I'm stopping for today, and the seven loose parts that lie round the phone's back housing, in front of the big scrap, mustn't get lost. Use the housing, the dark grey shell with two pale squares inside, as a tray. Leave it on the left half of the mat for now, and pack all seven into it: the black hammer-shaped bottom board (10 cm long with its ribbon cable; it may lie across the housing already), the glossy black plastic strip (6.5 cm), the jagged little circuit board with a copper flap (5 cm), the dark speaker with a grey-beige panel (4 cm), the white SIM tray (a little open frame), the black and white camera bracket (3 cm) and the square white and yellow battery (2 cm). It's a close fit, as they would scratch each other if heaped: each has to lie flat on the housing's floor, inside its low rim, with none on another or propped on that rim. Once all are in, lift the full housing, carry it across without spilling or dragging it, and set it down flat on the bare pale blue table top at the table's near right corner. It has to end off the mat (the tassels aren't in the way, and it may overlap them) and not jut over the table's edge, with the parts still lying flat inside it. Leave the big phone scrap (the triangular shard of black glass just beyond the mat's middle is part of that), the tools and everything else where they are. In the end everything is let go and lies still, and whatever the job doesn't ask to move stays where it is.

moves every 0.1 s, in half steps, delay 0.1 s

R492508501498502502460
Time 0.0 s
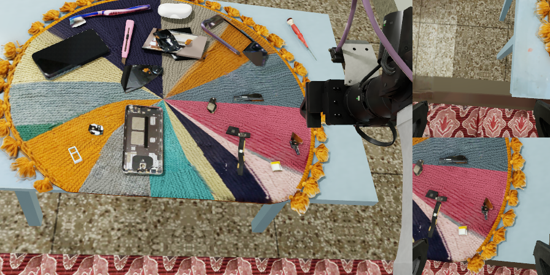C556 R577634356495588548599499512090 L401635333496588547599498512090

R484516502496504501460
R463536504491510505460
R444552508487514508475
R427570511482522509485
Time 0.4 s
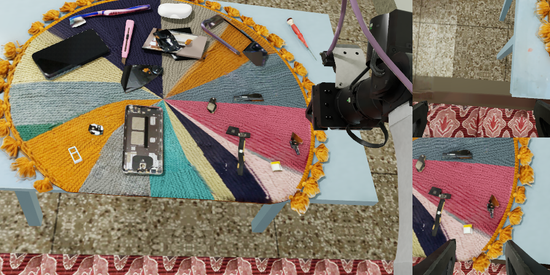C556 R571639355493590543599502512029 L401635333496588547599498512090

R421580516480528511500
R418588520480534511500
R420590522480536509500
R436582522481534505500
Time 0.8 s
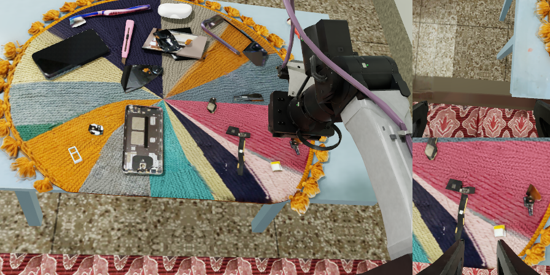C556 R557654356493595529600507503027 L401635333496588547599498512090

R450574525481530503500
R473554520486524500500
R488540514490516497500
R497530508493510495500
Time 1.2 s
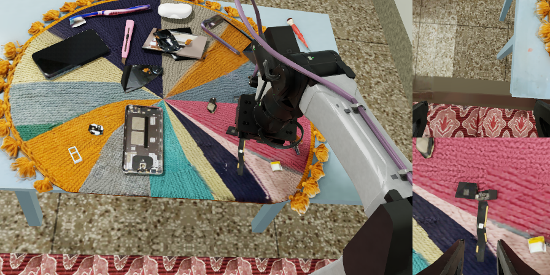C556 R551665359495598520599507491027 L401635333496588547599498512090

R499530506491506495500
R499528504491504495500
R500526502491502495500
R500514500495502495500
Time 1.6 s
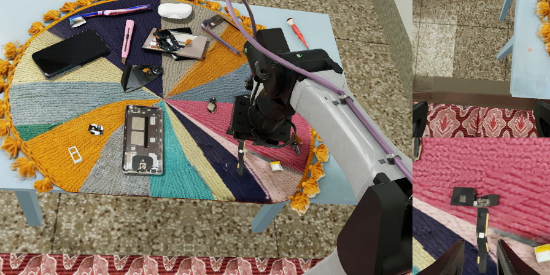C556 R551669359497599516599505489027 L401635333496588547599498512090

R500508498
R500504498
R500504498
R500504498
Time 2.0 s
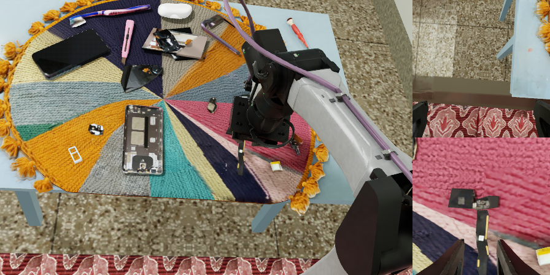C556 R551669360497599515599504488027 L401635333496588547599498512090

R500504498
R500504498
hold
hold
hold
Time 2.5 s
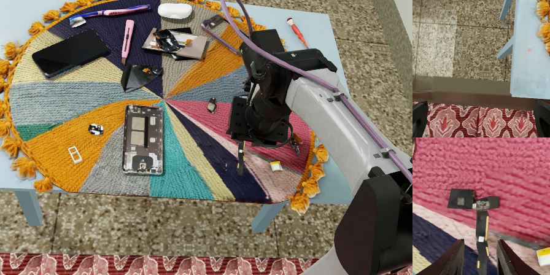C556 R551670360499599515599503488027 L401635333496588547599498512090

hold
R501510496494498499500
R499518496490498498500
R499520496490498498500
R499518496492498499500
R498514498494498499500
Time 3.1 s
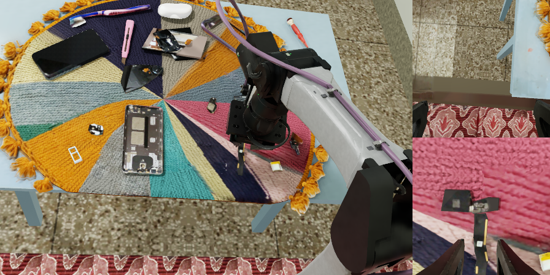C556 R551673359500599511599501488027 L401635333496588547599498512090

R498514498494498499500
R498514498494498499500
R498514498494498499500
R498516498494498499500
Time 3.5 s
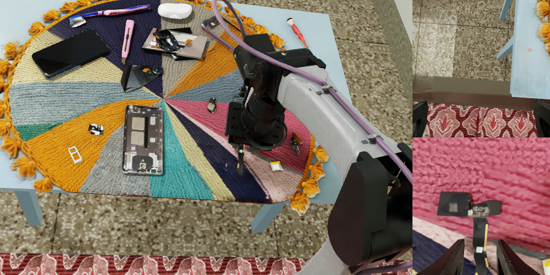C556 R551675359501600508599500488027 L401635333496588547599498512090

R498512498
R500508498
R500506498
R498506498
R498506498
R498506498
R498506498
R498506498
R498506498
R500506498498500500484
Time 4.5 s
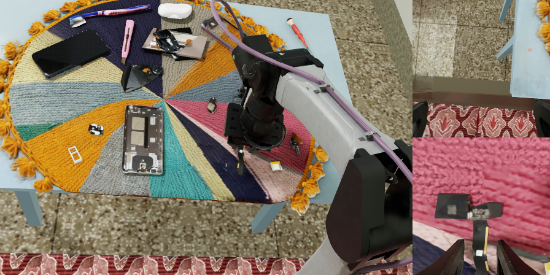C556 R551675359501600507599499488027 L401635333496588547599498512090

R500506498498500500484
R502506498496500499491
R505506497
R505506497
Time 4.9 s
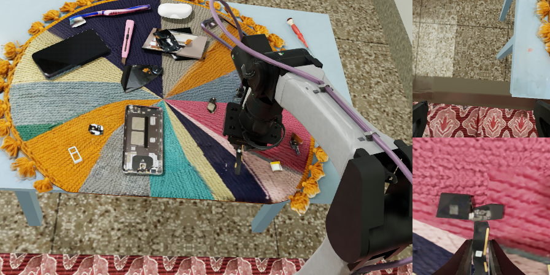C556 R550675360501600508599500488014 L401635333496588547599498512090

R505506497
R505506497
R505506497
R505506497
R505506497
R505506497
R505506497
R505506497
R505506497
R505486497504500501500
R505466497512500504500
R505444495519500507500
R505424493527500508500
R486414498529496510500
R465420501527492510500
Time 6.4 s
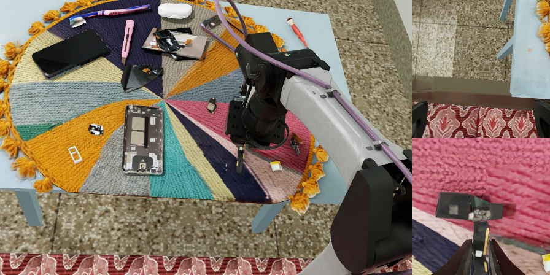C556 R550669359498599515599504489013 L401635333496588547599498512090

R428438507519484507500
R400444519515480506500
R381452526511478506500
R374466529507478505500
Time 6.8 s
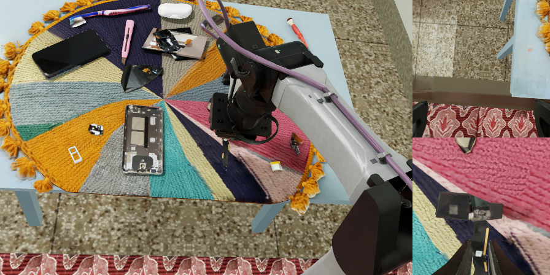C556 R535663360493598519600506503013 L401635333496588547599498512090

R376476527504478503500
R379476526504480503500
R399486523502484500500
R420496518498488500500
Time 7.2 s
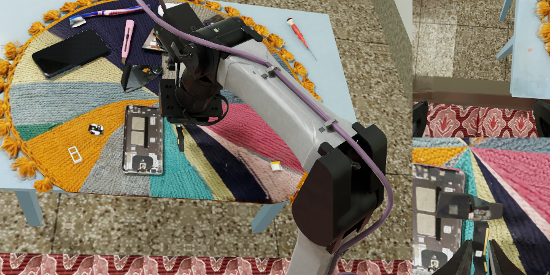C556 R513664364491598517598506518013 L401635333496588547599498512090

R458504510496494497500
R483506507496500497500
R497504504496502497500
R497500506498502500500
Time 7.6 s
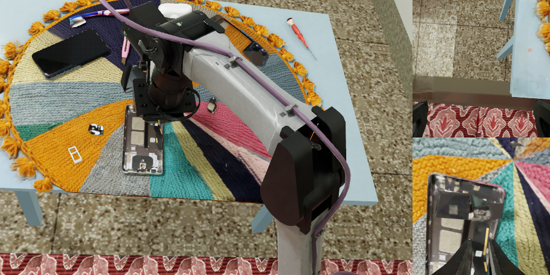C556 R508670365495599511598503521013 L401635333496588547599498512090

R495496507
R495494507502502502500
R495488507
R495486507
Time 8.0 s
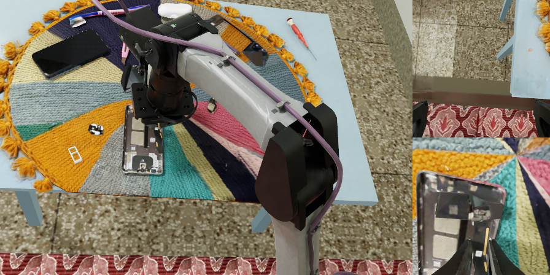C556 R508672365497600509598501521013 L401635333496588547599498512090

R495482507505502505500
R495478507505502505500
R495478505505502505500
R497480506505502505500
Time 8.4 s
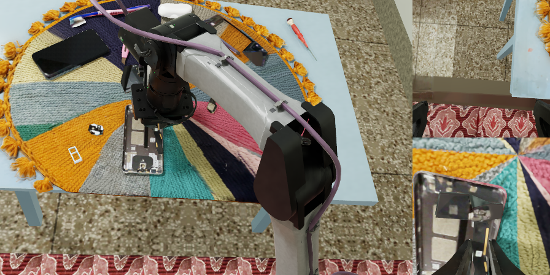C556 R508672365497600509598501521013 L401635333496588547599498512090

R497484504
R500486502
R500486502
R500488502
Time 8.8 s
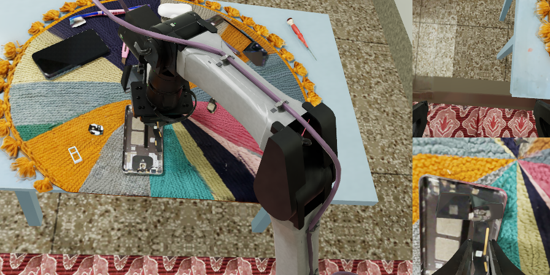C556 R508671366496599510598502520013 L401635333496588547599498512090

R500490500
R500490500
R500490500
R500492500
R500494500
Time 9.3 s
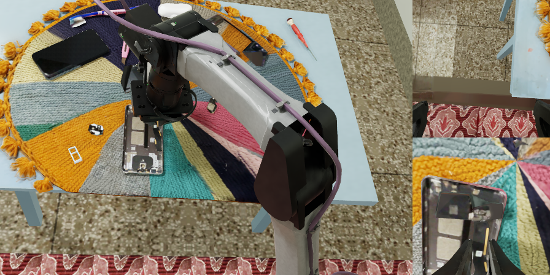C556 R508671366495599511598502520013 L401635333496588547599498512090

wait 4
R500508500498500498500
R498514498
R498516498496500497500
R498522498495500495500
R498526498495500495500
R498530498493500495500
R498534498493500495500
R498532498493500495500
R498532498493500495500
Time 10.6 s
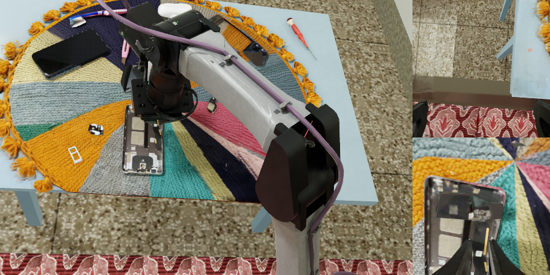C556 R508670366495599511598503519013 L401635333496588547599498512090

R498532498493500495500
R498532498493500495500
R498532498493500495500
R498530498493498495500
R498522498495498495500
R498510498
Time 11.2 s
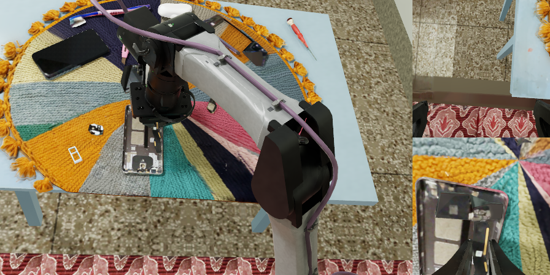C556 R508674366497600508598501519013 L401635333496588547599498512090

hold
hold
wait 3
R500496502502500500504
R498498502
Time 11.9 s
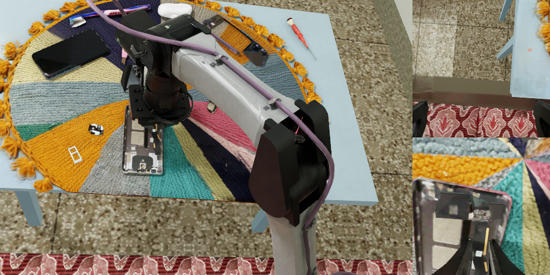C556 R507674365498600508598501520014 L401635333496588547599498512090

R500498502
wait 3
R502478500505500505500
R502458500509500507500
R504438499512500512500
R505416497518500515500
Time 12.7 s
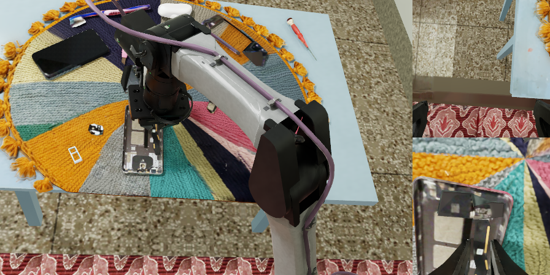C556 R507673365497600508598501520016 L401635333496588547599498512090

R491414493518482515500
R479426491516466513500
R457450487513440506500
R444468481510420502500
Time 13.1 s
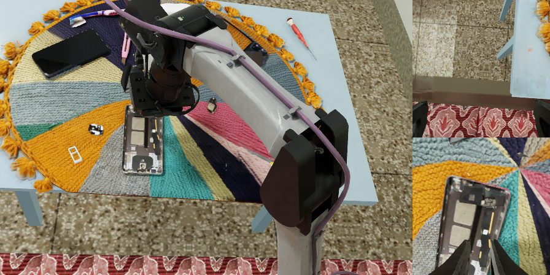C556 R504663365490598517595505532016 L401635333496588547599498512090

R432478479510402500520
R424494480511392496520
R422512480509386491510
R420516480511384492500
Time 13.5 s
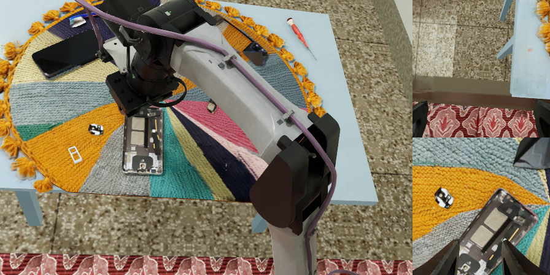C556 R493658363482597517569500573035 L401635333496588547599498512090

R428522481509392491500
R438526482507402493500
R460536486501432492500
R479544489495456491500
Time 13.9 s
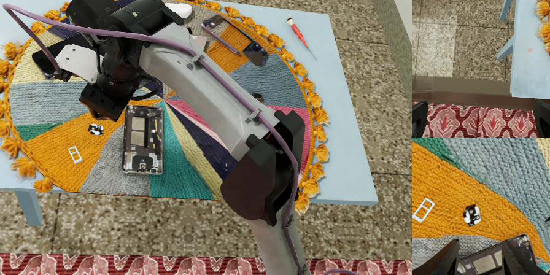C556 R482661362478597513527493596035 L401635333496588547599498512090

R493544491491476493500
R495540493491486495500
R495530495490492497500
R495526495492496499500
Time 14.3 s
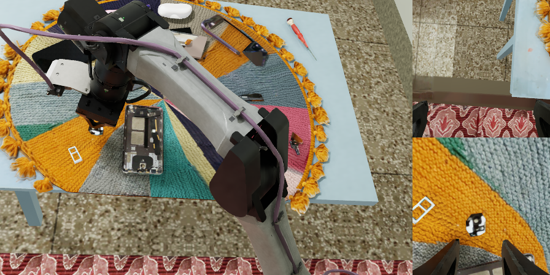C556 R481667361482598509518494598035 L401635333496588547599498512090

R495520495492496499500
R497516493494498501500
R497514493494498501500
R497514493494498501500
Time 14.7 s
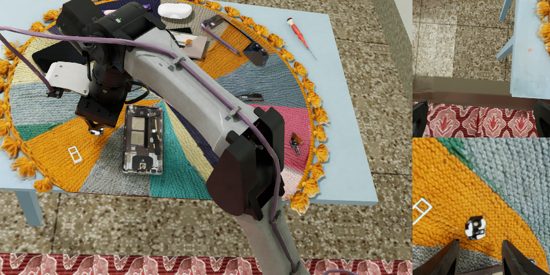C556 R481668362482598509518495598035 L401635333496588547599498512090

R497514493494498501500
R497514493494498501500
R499512494494498501500
R499510496
R500506500
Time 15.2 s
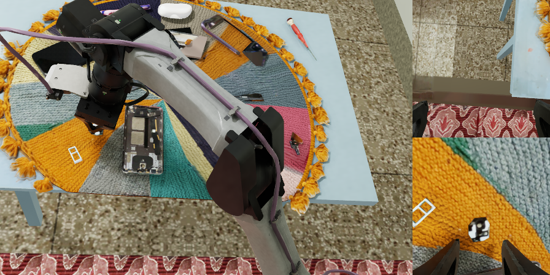C556 R481669360482598506517497598035 L401635333496588547599498512090

R500504502
R502504502
R502504502
hold
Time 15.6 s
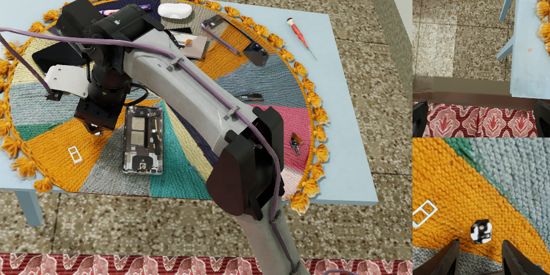C556 R480669360481598505517498599035 L401635333496588547599498512090

hold
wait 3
R500510500498502498500
R500520500497502495500
R500520500497504495500
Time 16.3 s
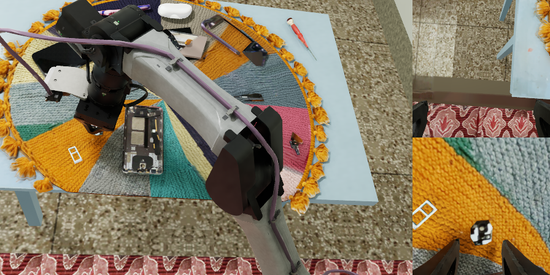C556 R480670360482598505517498599035 L401635333496588547599498512090

R502522500497504495500
R502516500
R502514502499504496500
R500512502
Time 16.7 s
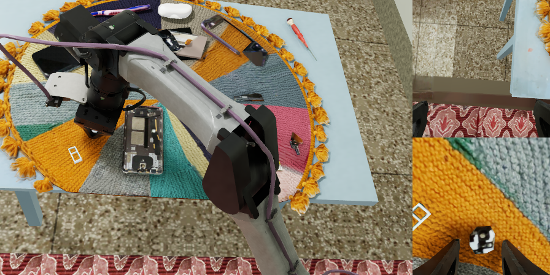C556 R481674360484599503517500599035 L401635333496588547599498512090

R499512504499504496500
R501508504
R501508504
R501508504
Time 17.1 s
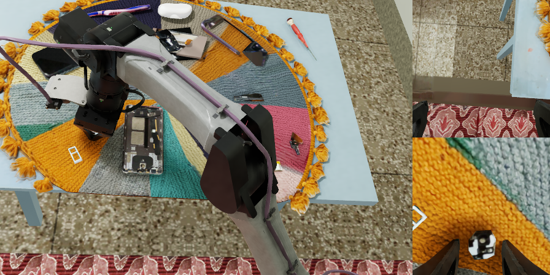C556 R480675360485599502517501599035 L401635333496588547599498512090

R502508502
R501508504
R501508504
R501508504
R502508502
R502508502
R502508502
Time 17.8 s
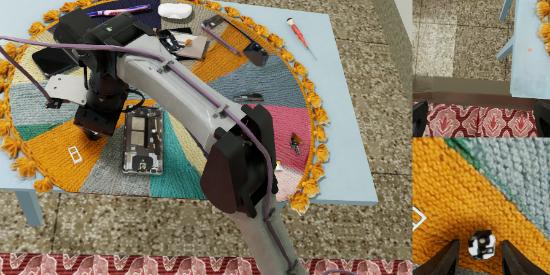C556 R480675360485599502518501598035 L401635333496588547599498512090

R502508502
R502508502498500498484
R502506502498500498484
R502508500498498498491
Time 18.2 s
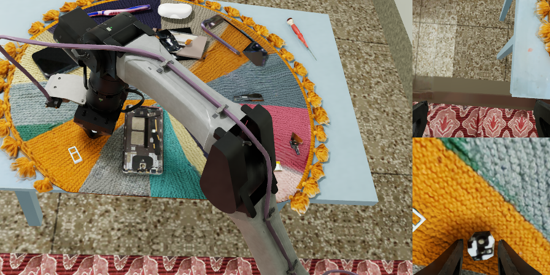C556 R480675361484599502518501598021 L401635333496588547599498512090

R505508497
R503506496
R503508496
R505506497
R505506497
R505506497
R505506497
R505506497
R503506496
R503506496
R505506497
R505486497502500500500
R505466497505500505500
R505446497509498509500
R507424495512498512500
R516416490512510514500
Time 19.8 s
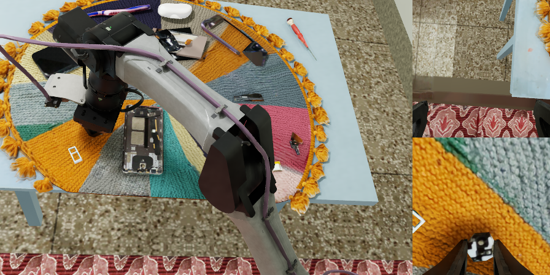C556 R480675361485599502519501598021 L401635333496588547599498512090

R524406486512522516500
R538402479511542518500
R542404476513558520500
R553414472511580522500
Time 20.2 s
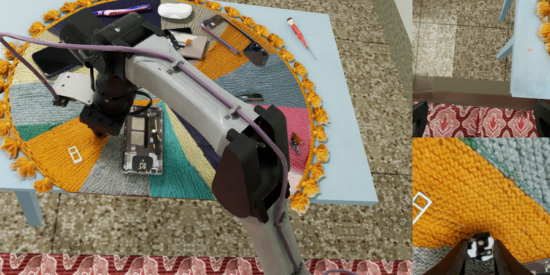C556 R486671357486599505533500594021 L401635333496588547599498512090

R557422472509594524500
R559428471508604526500
R559432473510610528500
R561440471510612528500
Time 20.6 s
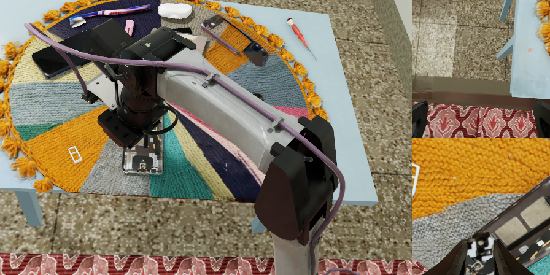C556 R497667351487599511573502569021 L401635333496588547599498512090

R559446471510612528500
R550458475508602526500
R543470480509592522500
R525482494508564515500
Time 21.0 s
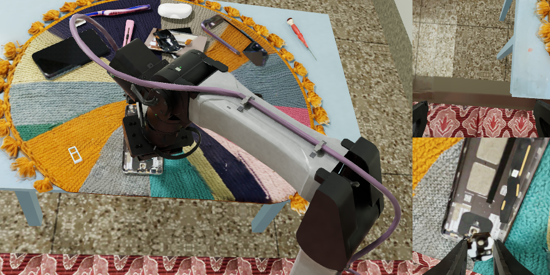C556 R507667346491598517597505525021 L401635333496588547599498512090

R510490502507540509500
R499490506507522505500
R497496506506512503500
R497500504504506501500
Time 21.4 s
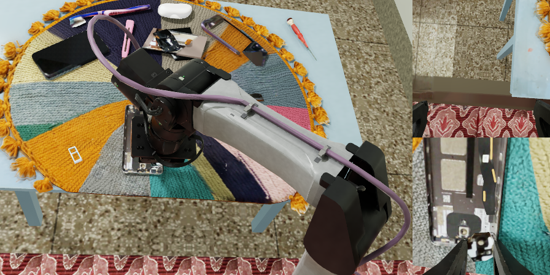C556 R509669346494598517600505508021 L401635333496588547599498512090

R497498504504502501500
R498488502
R500482502508500503500
R500478502508500503500
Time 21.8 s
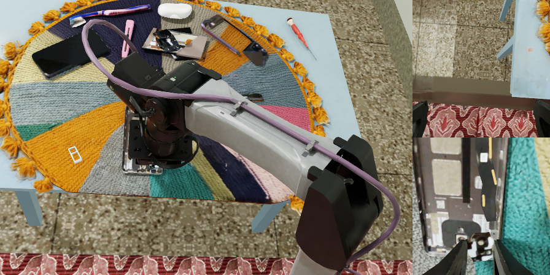C556 R508672346496599516600503507021 L401635333496588547599498512090

R500478502508500503500
R500478502508500503500
R500476502507500505500
R500476502507500505500
R498476500507500505500
R498478500507500505500
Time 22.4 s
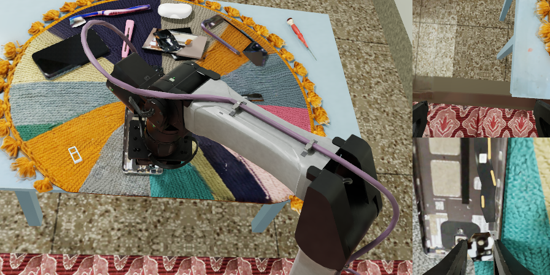C556 R508672346496598517600503507021 L401635333496588547599498512090

R498482500505500505500
R500490502
hold
hold
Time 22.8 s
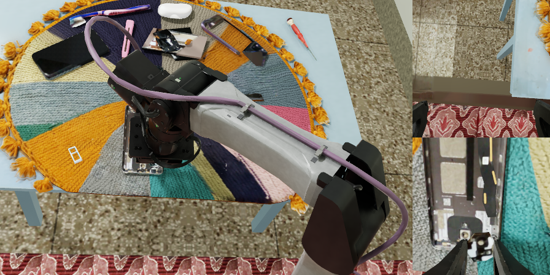C556 R508669346494598519600505507021 L401635333496588547599498512090

hold
R502510502496500497500
R501516504497500495500
R501520504495500495500
R499526504493500493500
R499530504493500493500
R500528502493500493500
R500524502495500493500
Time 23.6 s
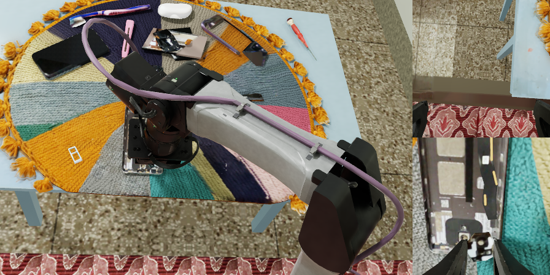C556 R508671346495598518600503507021 L401635333496588547599498512090

R500524502495500493500
R500524502495500495500
R502522502495500495500
R502518502495500495500
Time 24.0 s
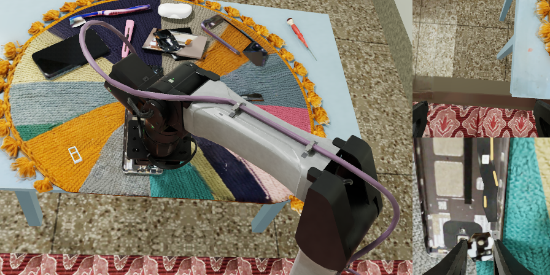C556 R508672346496598518600503507021 L401635333496588547599498512090

R500518500495500495500
R500518500495500495500
R502518500495500495500
R502514500
R500506500
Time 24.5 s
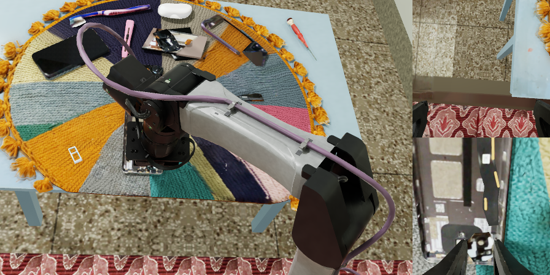C556 R508674346498599516600501507021 L401635333496588547599498512090

hold
hold
hold
hold
hold
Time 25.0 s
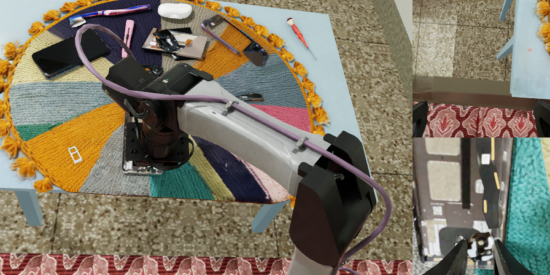C556 R508674346498599516600501507021 L401635333496588547599498512090

hold
hold
hold
R500500498500500500504
hold
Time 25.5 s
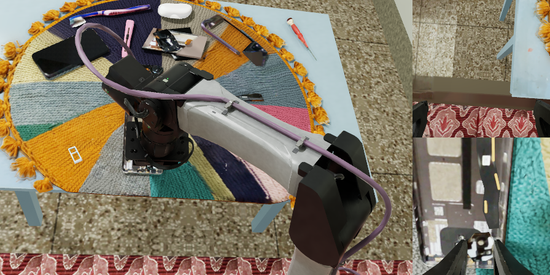C556 R508674346498599516600501507022 L401635333496588547599498512090

hold
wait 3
R500480498503500507500
R500460498508500511500
R503438496514500516500
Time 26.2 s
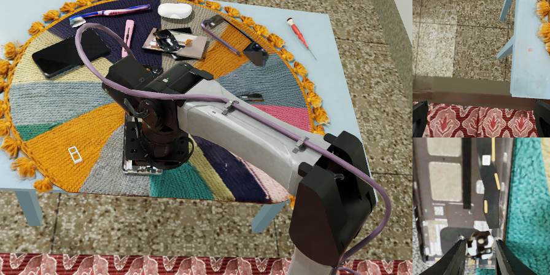C556 R508674346498599516600501507024 L401635333496588547599498512090

R505420497517500521500
R484424496515490519500
R460438494512482512500
R426460497507468505500
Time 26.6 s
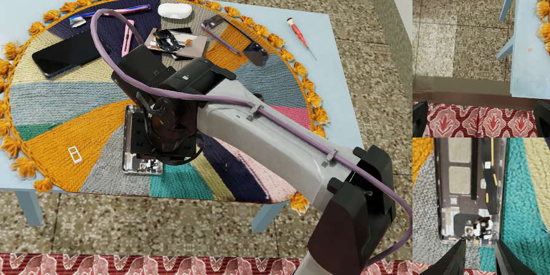C556 R507663347489597523599510508024 L401635333496588547599498512090

R402476495506458501500
R391498495503454496500
R396506494501452492500
R404506495501454492500
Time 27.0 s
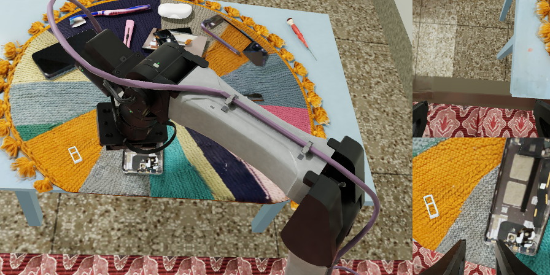C556 R489660347483596523595510529024 L401635333496588547599498512090

R410504494501456492500
R428514493499462492500
R443524491496468489500
R469534489494478487500
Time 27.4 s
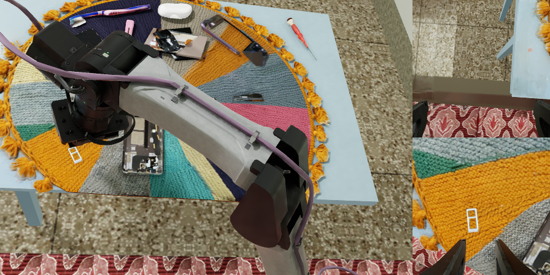C556 R475661348482596520588507546024 L401635333496588547599498512090

R485536492494486489500
R496536489494490489500
R495532491495494491500
R493528493497494493500
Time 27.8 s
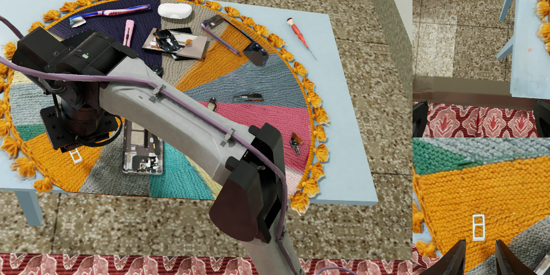C556 R474666348486598516587504550024 L401635333496588547599498512090

R493524495497494495500
R493516495
R493512495
R493510495
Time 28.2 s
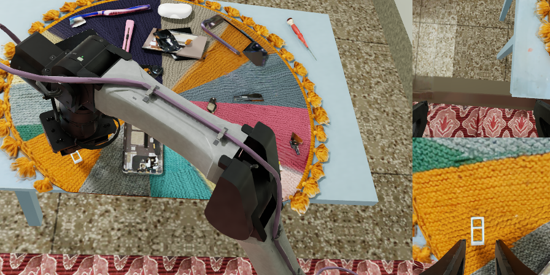C556 R474668348488598515586503550024 L401635333496588547599498512090

R493508495
R493508495
R493508495
R495504495
R496500497
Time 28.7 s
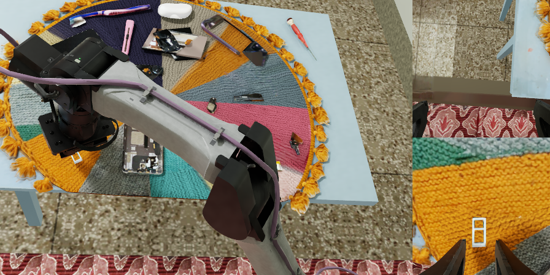C556 R474670347488598514586503552024 L401635333496588547599498512090

hold
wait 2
R500510502500502498500
R500518502499502496500
R502520500
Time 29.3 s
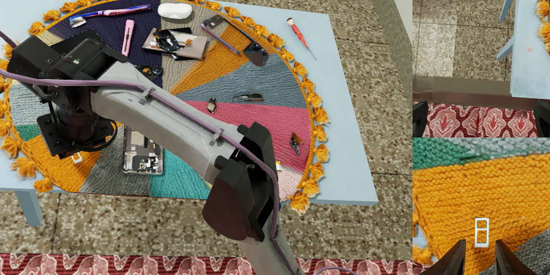C556 R473670347488598514585503552024 L401635333496588547599498512090

R502524500497502493500
R502524500497502493500
R502526500497502493500
R502520500
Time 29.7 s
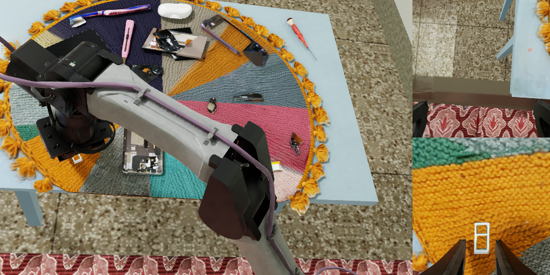C556 R473673347490599513585501552024 L401635333496588547599498512090

R502516500
R502516500499502496500
R504516499
R504514499
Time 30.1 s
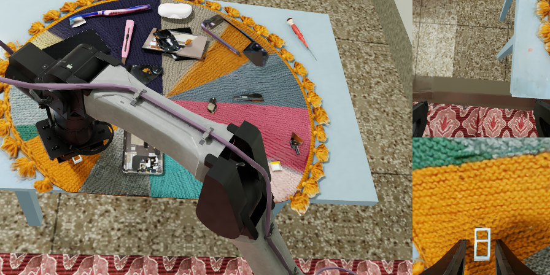C556 R473675347491599513585501552024 L401635333496588547599498512090

R504512499
R504508499
R506508499
R506508499
R504508499
R504508499
R504508499
R504506499
R504506499
R504506499
R504506499
R502506498
R502506500
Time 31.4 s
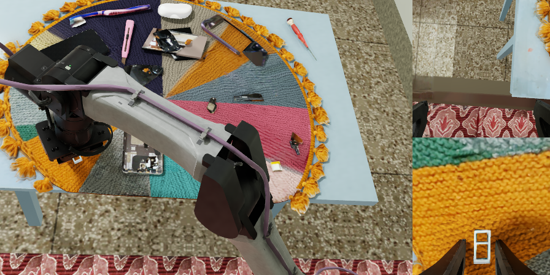C556 R473675347492599513586501551024 L401635333496588547599498512090

R502506500
R502506500
R502506500
R502506498
R502504500498500498487
R502504500498500498487
R502506498498500498492
R502504498
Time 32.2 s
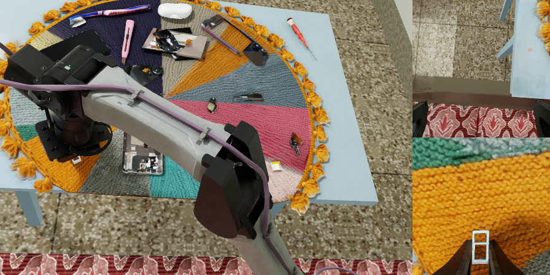C556 R473675347492599513586501551013 L401635333496588547599498512090

R502504498
R502504498
R502504498
R502504498
R502504498
R502504498
R502504498
R502504498
R502504498
R502504498
R502484498501500504500
R504464499503500507500
R505444497506500511500
R507422497509500518500
R519412495511486518500
R529402494513474520500
R543398497517448521500
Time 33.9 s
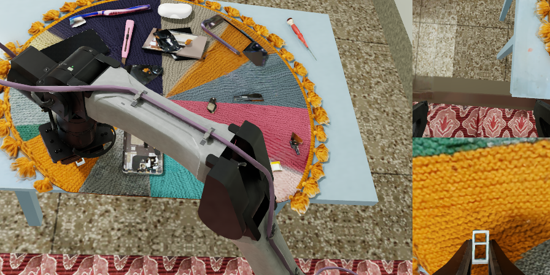C556 R476674345493599512584499554013 L401635333496588547599498512090

R547400497519428521500
R558410503521410519500
R560420503523398520500
R561430501524388518500
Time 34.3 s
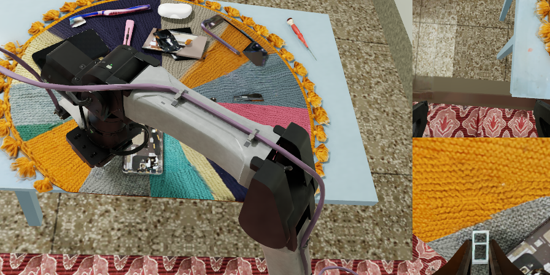C556 R489669343489599511560498580013 L401635333496588547599498512090

R557436499524384518500
R545448499522392517500
R537462498520400517500
R514474500514428516500
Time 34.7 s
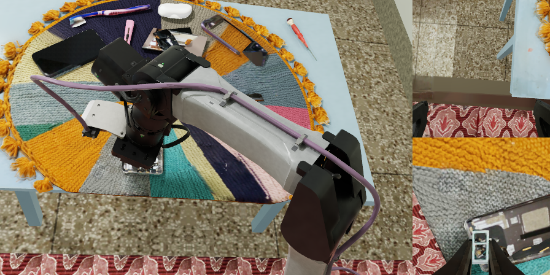C556 R501668343485599506516496599013 L401635333496588547599498512090

R496480501508452513500
R483480505506472515500
R481488505502482512500
R481492505500488510500
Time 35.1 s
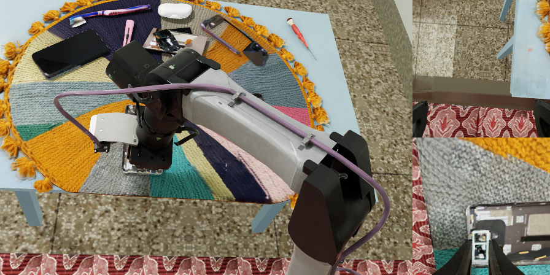C556 R502670342485599503498497600013 L401635333496588547599498512090

R483490503500492510500
R485478504504494513500
R485468506506496515500
R485466504505496517500
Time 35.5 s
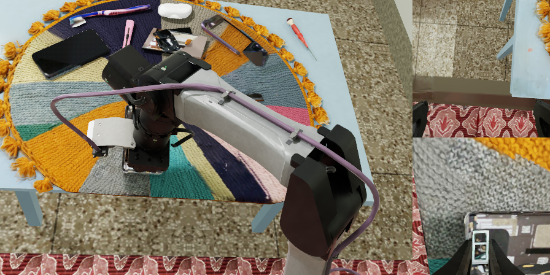C556 R502673343487599501497499600013 L401635333496588547599498512090

R487466504506496515500
R487468504506496515500
R488468502504496515500
R488468502504496515500
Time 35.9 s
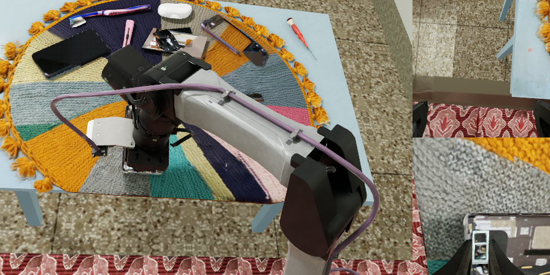C556 R501673343486599501496499600013 L401635333496588547599498512090

R491470503504498513500
R495472503505500509500
R497480504505500507500
R498490502
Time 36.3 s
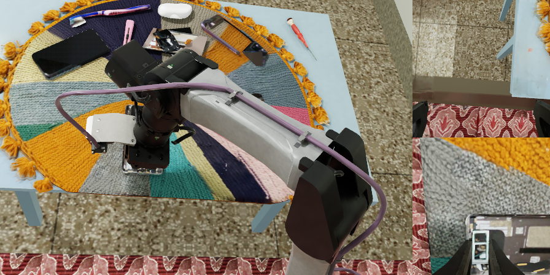C556 R500670343481598502495497600013 L401635333496588547599498512090

R497498504
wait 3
R498510502498500498500
R498516500497500495500
R496518499495500495500
R496524499495500493500
R498530502493500493500
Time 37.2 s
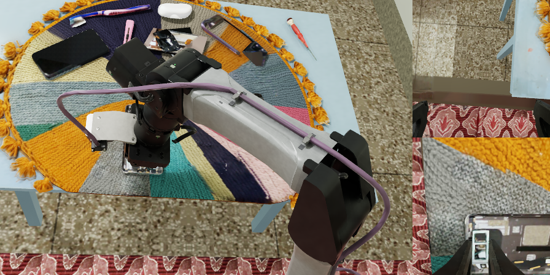C556 R500669343480598503495496600013 L401635333496588547599498512090

R498528500493500493500
R498528500493500493500
R498526500493500493500
R498524500495500493500
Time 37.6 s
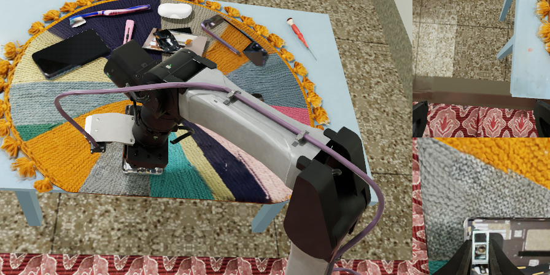C556 R500671343481598501495498600013 L401635333496588547599498512090

R498520498495500495500
R500518498497500495500
R500516498
R498516498
R500516498497500495500
R500516498497500495500
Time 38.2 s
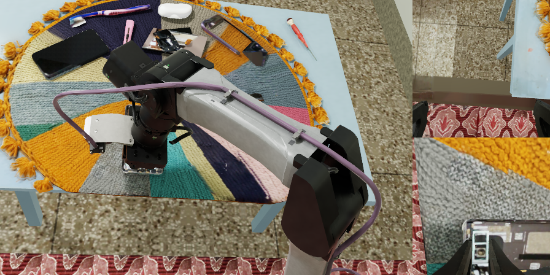C556 R500672343482598501495498600013 L401635333496588547599498512090

R500512498
R500508498
hold
hold
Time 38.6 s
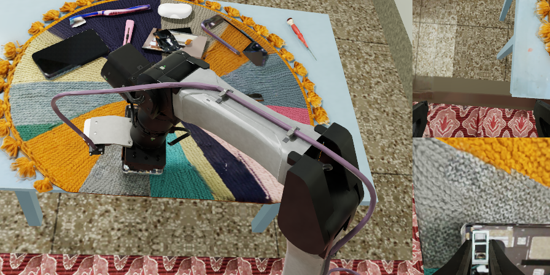C556 R500674343483599500495500600013 L401635333496588547599498512090

hold
R502500500500502500504
hold
hold
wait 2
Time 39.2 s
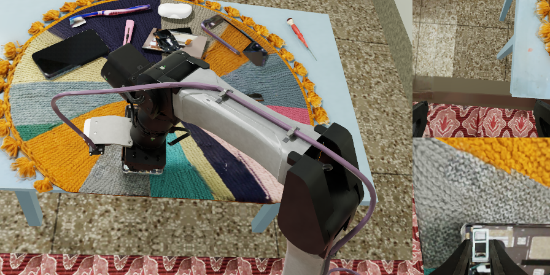C556 R500674343483599500495500600016 L401635333496588547599498512090

hold
R502482498503500505500
R502462498507500509500
R505440497512500514500
R505420495517500519500
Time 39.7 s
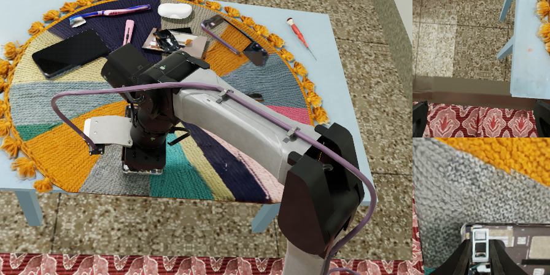C556 R500672343482598501495498600016 L401635333496588547599498512090

R533422497516516517500
R559436501510532512500
R598460507503558505500
R625476513500578500500
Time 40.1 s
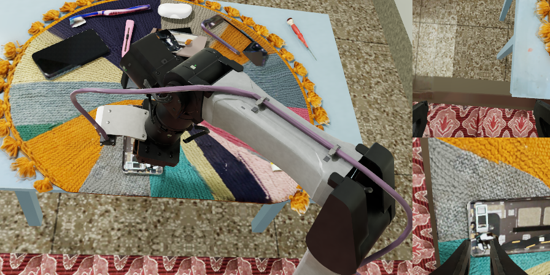C556 R506663343476597509508493599016 L401635333496588547599498512090

R652484513498594500517
R662484513498604500517
R666484513501608504509
R666484513503610505500
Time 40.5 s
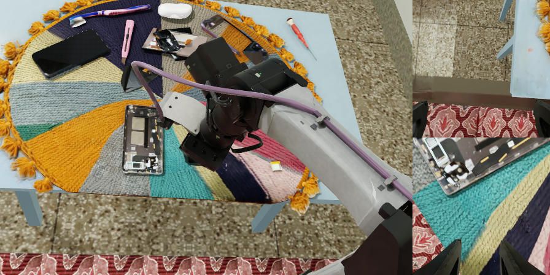C556 R532662346483597518556495583032 L401635333496588547599498512090

R666490513505608507500
R662492513505608509500
R642508514501594508500
R617518514497580506500
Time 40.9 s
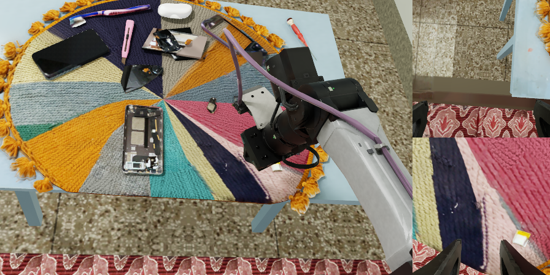C556 R559661348492596526593498537032 L401635333496588547599498512090

R567526512493548503500
R528528512492524501500
R506530513490508498500
R502528512490504497500
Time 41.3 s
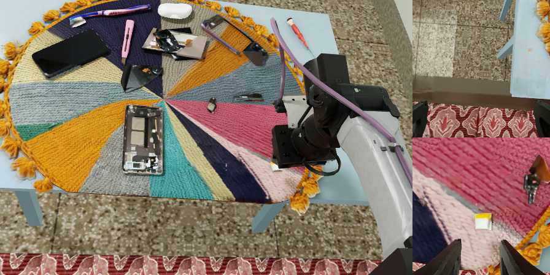C556 R567666349496598520598501518032 L401635333496588547599498512090

R503522509492502497500
R503516507
R503508505
R503504505
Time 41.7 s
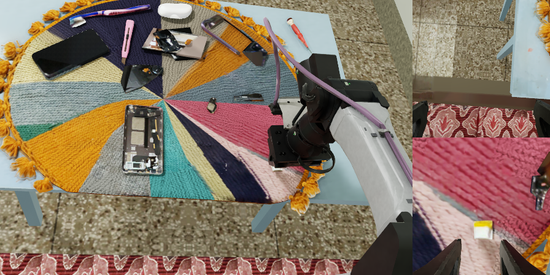C556 R567670350496599516599501517032 L401635333496588547599498512090

R503500505
R501500504
R502500502
R504500503
hold
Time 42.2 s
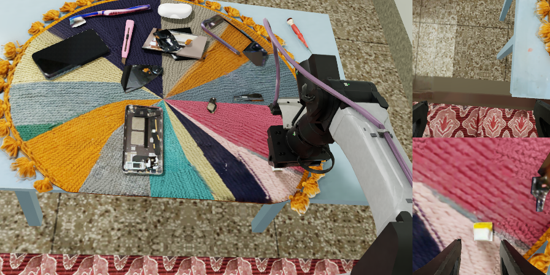C556 R567670350496599516599501517032 L401635333496588547599498512090

hold
hold
hold
hold
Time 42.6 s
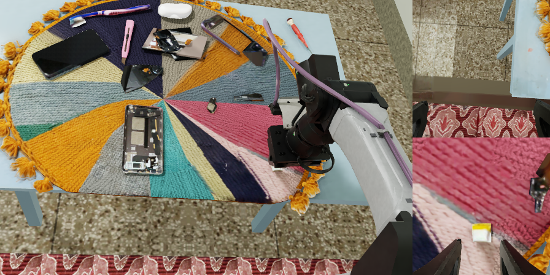C556 R567670351497599517599500516032 L401635333496588547599498512090

R500510500494500499500
R500518502490500498500
R500520502488500498500
R500520502490500498500
R500514502492500499500
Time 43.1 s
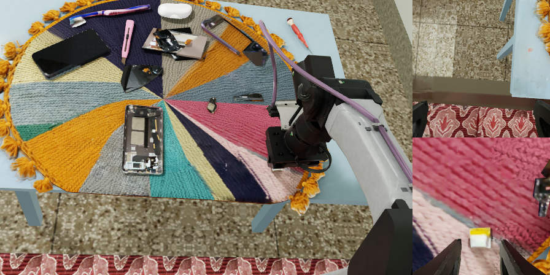C556 R567673351498599512599500516032 L401635333496588547599498512090

R500514500492500499500
R498512500492500499500
R498512500492500499500
R498512500492500499500
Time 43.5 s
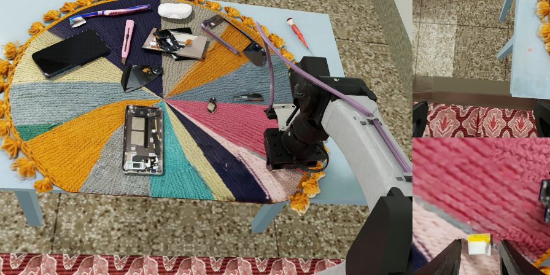C556 R568675351499600508599500516032 L401635333496588547599498512090

R498508500494500501500
R498508500
R498508500
R498508500
R498508500
R498508500
R498508500
R498508500
R498508500494500499484
R498508500494500499484
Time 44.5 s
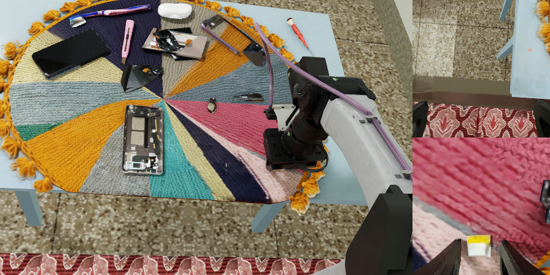C556 R568675351498600508599500516026 L401635333496588547599498512090

R498508500494500499491
R500508498
R500508498
R500508498
R500508498
R500508498
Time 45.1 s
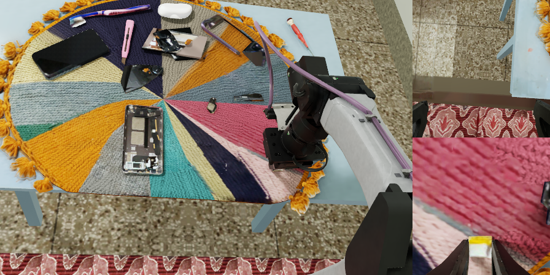C556 R567675351498600508599500516018 L401635333496588547599498512090

R500508498
R500508498
R500508498
R500508498
R500508498
R500508498
R500488498504500501500
R500468498514500502500
R501446496524500502500
R499428494532500503500
R478428497530500505500
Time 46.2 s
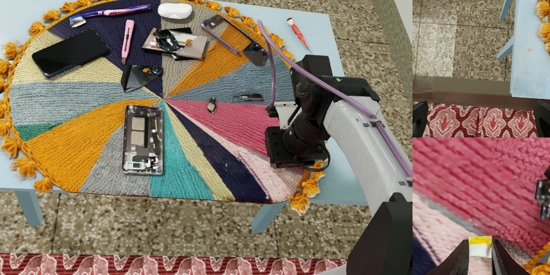C556 R568670351498599516599499516018 L401635333496588547599498512090

R457440502523500506500
R417458514513500506500
R393462526509504507500
R371468537503506509500
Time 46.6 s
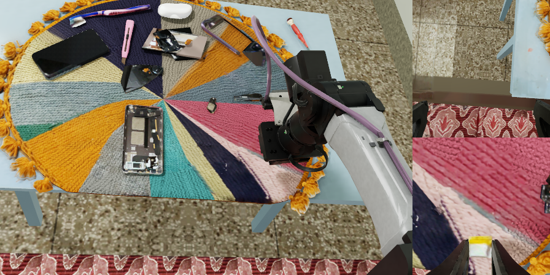C556 R556664352495597524598500521018 L401635333496588547599498512090

R364476540499512508500
R362480541497514508500
R360480539497514508500
R367478536497514510500
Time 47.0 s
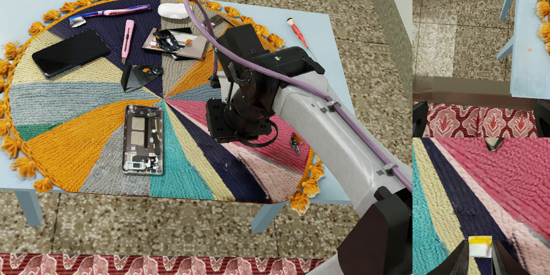C556 R532662359493597522598503521018 L401635333496588547599498512090

R372480533495514507500
R387486527493512507500
R395492524491510505500
R419506516490510500500
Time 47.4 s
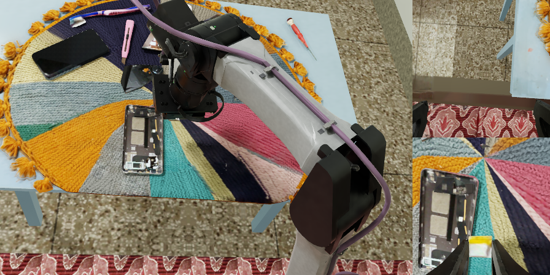C556 R511661365490597520598507518018 L401635333496588547599498512090

R434514510488508498500
R462522500488506496500
R483524495489504494500
R495522493491504495500
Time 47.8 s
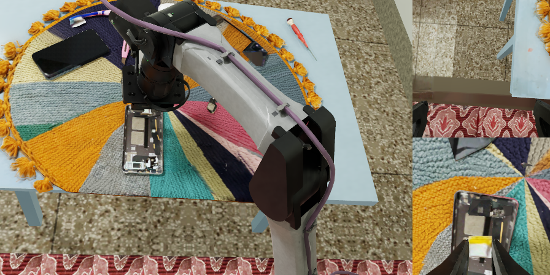C556 R502666368493598516599505515018 L401635333496588547599498512090

R497520495491502495500
R494516497494500497500
R494512497494500497500
R494504497
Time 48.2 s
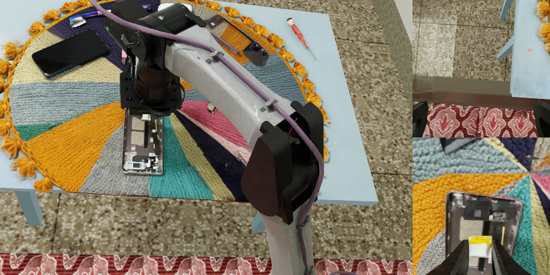C556 R502670368496599512599503514018 L401635333496588547599498512090

R494500497
R494498497
R494494497
R494494497
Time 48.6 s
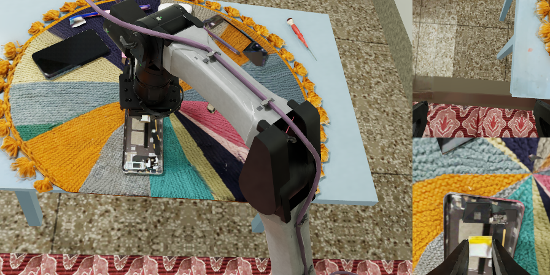C556 R502670368496599512599502514018 L401635333496588547599498512090

R494496497
R497498495
R498500498
R498500498
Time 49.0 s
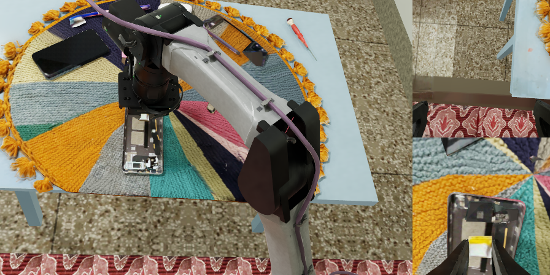C556 R502670368496599512599502514018 L401635333496588547599498512090

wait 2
R498506498500502500500
R498510498498504500500
R499514496
R501518496494502497500
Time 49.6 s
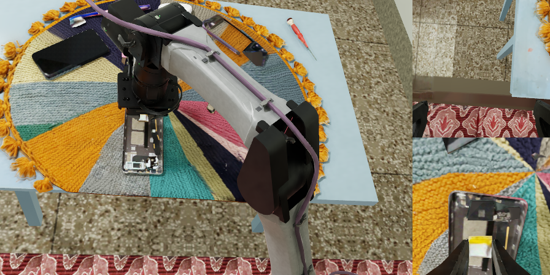C556 R501670367496599511599503513018 L401635333496588547599498512090

R502524498495502495500
R502528498493500495500
R502518498
R502512500
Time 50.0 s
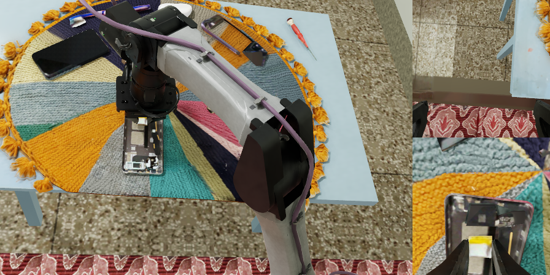C556 R501673367498600508599501512018 L401635333496588547599498512090

R502510500498500498500
R502508500
R502508500
R502504500
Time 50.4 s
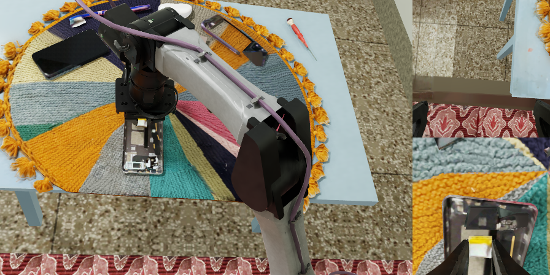C556 R501674367498600508599501512018 L401635333496588547599498512090

hold
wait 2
R502500500500500498504
hold
hold
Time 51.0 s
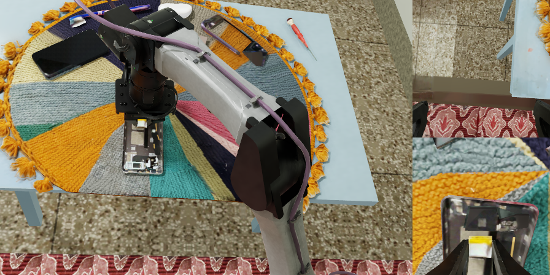C556 R501674367498600507599501512021 L401635333496588547599498512090

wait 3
R502480500506500503500
R502460500509500507500
R504440499514500512500
R504418499518500515500
R527412506518508515500
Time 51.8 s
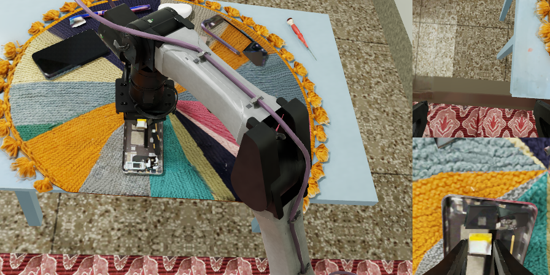C556 R501672367497600509599502512021 L401635333496588547599498512090

R550422516516516515500
R586444531513530510500
R617462544509540507500
R635476559507550507512
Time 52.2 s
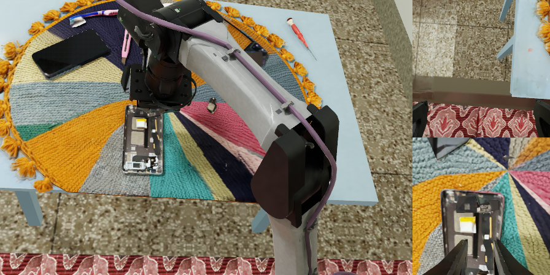C556 R511663370494599514600506501021 L401635333496588547599498512090

R638480564509552507512
R621492557507546505506
R602502550506540503500
R558510531504524501500
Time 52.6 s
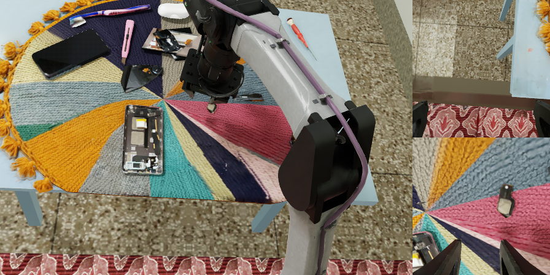C556 R533664380498599515596506474032 L401635333496588547599498512090

R526516516500512500500
R505526507496504499500
R501534506494502497500
R503534505494502497500
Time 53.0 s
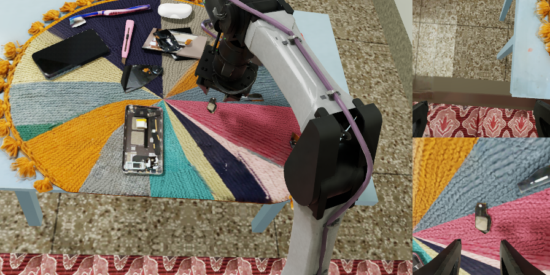C556 R536667382499599514595505470032 L401635333496588547599498512090

R503528505496502499500
R504516503
R504512503
R504512503
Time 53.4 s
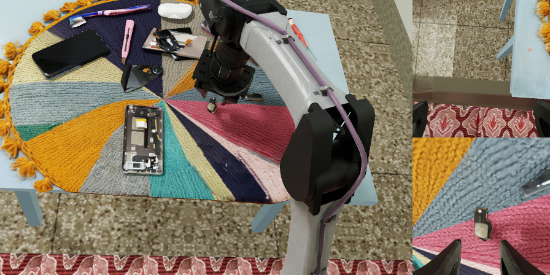C556 R536669382500599513595504470032 L401635333496588547599498512090

R504512501
R504510501
R504510501
R504508501
R502504502
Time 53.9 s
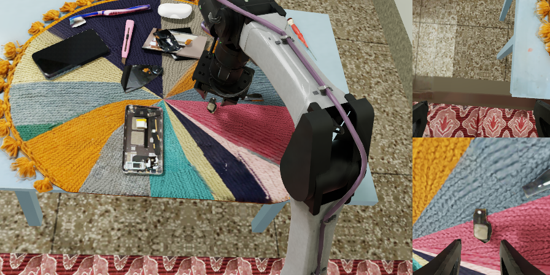C556 R536670382500599512595504470032 L401635333496588547599498512090

hold
hold
hold
hold
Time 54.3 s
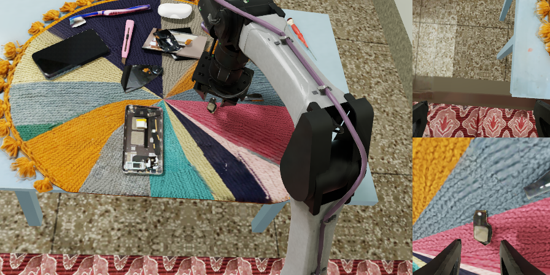C556 R536670382500599512595504470032 L401635333496588547599498512090

hold
R502508500496498497500
R504516501
R504520501494498497500
R504520501494498497500
R502520500494498497500
R502522500494498497500
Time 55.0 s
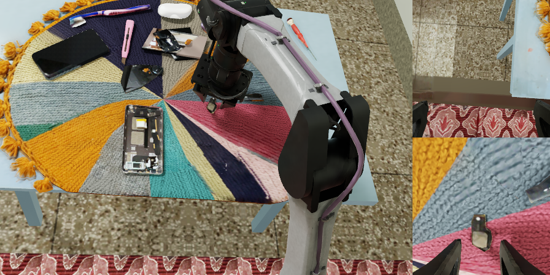C556 R536673382501600510595502469032 L401635333496588547599498512090

R502516500
R502514500496498497500
R502516498494498497500
R502514498
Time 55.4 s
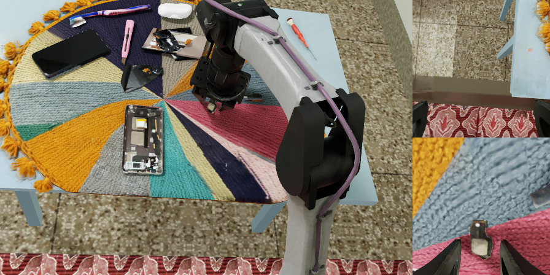C556 R536675383502600508595501469032 L401635333496588547599498512090

R502510498
R502508498
R502508498
R502508498
R502508500
R502508500
R502508500
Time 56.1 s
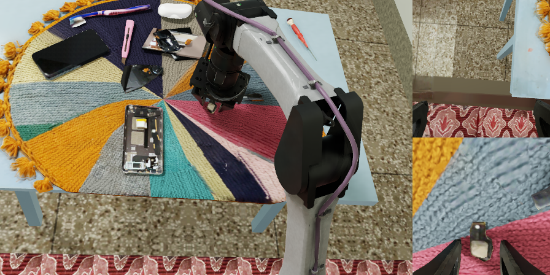C556 R536675383502600508595500469032 L401635333496588547599498512090

R502508498
R502506498
R502506498498498500484
R502506498498498500484
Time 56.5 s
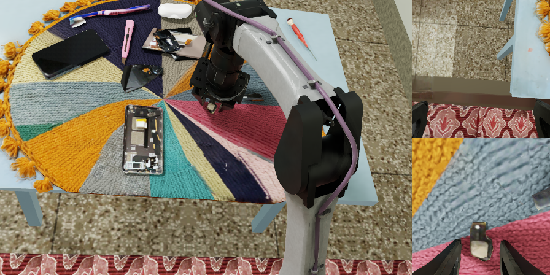C556 R536675383502600507595500470026 L401635333496588547599498512090

R500508498498500500491
R498508498
R498508498
R498508498
R498506498
R498506498
R498506498
R498506498
R498508498
R498506498
R498508498
R498508498
R498488498504500503500
R500466498510500503500
R501446496515500506500
R501426494521500509500
R481412479523494510500
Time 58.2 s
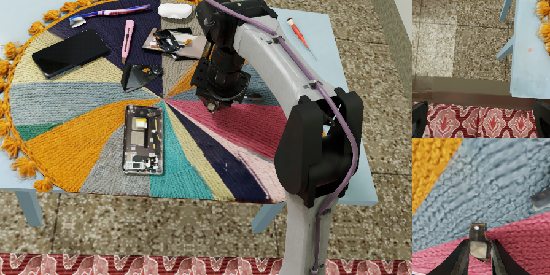C556 R536675382502600508595501470018 L401635333496588547599498512090

R461400466524486512500
R428408442523476512500
R397424419519466511500
R377442402513458510500
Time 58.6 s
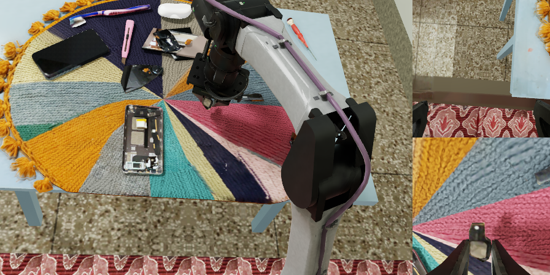C556 R528667376498599514598505480018 L401635333496588547599498512090

R370450399513456510500
R384464411509462507500
R400476426507470507500
R440486458503484505500
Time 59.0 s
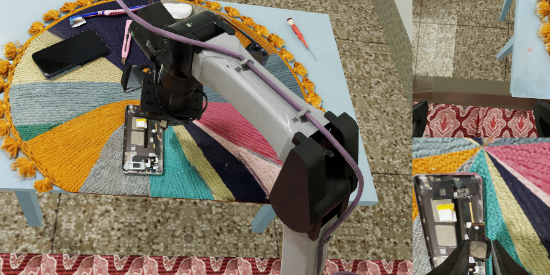C556 R507666360494599513600505505018 L401635333496588547599498512090

R470498485502494502500
R486506500500500500500
R491506505500502500500
R491498505
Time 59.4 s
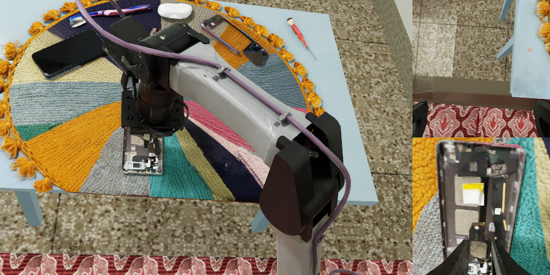C556 R504671357497599510600502509018 L401635333496588547599498512090

R491490505503502505500
R493482505505502505500
R493480503505502505500
R493478503505502507500
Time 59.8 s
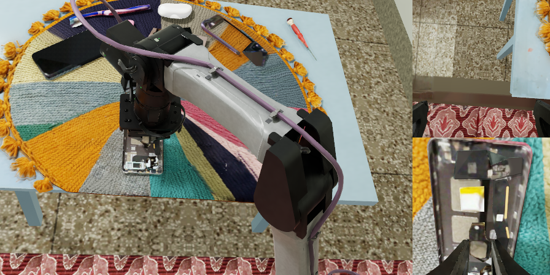C556 R504673358498600508600501509018 L401635333496588547599498512090

R493474503507502507500
R493474503507502507500
R493474503507504507500
R493474503505502507500
R495476503505502505500
R496476501505502505500
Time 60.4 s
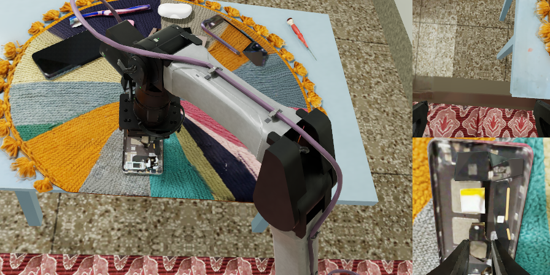C556 R503672358497600509600502509018 L401635333496588547599498512090

R498482500
R502486498
R502488500
R502494498
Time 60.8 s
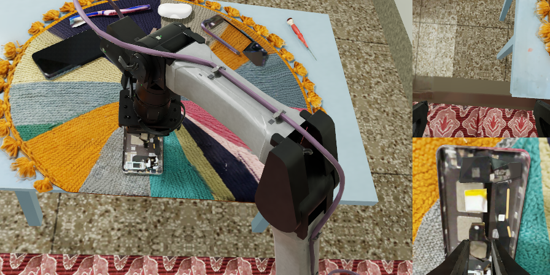C556 R503670358496599511600504508018 L401635333496588547599498512090

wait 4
R502510500498498498500
R500516500
R500518500497496495500
R500524500495496495500
R500530500495498493500
R500530500495496493500
R500534500493496493500
R500538502493498493500
R500538500493498493500
R500538500493496493500
R500536500493496493500
R500536500493496493500
R500536500493496493500
R498536500493496493500
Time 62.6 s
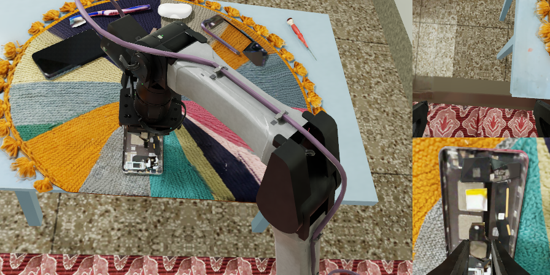C556 R503670358496599511600503508018 L401635333496588547599498512090

R500532500493498493500
R500520500
R500506500
hold
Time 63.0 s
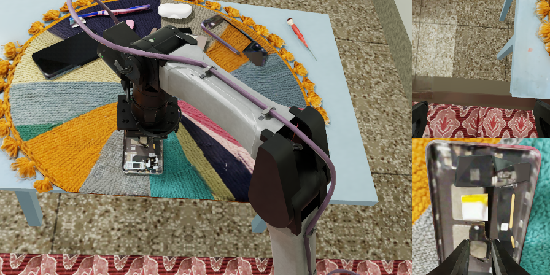C556 R503675358499600508600500509018 L401635333496588547599498512090

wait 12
R500498502502500502504
hold
hold
hold
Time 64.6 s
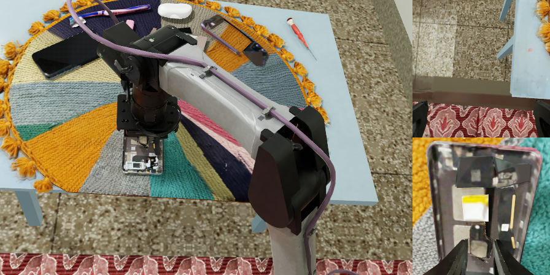C556 R503674359499600508600501509021 L401635333496588547599498512090

hold
hold
R503480496504500503500
R503458494507500507500
R505436495512500512500
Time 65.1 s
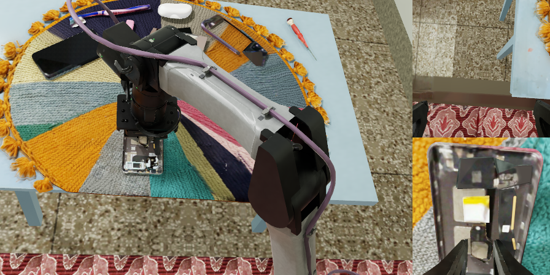C556 R503674359498600509600501509021 L401635333496588547599498512090

R507420495516500517500
R531428497514504512500
R553446498511506508500
R590472504508512503500
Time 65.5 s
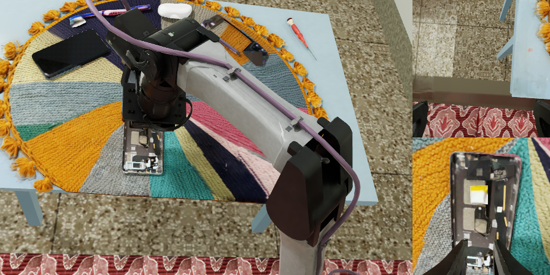C556 R506663358491598516599508508021 L401635333496588547599498512090

R615484514506516499500
R635488519508518499518
R640486522510518498518
R647490521510518498510
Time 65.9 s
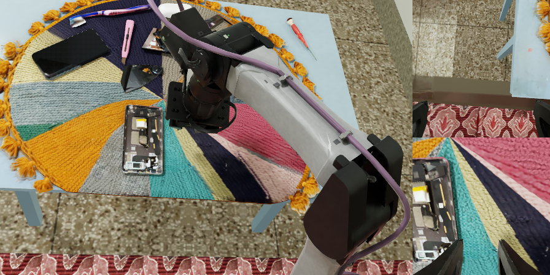C556 R528661359494598518600507495038 L401635333496588547599498512090

R646490523511516496500
R648494523509514495500
R646494523509514495500
R644498522509512495500
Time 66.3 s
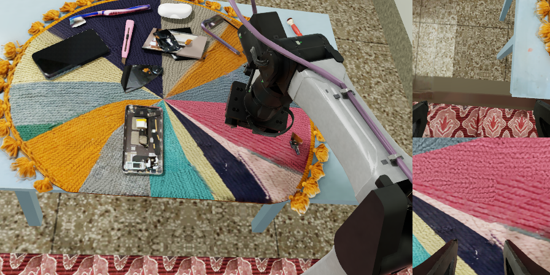C556 R554660362499598522598506481039 L401635333496588547599498512090

R640500522509512495500
R618512520503506496500
R598522521498504498500
R554530518494498499500
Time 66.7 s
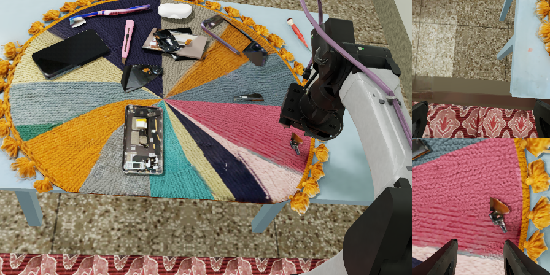C556 R578661365505597524595503469039 L401635333496588547599498512090

R520542517490494502500
R498544514487492504500
R494540511487494504500
R495534507490496502500
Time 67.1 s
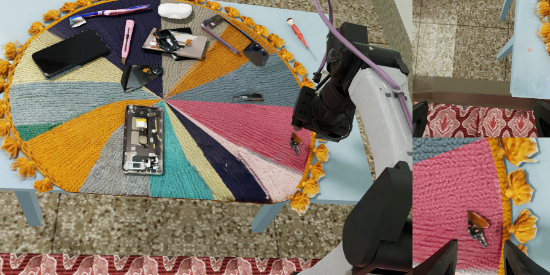C556 R580666366504598518596502471039 L401635333496588547599498512090

R495528507491496503500
R497520506
R497514506
R497512504
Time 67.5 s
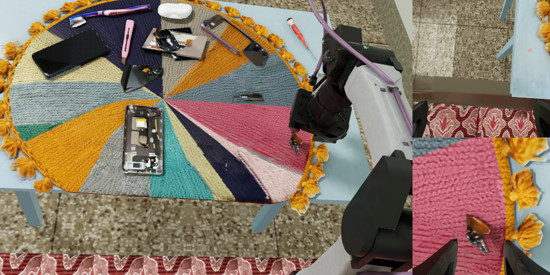C556 R580668367504599516596501472039 L401635333496588547599498512090

R495512503
R495512503
R495512503
R498510502
R498508502
hold
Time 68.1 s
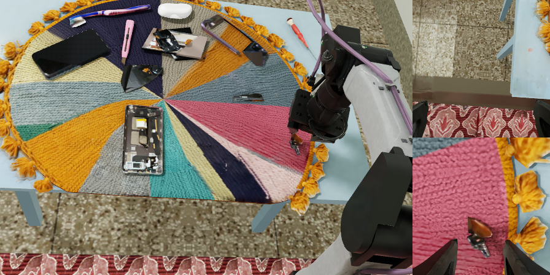C556 R580670367503599515596502472039 L401635333496588547599498512090

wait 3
R500510498496500499500
R498520498494500501500
R498520498492500501500
R500518500494500501500
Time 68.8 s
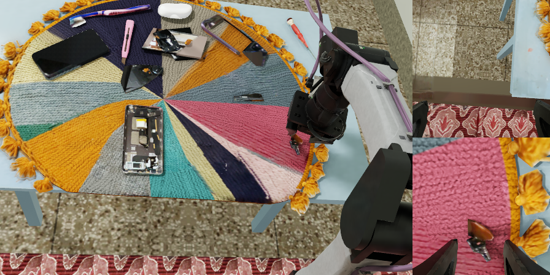C556 R580672367502599512596501472039 L401635333496588547599498512090

R500514502494500501500
R500514502
R500512500496500501500
R500510500496500499500
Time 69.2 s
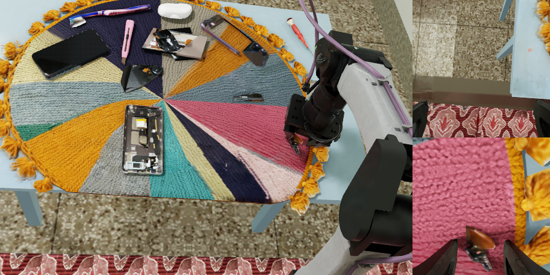C556 R580675367502600509596501472039 L401635333496588547599498512090

R500512500494500499500
R500510500
R502508500
R502508500
R502508500
R502508500
R502508500
R502508500
R502508500
R502508500496500499485
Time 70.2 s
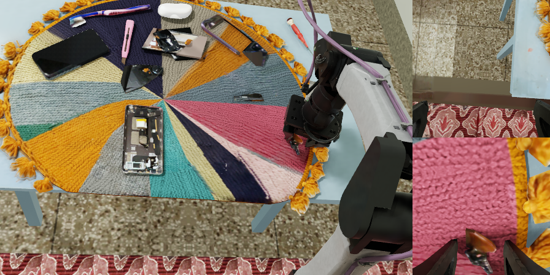C556 R580676367501600508596501472039 L401635333496588547599498512090

R502508500496500499485
R500508498496500499491
R498508498
R500508498
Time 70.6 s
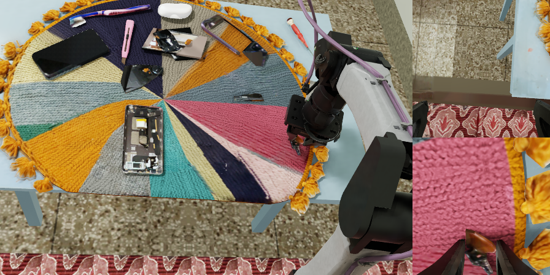C556 R580675367502600508596500472026 L401635333496588547599498512090

R500508498
R498508498
R498508498
R498508498
R500508498
R498508498
R498508498
R498508498
R500508498
R500488498504500501500
R498468498510500500500
R499448496518500499500
R499426496526500500500
R477418488527486498500
R456422483525472498500
R421444476513448496500
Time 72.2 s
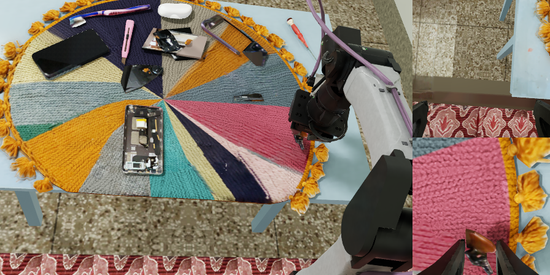C556 R578667367502598519597503477026 L401635333496588547599498512090

R397460470505432493500
R380472465501418492500
R372472464501410492500
R370470464503404492500
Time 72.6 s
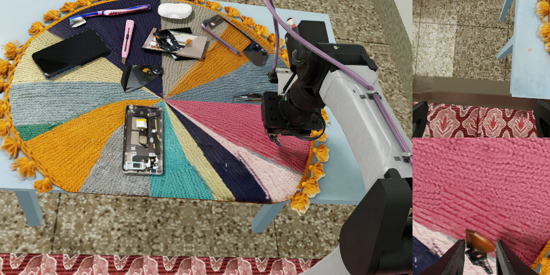C556 R558665362497598518598500517026 L401635333496588547599498512090

R369468468505402495500
R369470472507402495500
R367476471507402495500
R367478469507400497500
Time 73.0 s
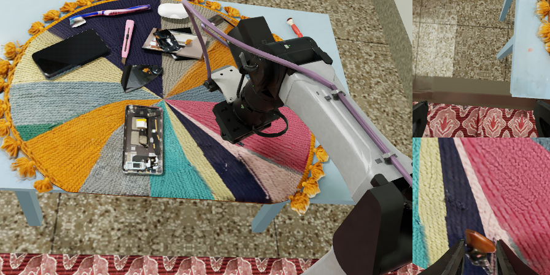C556 R536663357491598516576496564026 L401635333496588547599498512090

R365478469508400499500
R367478471510400500500
R365482471510400500500
R381494474508412499500
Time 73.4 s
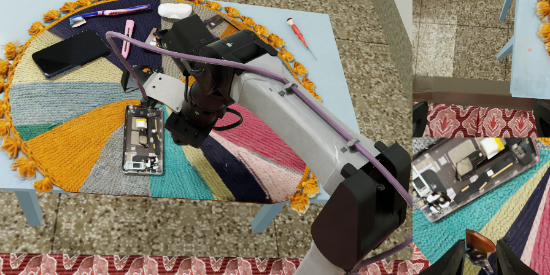C556 R513662352485598512534493594026 L401635333496588547599498512090

R396506478504422499500
R439514487499450496500
R468516495497470495500
R490514497495486495500
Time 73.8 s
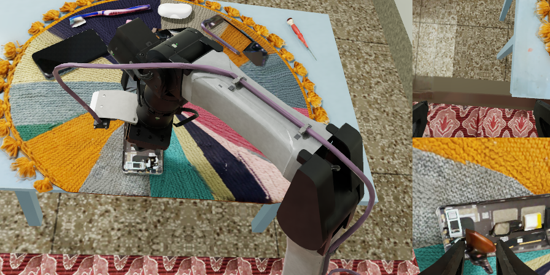C556 R501667350485599507503494600026 L401635333496588547599498512090

R495510495496492497500
R494506497496496499500
R494504497496498499500
R495498495
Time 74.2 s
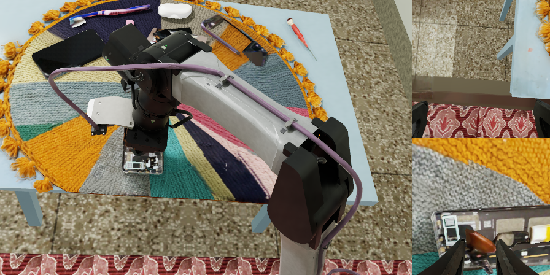C556 R501670350488599504500496600026 L401635333496588547599498512090

R495494495
R495488495
R495484495
R494484497
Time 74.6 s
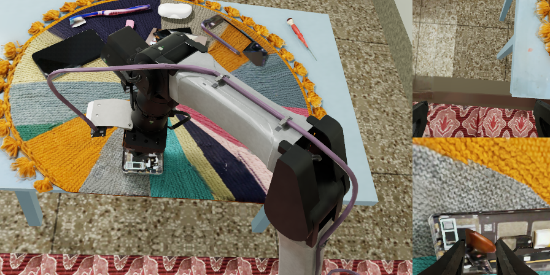C556 R501671350488599504500496600026 L401635333496588547599498512090

R495484495
R494486497
R499490496
R499494496
R501496496
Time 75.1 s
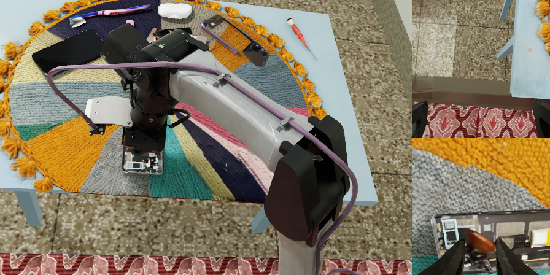C556 R500670350487599503500497600026 L401635333496588547599498512090

R500496498
R500496500
R500496500
R500496500
R500496500
R500496500
R500496500
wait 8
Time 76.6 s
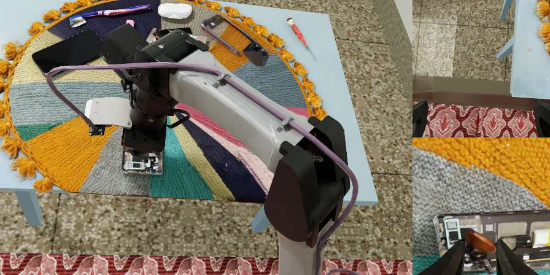C556 R500670350487599503500497600026 L401635333496588547599498512090

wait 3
R498506498498496498500
R497512495497490495500
R497512495496490497500
R498516498497492495500
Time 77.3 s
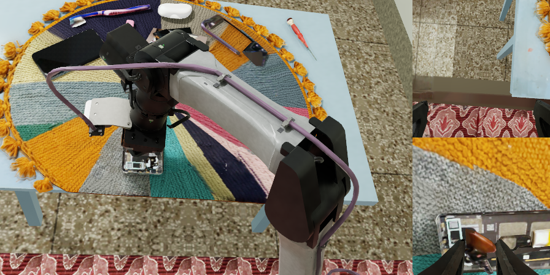C556 R500669349487599503498496600026 L401635333496588547599498512090

R498522500495496495500
R500528500495498493500
R498532500493498493500
R498536500493498493500
R500538500491498491500
R500536500491498493500
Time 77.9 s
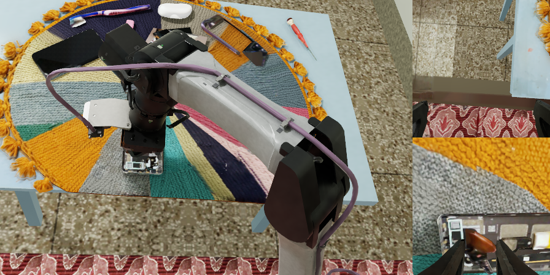C556 R500670349487599503497497600026 L401635333496588547599498512090

R500534500493498493500
R500528500495498493500
R500528500495498493500
R500528500495498495500
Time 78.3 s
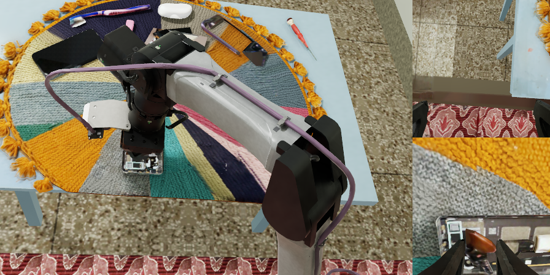C556 R499671349488599502496498600026 L401635333496588547599498512090

R500524500495498495500
R500516500
R500508500
hold
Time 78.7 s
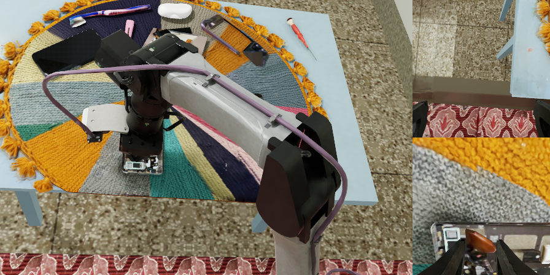C556 R499674349491600500495500600026 L401635333496588547599498512090

hold
hold
R500500500500500500504
hold
hold
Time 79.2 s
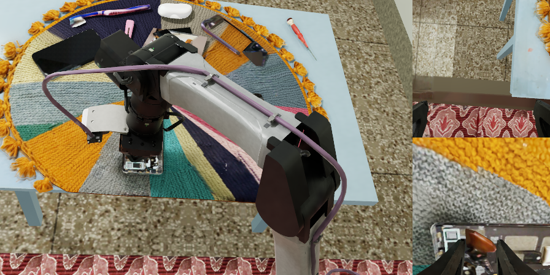C556 R499674349491600500495500600029 L401635333496588547599498512090

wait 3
R502480500503500505500
R502460500509500509500
R502440498512502514500
R505418497517502519500
R526416512518500517500
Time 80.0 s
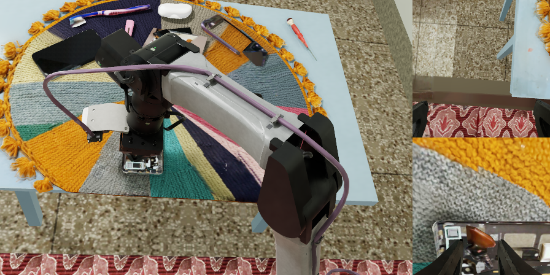C556 R499671349488599502495497600029 L401635333496588547599498512090

R550426528516500513500
R583452551511498506500
R608470571510496500500
R627478582509492495500
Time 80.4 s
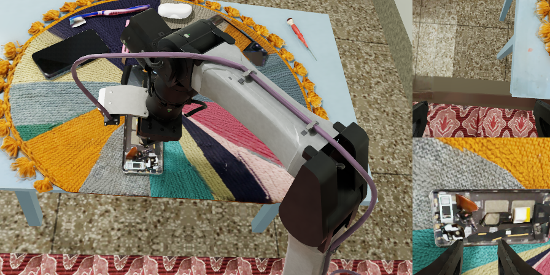C556 R509663357484598508497491600029 L401635333496588547599498512090

R633480585509488493500
R635478585509484493500
R632480589509482493500
R630492591505482493500
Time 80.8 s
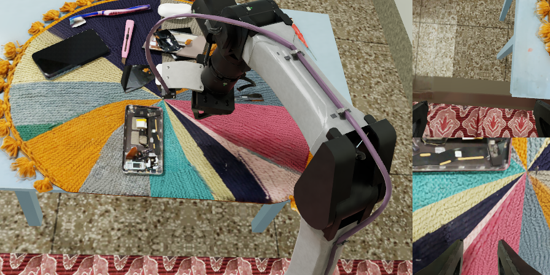C556 R532660373486598513496487599029 L401635333496588547599498512090

R628502589502482490500
R610514576497482491500
R592522561493482491500
R554530531489486494500
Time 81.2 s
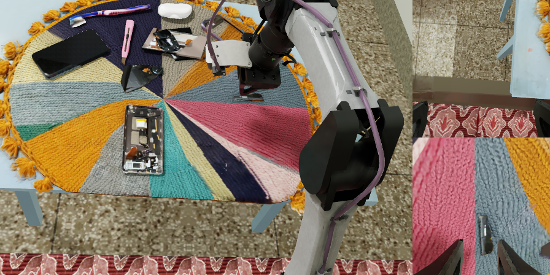C556 R552662389490599513492486599029 L401635333496588547599498512090

R523532510486488496500
R505530493486492498500
R501526494488494498500
R501520494492498499500
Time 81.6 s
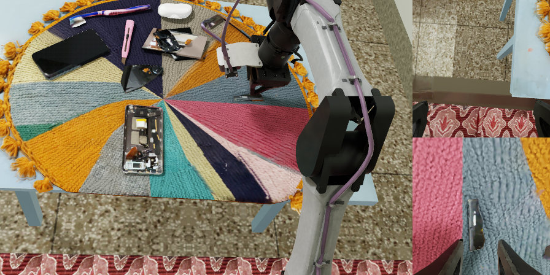C556 R555668391491599507487492599029 L401635333496588547599498512090

R501516496494498499500
R501510496
R501508496
R501508496
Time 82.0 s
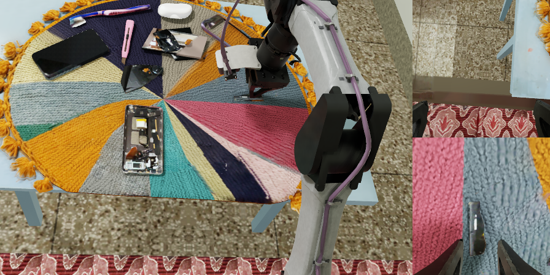C556 R555669391491599505486493599029 L401635333496588547599498512090

R501508496
R501508496
R501506496
R501504496
R501504496
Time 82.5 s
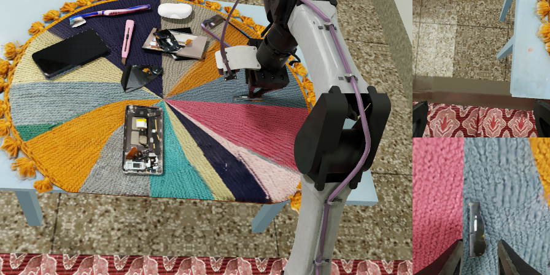C556 R555670391491599505486494599029 L401635333496588547599498512090

R501502496
R501502496
R501502496
R501500496
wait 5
R500508498496498499500
R499518496494494499500
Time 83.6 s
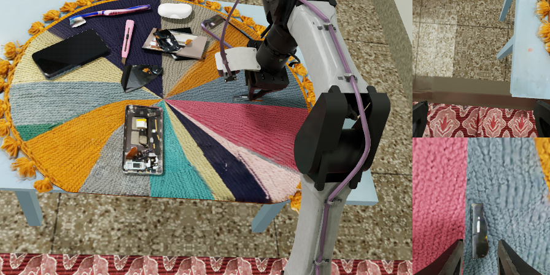C556 R555670390491600503486495599029 L401635333496588547599498512090

R497520495494494499500
R498522500494496499500
R498520500494498499500
R498520502494498499500
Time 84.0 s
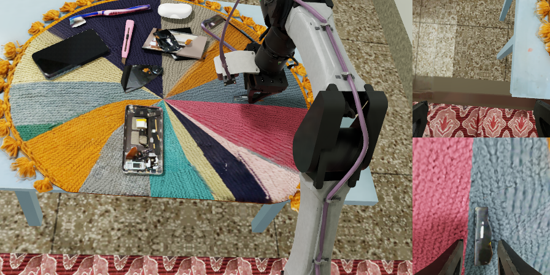C556 R555673389492600500484499599029 L401635333496588547599498512090

R498514502
R498512502
R498510502498498500500
R498510502
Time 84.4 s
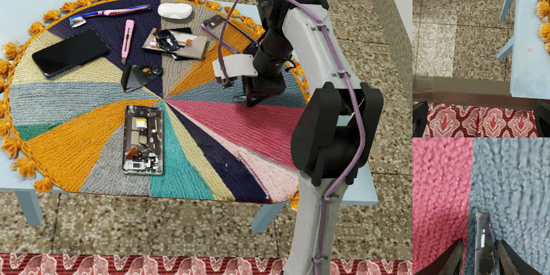C556 R555675389492600498483501599029 L401635333496588547599498512090

R498510502
R498510502
R498510502
R498510502
R498510502
R498508502
R498508502
R498508502498500500485
R498508502498500500485
R498508500498500500491
R498508500
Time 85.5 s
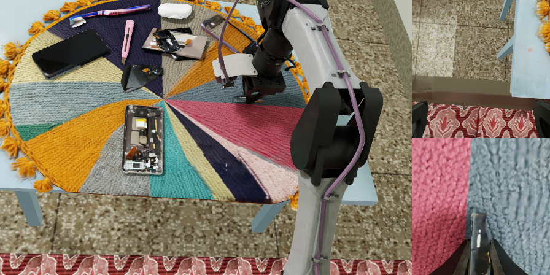C556 R555675390492600498483501599016 L401635333496588547599498512090

R498508500
R500508500
R498508500
R498508500
R498508500
R500508500
R498508500
R498508500
R498508500
R498508500
R498488498502500500500
R498468498508500499500
R498446498514500500500
R499426496520500501500
R482414485522516503500
R465402476523530506500
R437408462521556507500
R418422457519576509500
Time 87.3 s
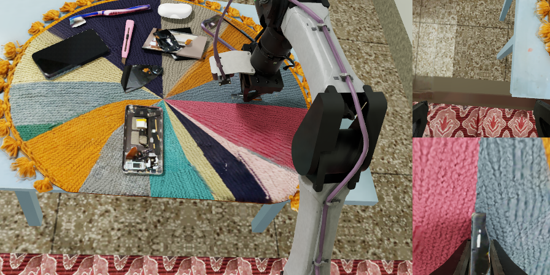C556 R550669386491600503491497600016 L401635333496588547599498512090

R404440453512596512500
R400448456510610514500
R399452458510620514500
R401452458510626516500
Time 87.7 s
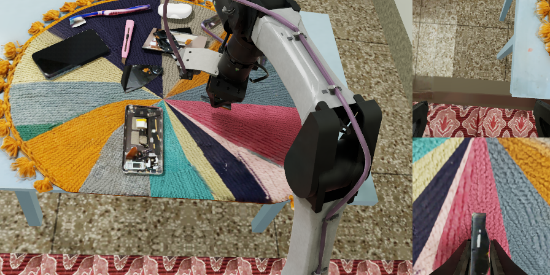C556 R531667376490599504532499595016 L401635333496588547599498512090

R401448458509628518500
R401446460511630520500
R401448462511630520500
R400448464511630522500
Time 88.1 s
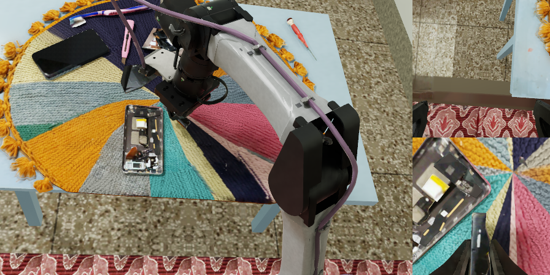C556 R512667365491599506576503565016 L401635333496588547599498512090

R411458476509618520500
R421474488508608515500
R455496505505580507500
R484510514504554501500
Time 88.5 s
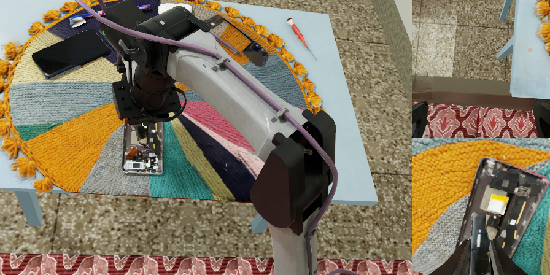C556 R497666359491599509597507524016 L401635333496588547599498512090

R501506520507534497500
R505498523509522497500
R507494523510514498500
R506490525510512500500
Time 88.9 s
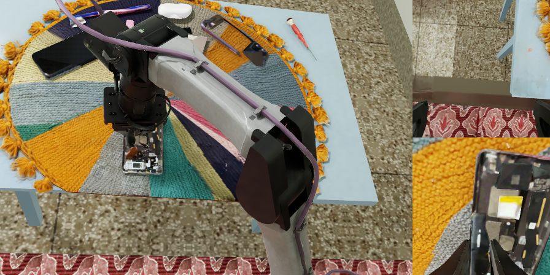C556 R496672359495600506599504514016 L401635333496588547599498512090

R504480525512510502500
R504476525514508502500
R505474523514508502500
R503472523514506502500
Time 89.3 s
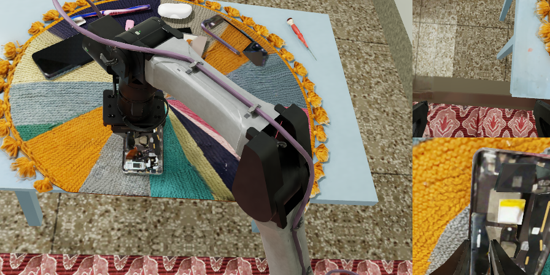C556 R496673359496600505599503513016 L401635333496588547599498512090

R505472523514506502500
R504472525514508502500
R503474521514506502500
R502478514510504503500
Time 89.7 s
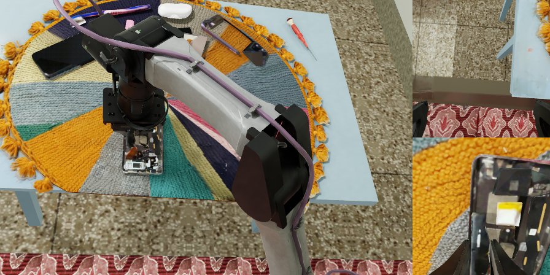C556 R496672360496600508599503511016 L401635333496588547599498512090

R503482509508502503500
R501484504506502503500
R501484504
R500484502
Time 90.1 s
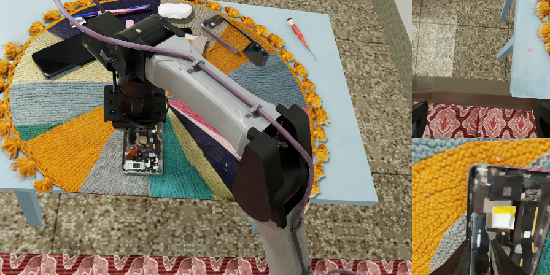C556 R497672361497599510599502510016 L401635333496588547599498512090

R500486500
R498490500
hold
hold
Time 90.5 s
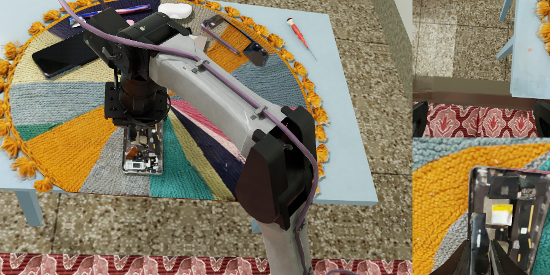C556 R497669361496599512599503510016 L401635333496588547599498512090

hold
hold
R500504500
hold
R500504500
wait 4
R500510500496500499500
R500516502
R500520502494502497500
R498526500494502497500
R496532497493500495500
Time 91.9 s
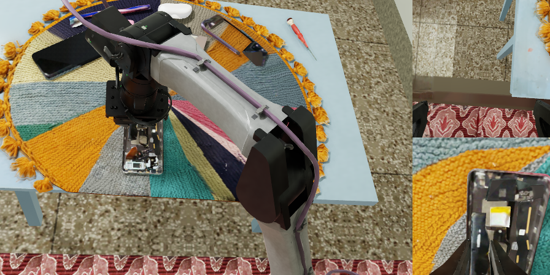C556 R497669362495599512599503509016 L401635333496588547599498512090

R496532497493500495500
R498536498491500495500
R498536498491500495500
R498530498493500495500
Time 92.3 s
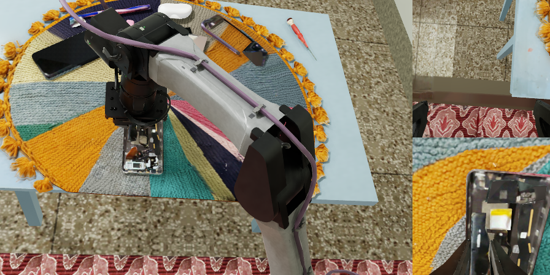C556 R497671362496599511600503509016 L401635333496588547599498512090

R499526496493500495500
R497524495494500497500
R497522495494500497500
R498522498494500497500
R499520496494500497500
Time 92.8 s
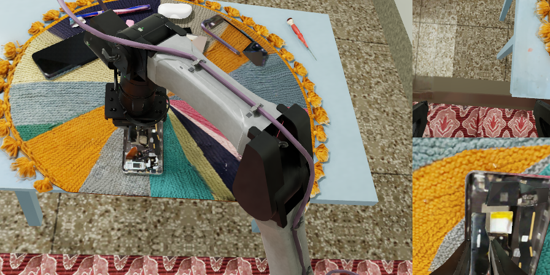C556 R497673362497599510600502509016 L401635333496588547599498512090

R499516496
R499506496
hold
hold
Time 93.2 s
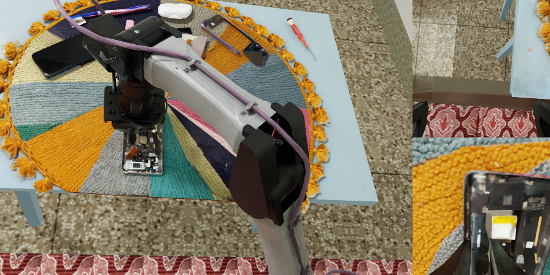C556 R497674362498600509600501509016 L401635333496588547599498512090

R500500498500500500504
hold
hold
hold
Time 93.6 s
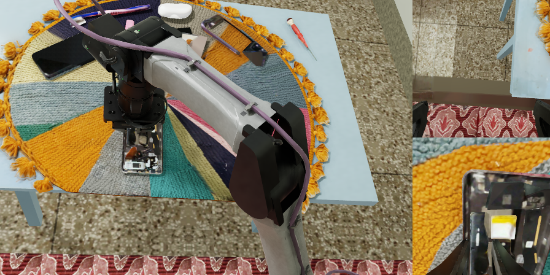C556 R497674362498600508600501509018 L401635333496588547599498512090

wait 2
R502478500504500503500
R502458500507500507500
R502438498512500512500
R503416496516500517500
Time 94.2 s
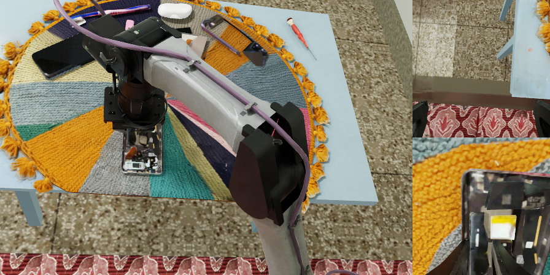C556 R497674362498600509600501509018 L401635333496588547599498512090

R516408490518502517500
R524412486518504517500
R533452483509506509500
R537486485503506505500
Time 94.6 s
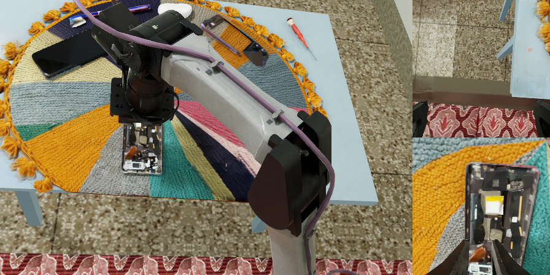C556 R500663359491598515599508508018 L401635333496588547599498512090

R523510495500506500540
R510518502498504498540
R497512508500502500540
R495518509498500498532
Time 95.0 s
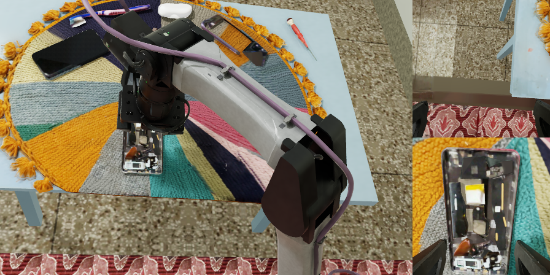C556 R503666358493599513600506506067 L401635333496588547599498512090

R495522507498500498522
R497524506497500495507
R497514506
R497508504
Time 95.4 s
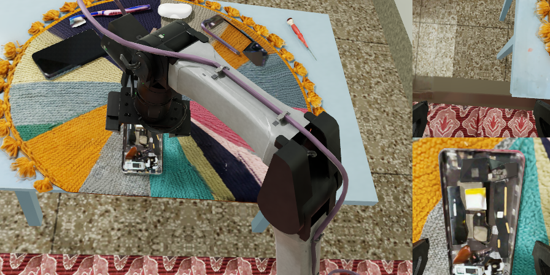C556 R503669358495599511600504506088 L401635333496588547599498512090

R499502504
R499500504
R499500504
R499500504
R499500504
R499500504
hold
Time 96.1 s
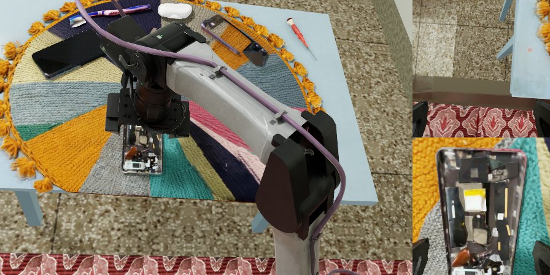C556 R503670358496599511600504506088 L401635333496588547599498512090

R499498504
R499496504
R499496504
R499496504
hold
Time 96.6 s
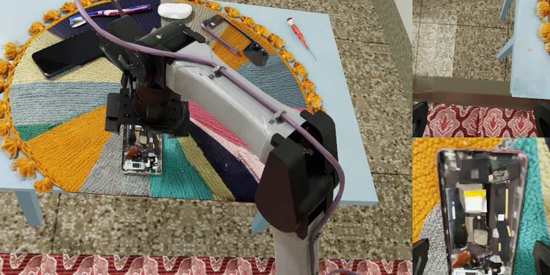C556 R503670359495599511600504505088 L401635333496588547599498512090

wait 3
R500510500498500498500
R498520500497498495500
R498520500
R498520500497498495500
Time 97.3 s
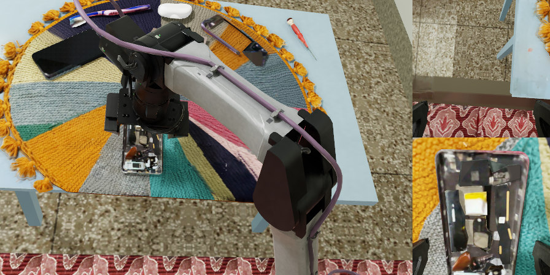C556 R503672359497599510600503505088 L401635333496588547599498512090

R500516498
R500516498496498497500
R500514498
R501520496495498495500
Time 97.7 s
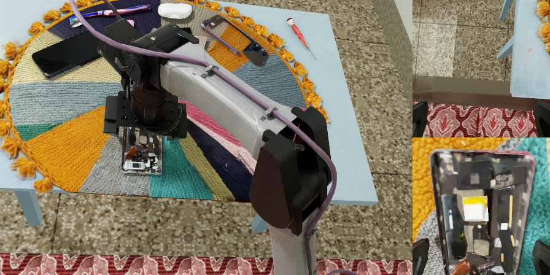C556 R503674359498600509600502505088 L401635333496588547599498512090

R501520496495498495500
R501514496
R501510496
R501510496
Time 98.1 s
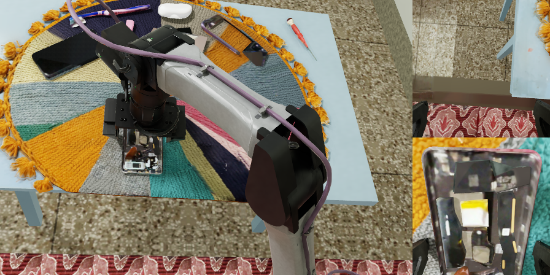C556 R503675359499600507600500505088 L401635333496588547599498512090

R501508496
R501508496
R501508496
R501508496
R501508496
R501508496
R500508498
R502508498
R502508498498500498479
R502508498498500498479
R501508496498500498488
R503508496498500500495
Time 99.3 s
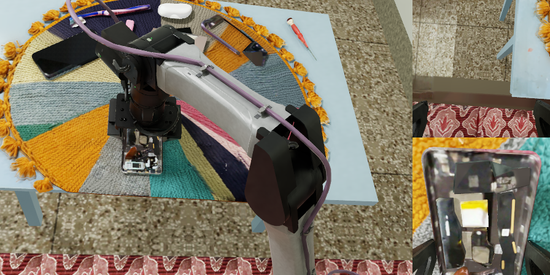C556 R503675359499600508600500506073 L401635333496588547599498512090

R503508496498500500495
R503508496498500500495
R501508496498500498505
R501508496
R503508496
R502508498
R502508498
R502508498
R502508498
R502508498
R502494498502500502500
R502482498503500505500
R503468496507500507500
R503452496509500509500
R503438496509500509500
R503424496509500509500
R514412498511500510500
R527404498511500510500
R557414495509500507500
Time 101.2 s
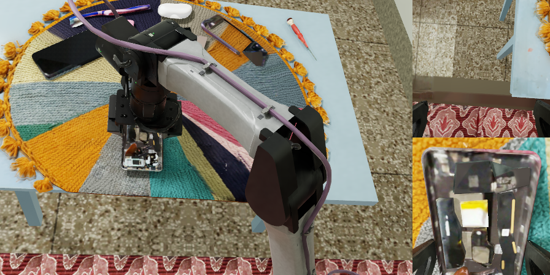C556 R503672359499600508600501506073 L401635333496588547599498512090

R582418496509502507500
R606428494511502508500
R621442490509500505500
R629454492509498505500
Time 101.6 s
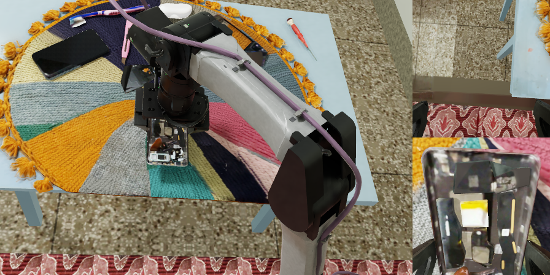C556 R519666359500600508600500503073 L401635333496588547599498512090

R628458497511494506500
R628462499513494506500
R626462499513492506500
R624464499513490506500
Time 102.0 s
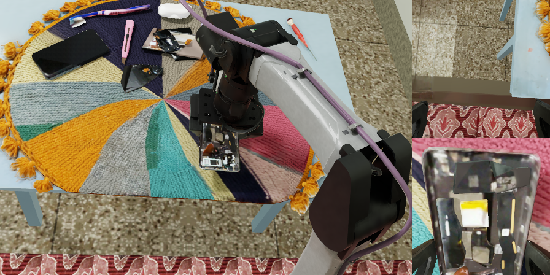C556 R543666359502600507600498501073 L401635333496588547599498512090

R624466499514490504500
R624468497514490504500
R624468497516488504500
R624470497516488502500
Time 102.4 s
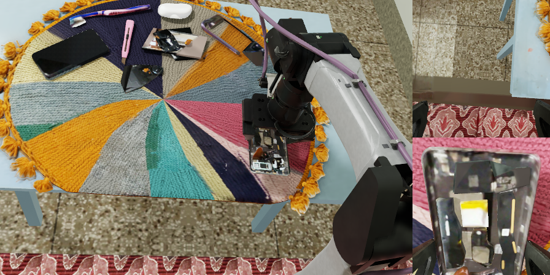C556 R566665359503600507600497499073 L401635333496588547599498512090

R622470499516486502500
R619472500516486500500
R619472500514486500500
R609480501516484498500
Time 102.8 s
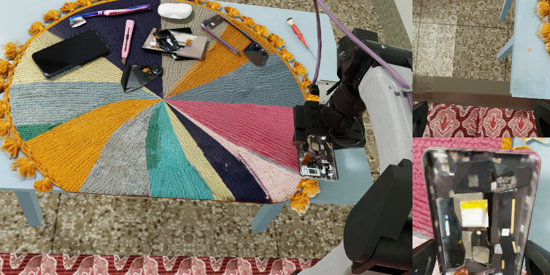C556 R589665358503600508600497498073 L401635333496588547599498512090

R602486506516484498500
R573498513519486497500
R546508515521486497500
R518506517521488497500
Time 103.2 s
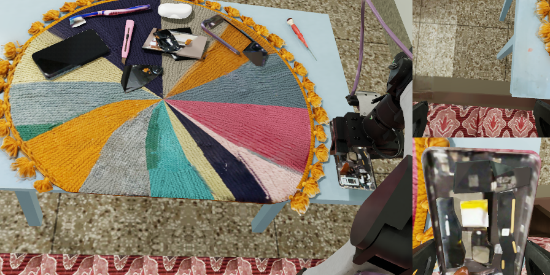C556 R605668357504599510600496500073 L401635333496588547599498512090

R500500514518490499500
R495492517516494498500
R496492516512498502500
R494492513510498502500
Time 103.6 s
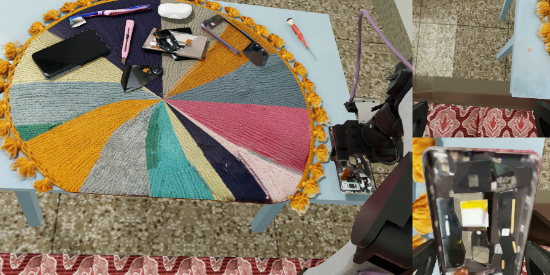C556 R606672357504599511600496504073 L401635333496588547599498512090

R494494511508500503500
R495492509508500503500
R495486507508500503500
R493482507510500502500
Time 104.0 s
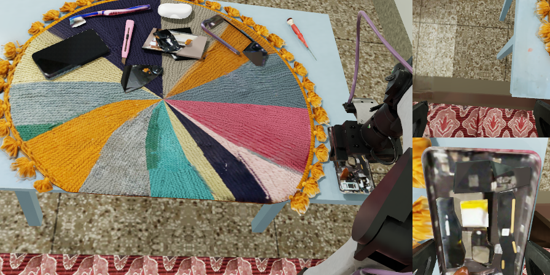C556 R606674358503599510600496504073 L401635333496588547599498512090

R493480507510500502500
R493480507510500502500
R493480507510500502500
R493480505510500502500
R495482505510500502500
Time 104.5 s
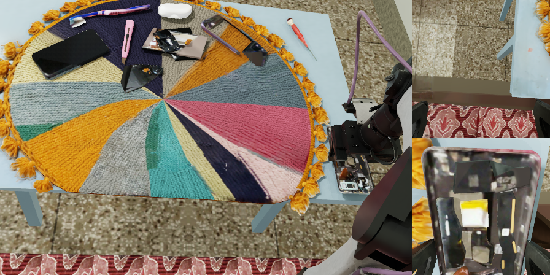C556 R605673358502599511600497504073 L401635333496588547599498512090

R497482504508500499500
R498488502
R500496500
hold
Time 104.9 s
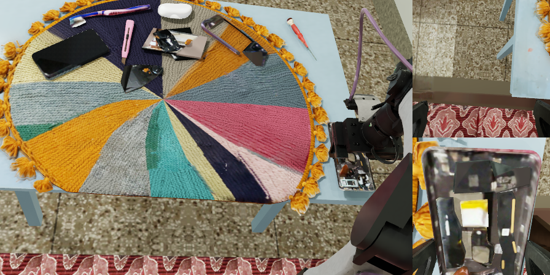C556 R605671359502599515600497504073 L401635333496588547599498512090

hold
R500512500496500501500
R500520500491500503500
R500520498491500503500
R500526498489500504500
R500530498489500504500
R500530498489500504500
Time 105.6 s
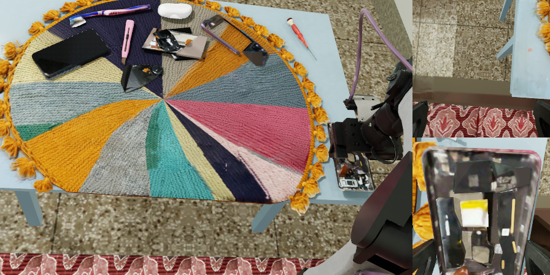C556 R605672359502599513600498505073 L401635333496588547599498512090

R500532498489500504500
R500532498489500504500
R500534498487500504500
R500530498489500504500
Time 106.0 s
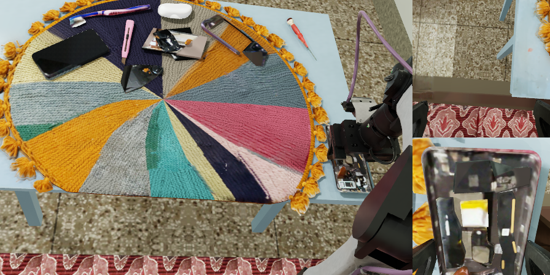C556 R605675359501599510600499505073 L401635333496588547599498512090

R500524498491500503500
R500518498493500503500
R498516498493500503500
R499516496493500503500
R499516496493500503500
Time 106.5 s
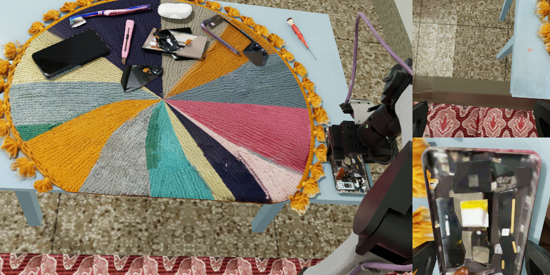C556 R605676359500600509600500505073 L401635333496588547599498512090

R499514496493500503500
R499508496
R499508496
R498508498
R500504500
R500502498498500500500
R500502498498500500514
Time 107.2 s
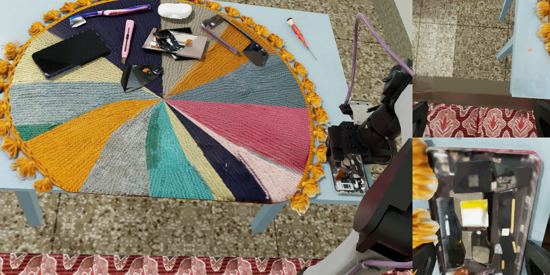C556 R605677359499600508600500504073 L401635333496588547599498512090

R500500498500500500512
R500500498500500500508
R500498498
R500482498505500497500
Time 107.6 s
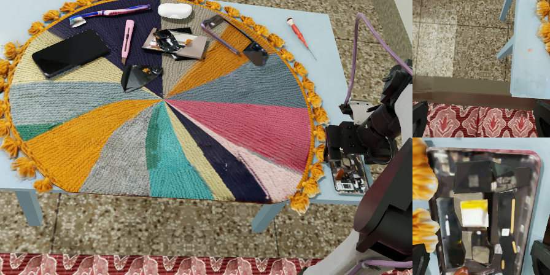C556 R605677359499600508600500504085 L401635333496588547599498512090

R500468498511500494500
R499446496518500491500
R499426496524500488500
R500414490526500490500
R500416486522502491500
R501420478512500498500
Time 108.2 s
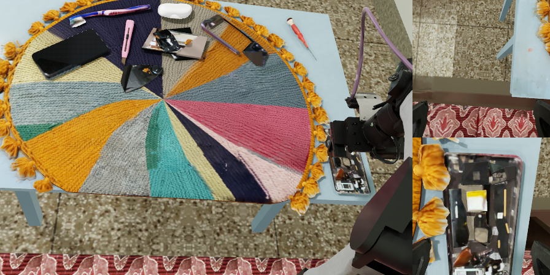C556 R604668358503598518600496504085 L401635333496588547599498512090

R504420474508500503500
R506426473505500507500
R501438470501498506500
R494454473499496506500
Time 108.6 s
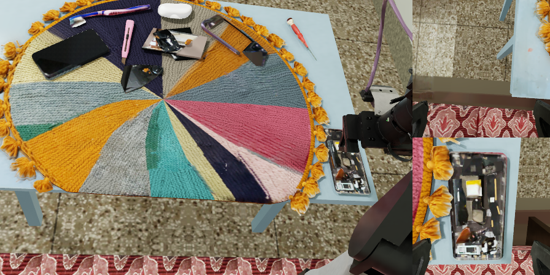C556 R606659355501598520600498503085 L401635333496588547599498512090

R493464479499496504500
R494472487
R497478491
R498480498
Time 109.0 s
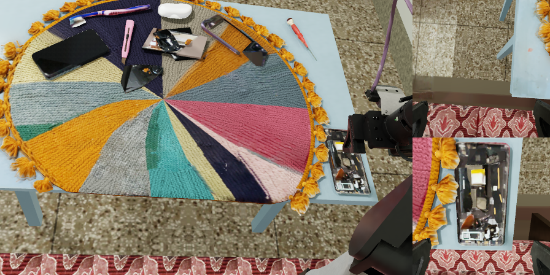C556 R605657353498598517600501504085 L401635333496588547599498512090

R500480500
R502480500
R502480500
R502484500
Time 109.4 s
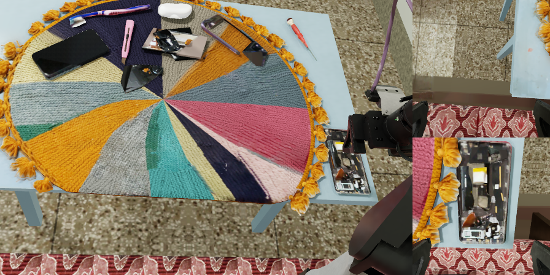C556 R605656353498598518600501504085 L401635333496588547599498512090

R500488500
R498490498
R498492498
R500494500
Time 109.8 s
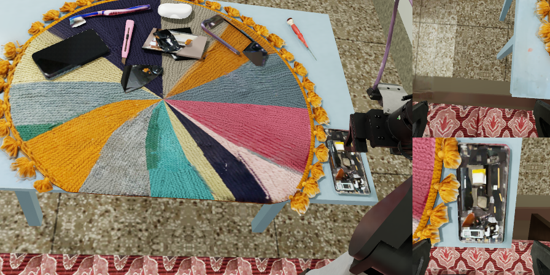C556 R605655353499598519600501504085 L401635333496588547599498512090

R500496500
hold
hold
hold
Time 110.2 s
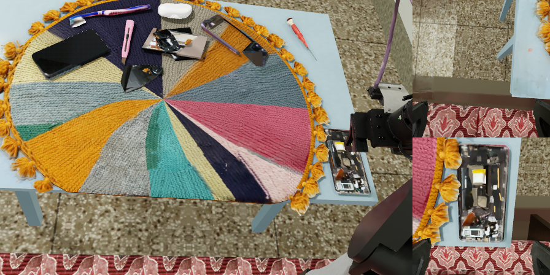C556 R605654353499598519600500504085 L401635333496588547599498512090

hold
hold
hold
hold
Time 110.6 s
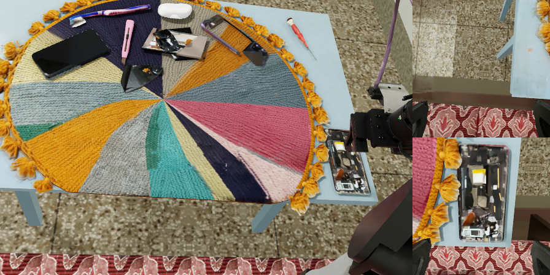C556 R605654353499598519600500504085 L401635333496588547599498512090

hold
hold
hold
hold
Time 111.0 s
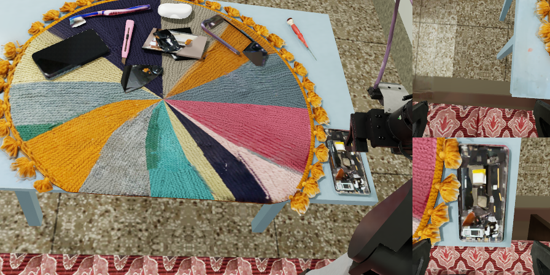C556 R605654353499598519600500504085 L401635333496588547599498512090

hold
hold
hold
hold
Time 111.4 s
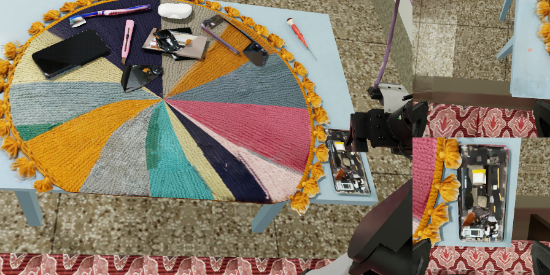C556 R605654353499598519600500504085 L401635333496588547599498512090

done
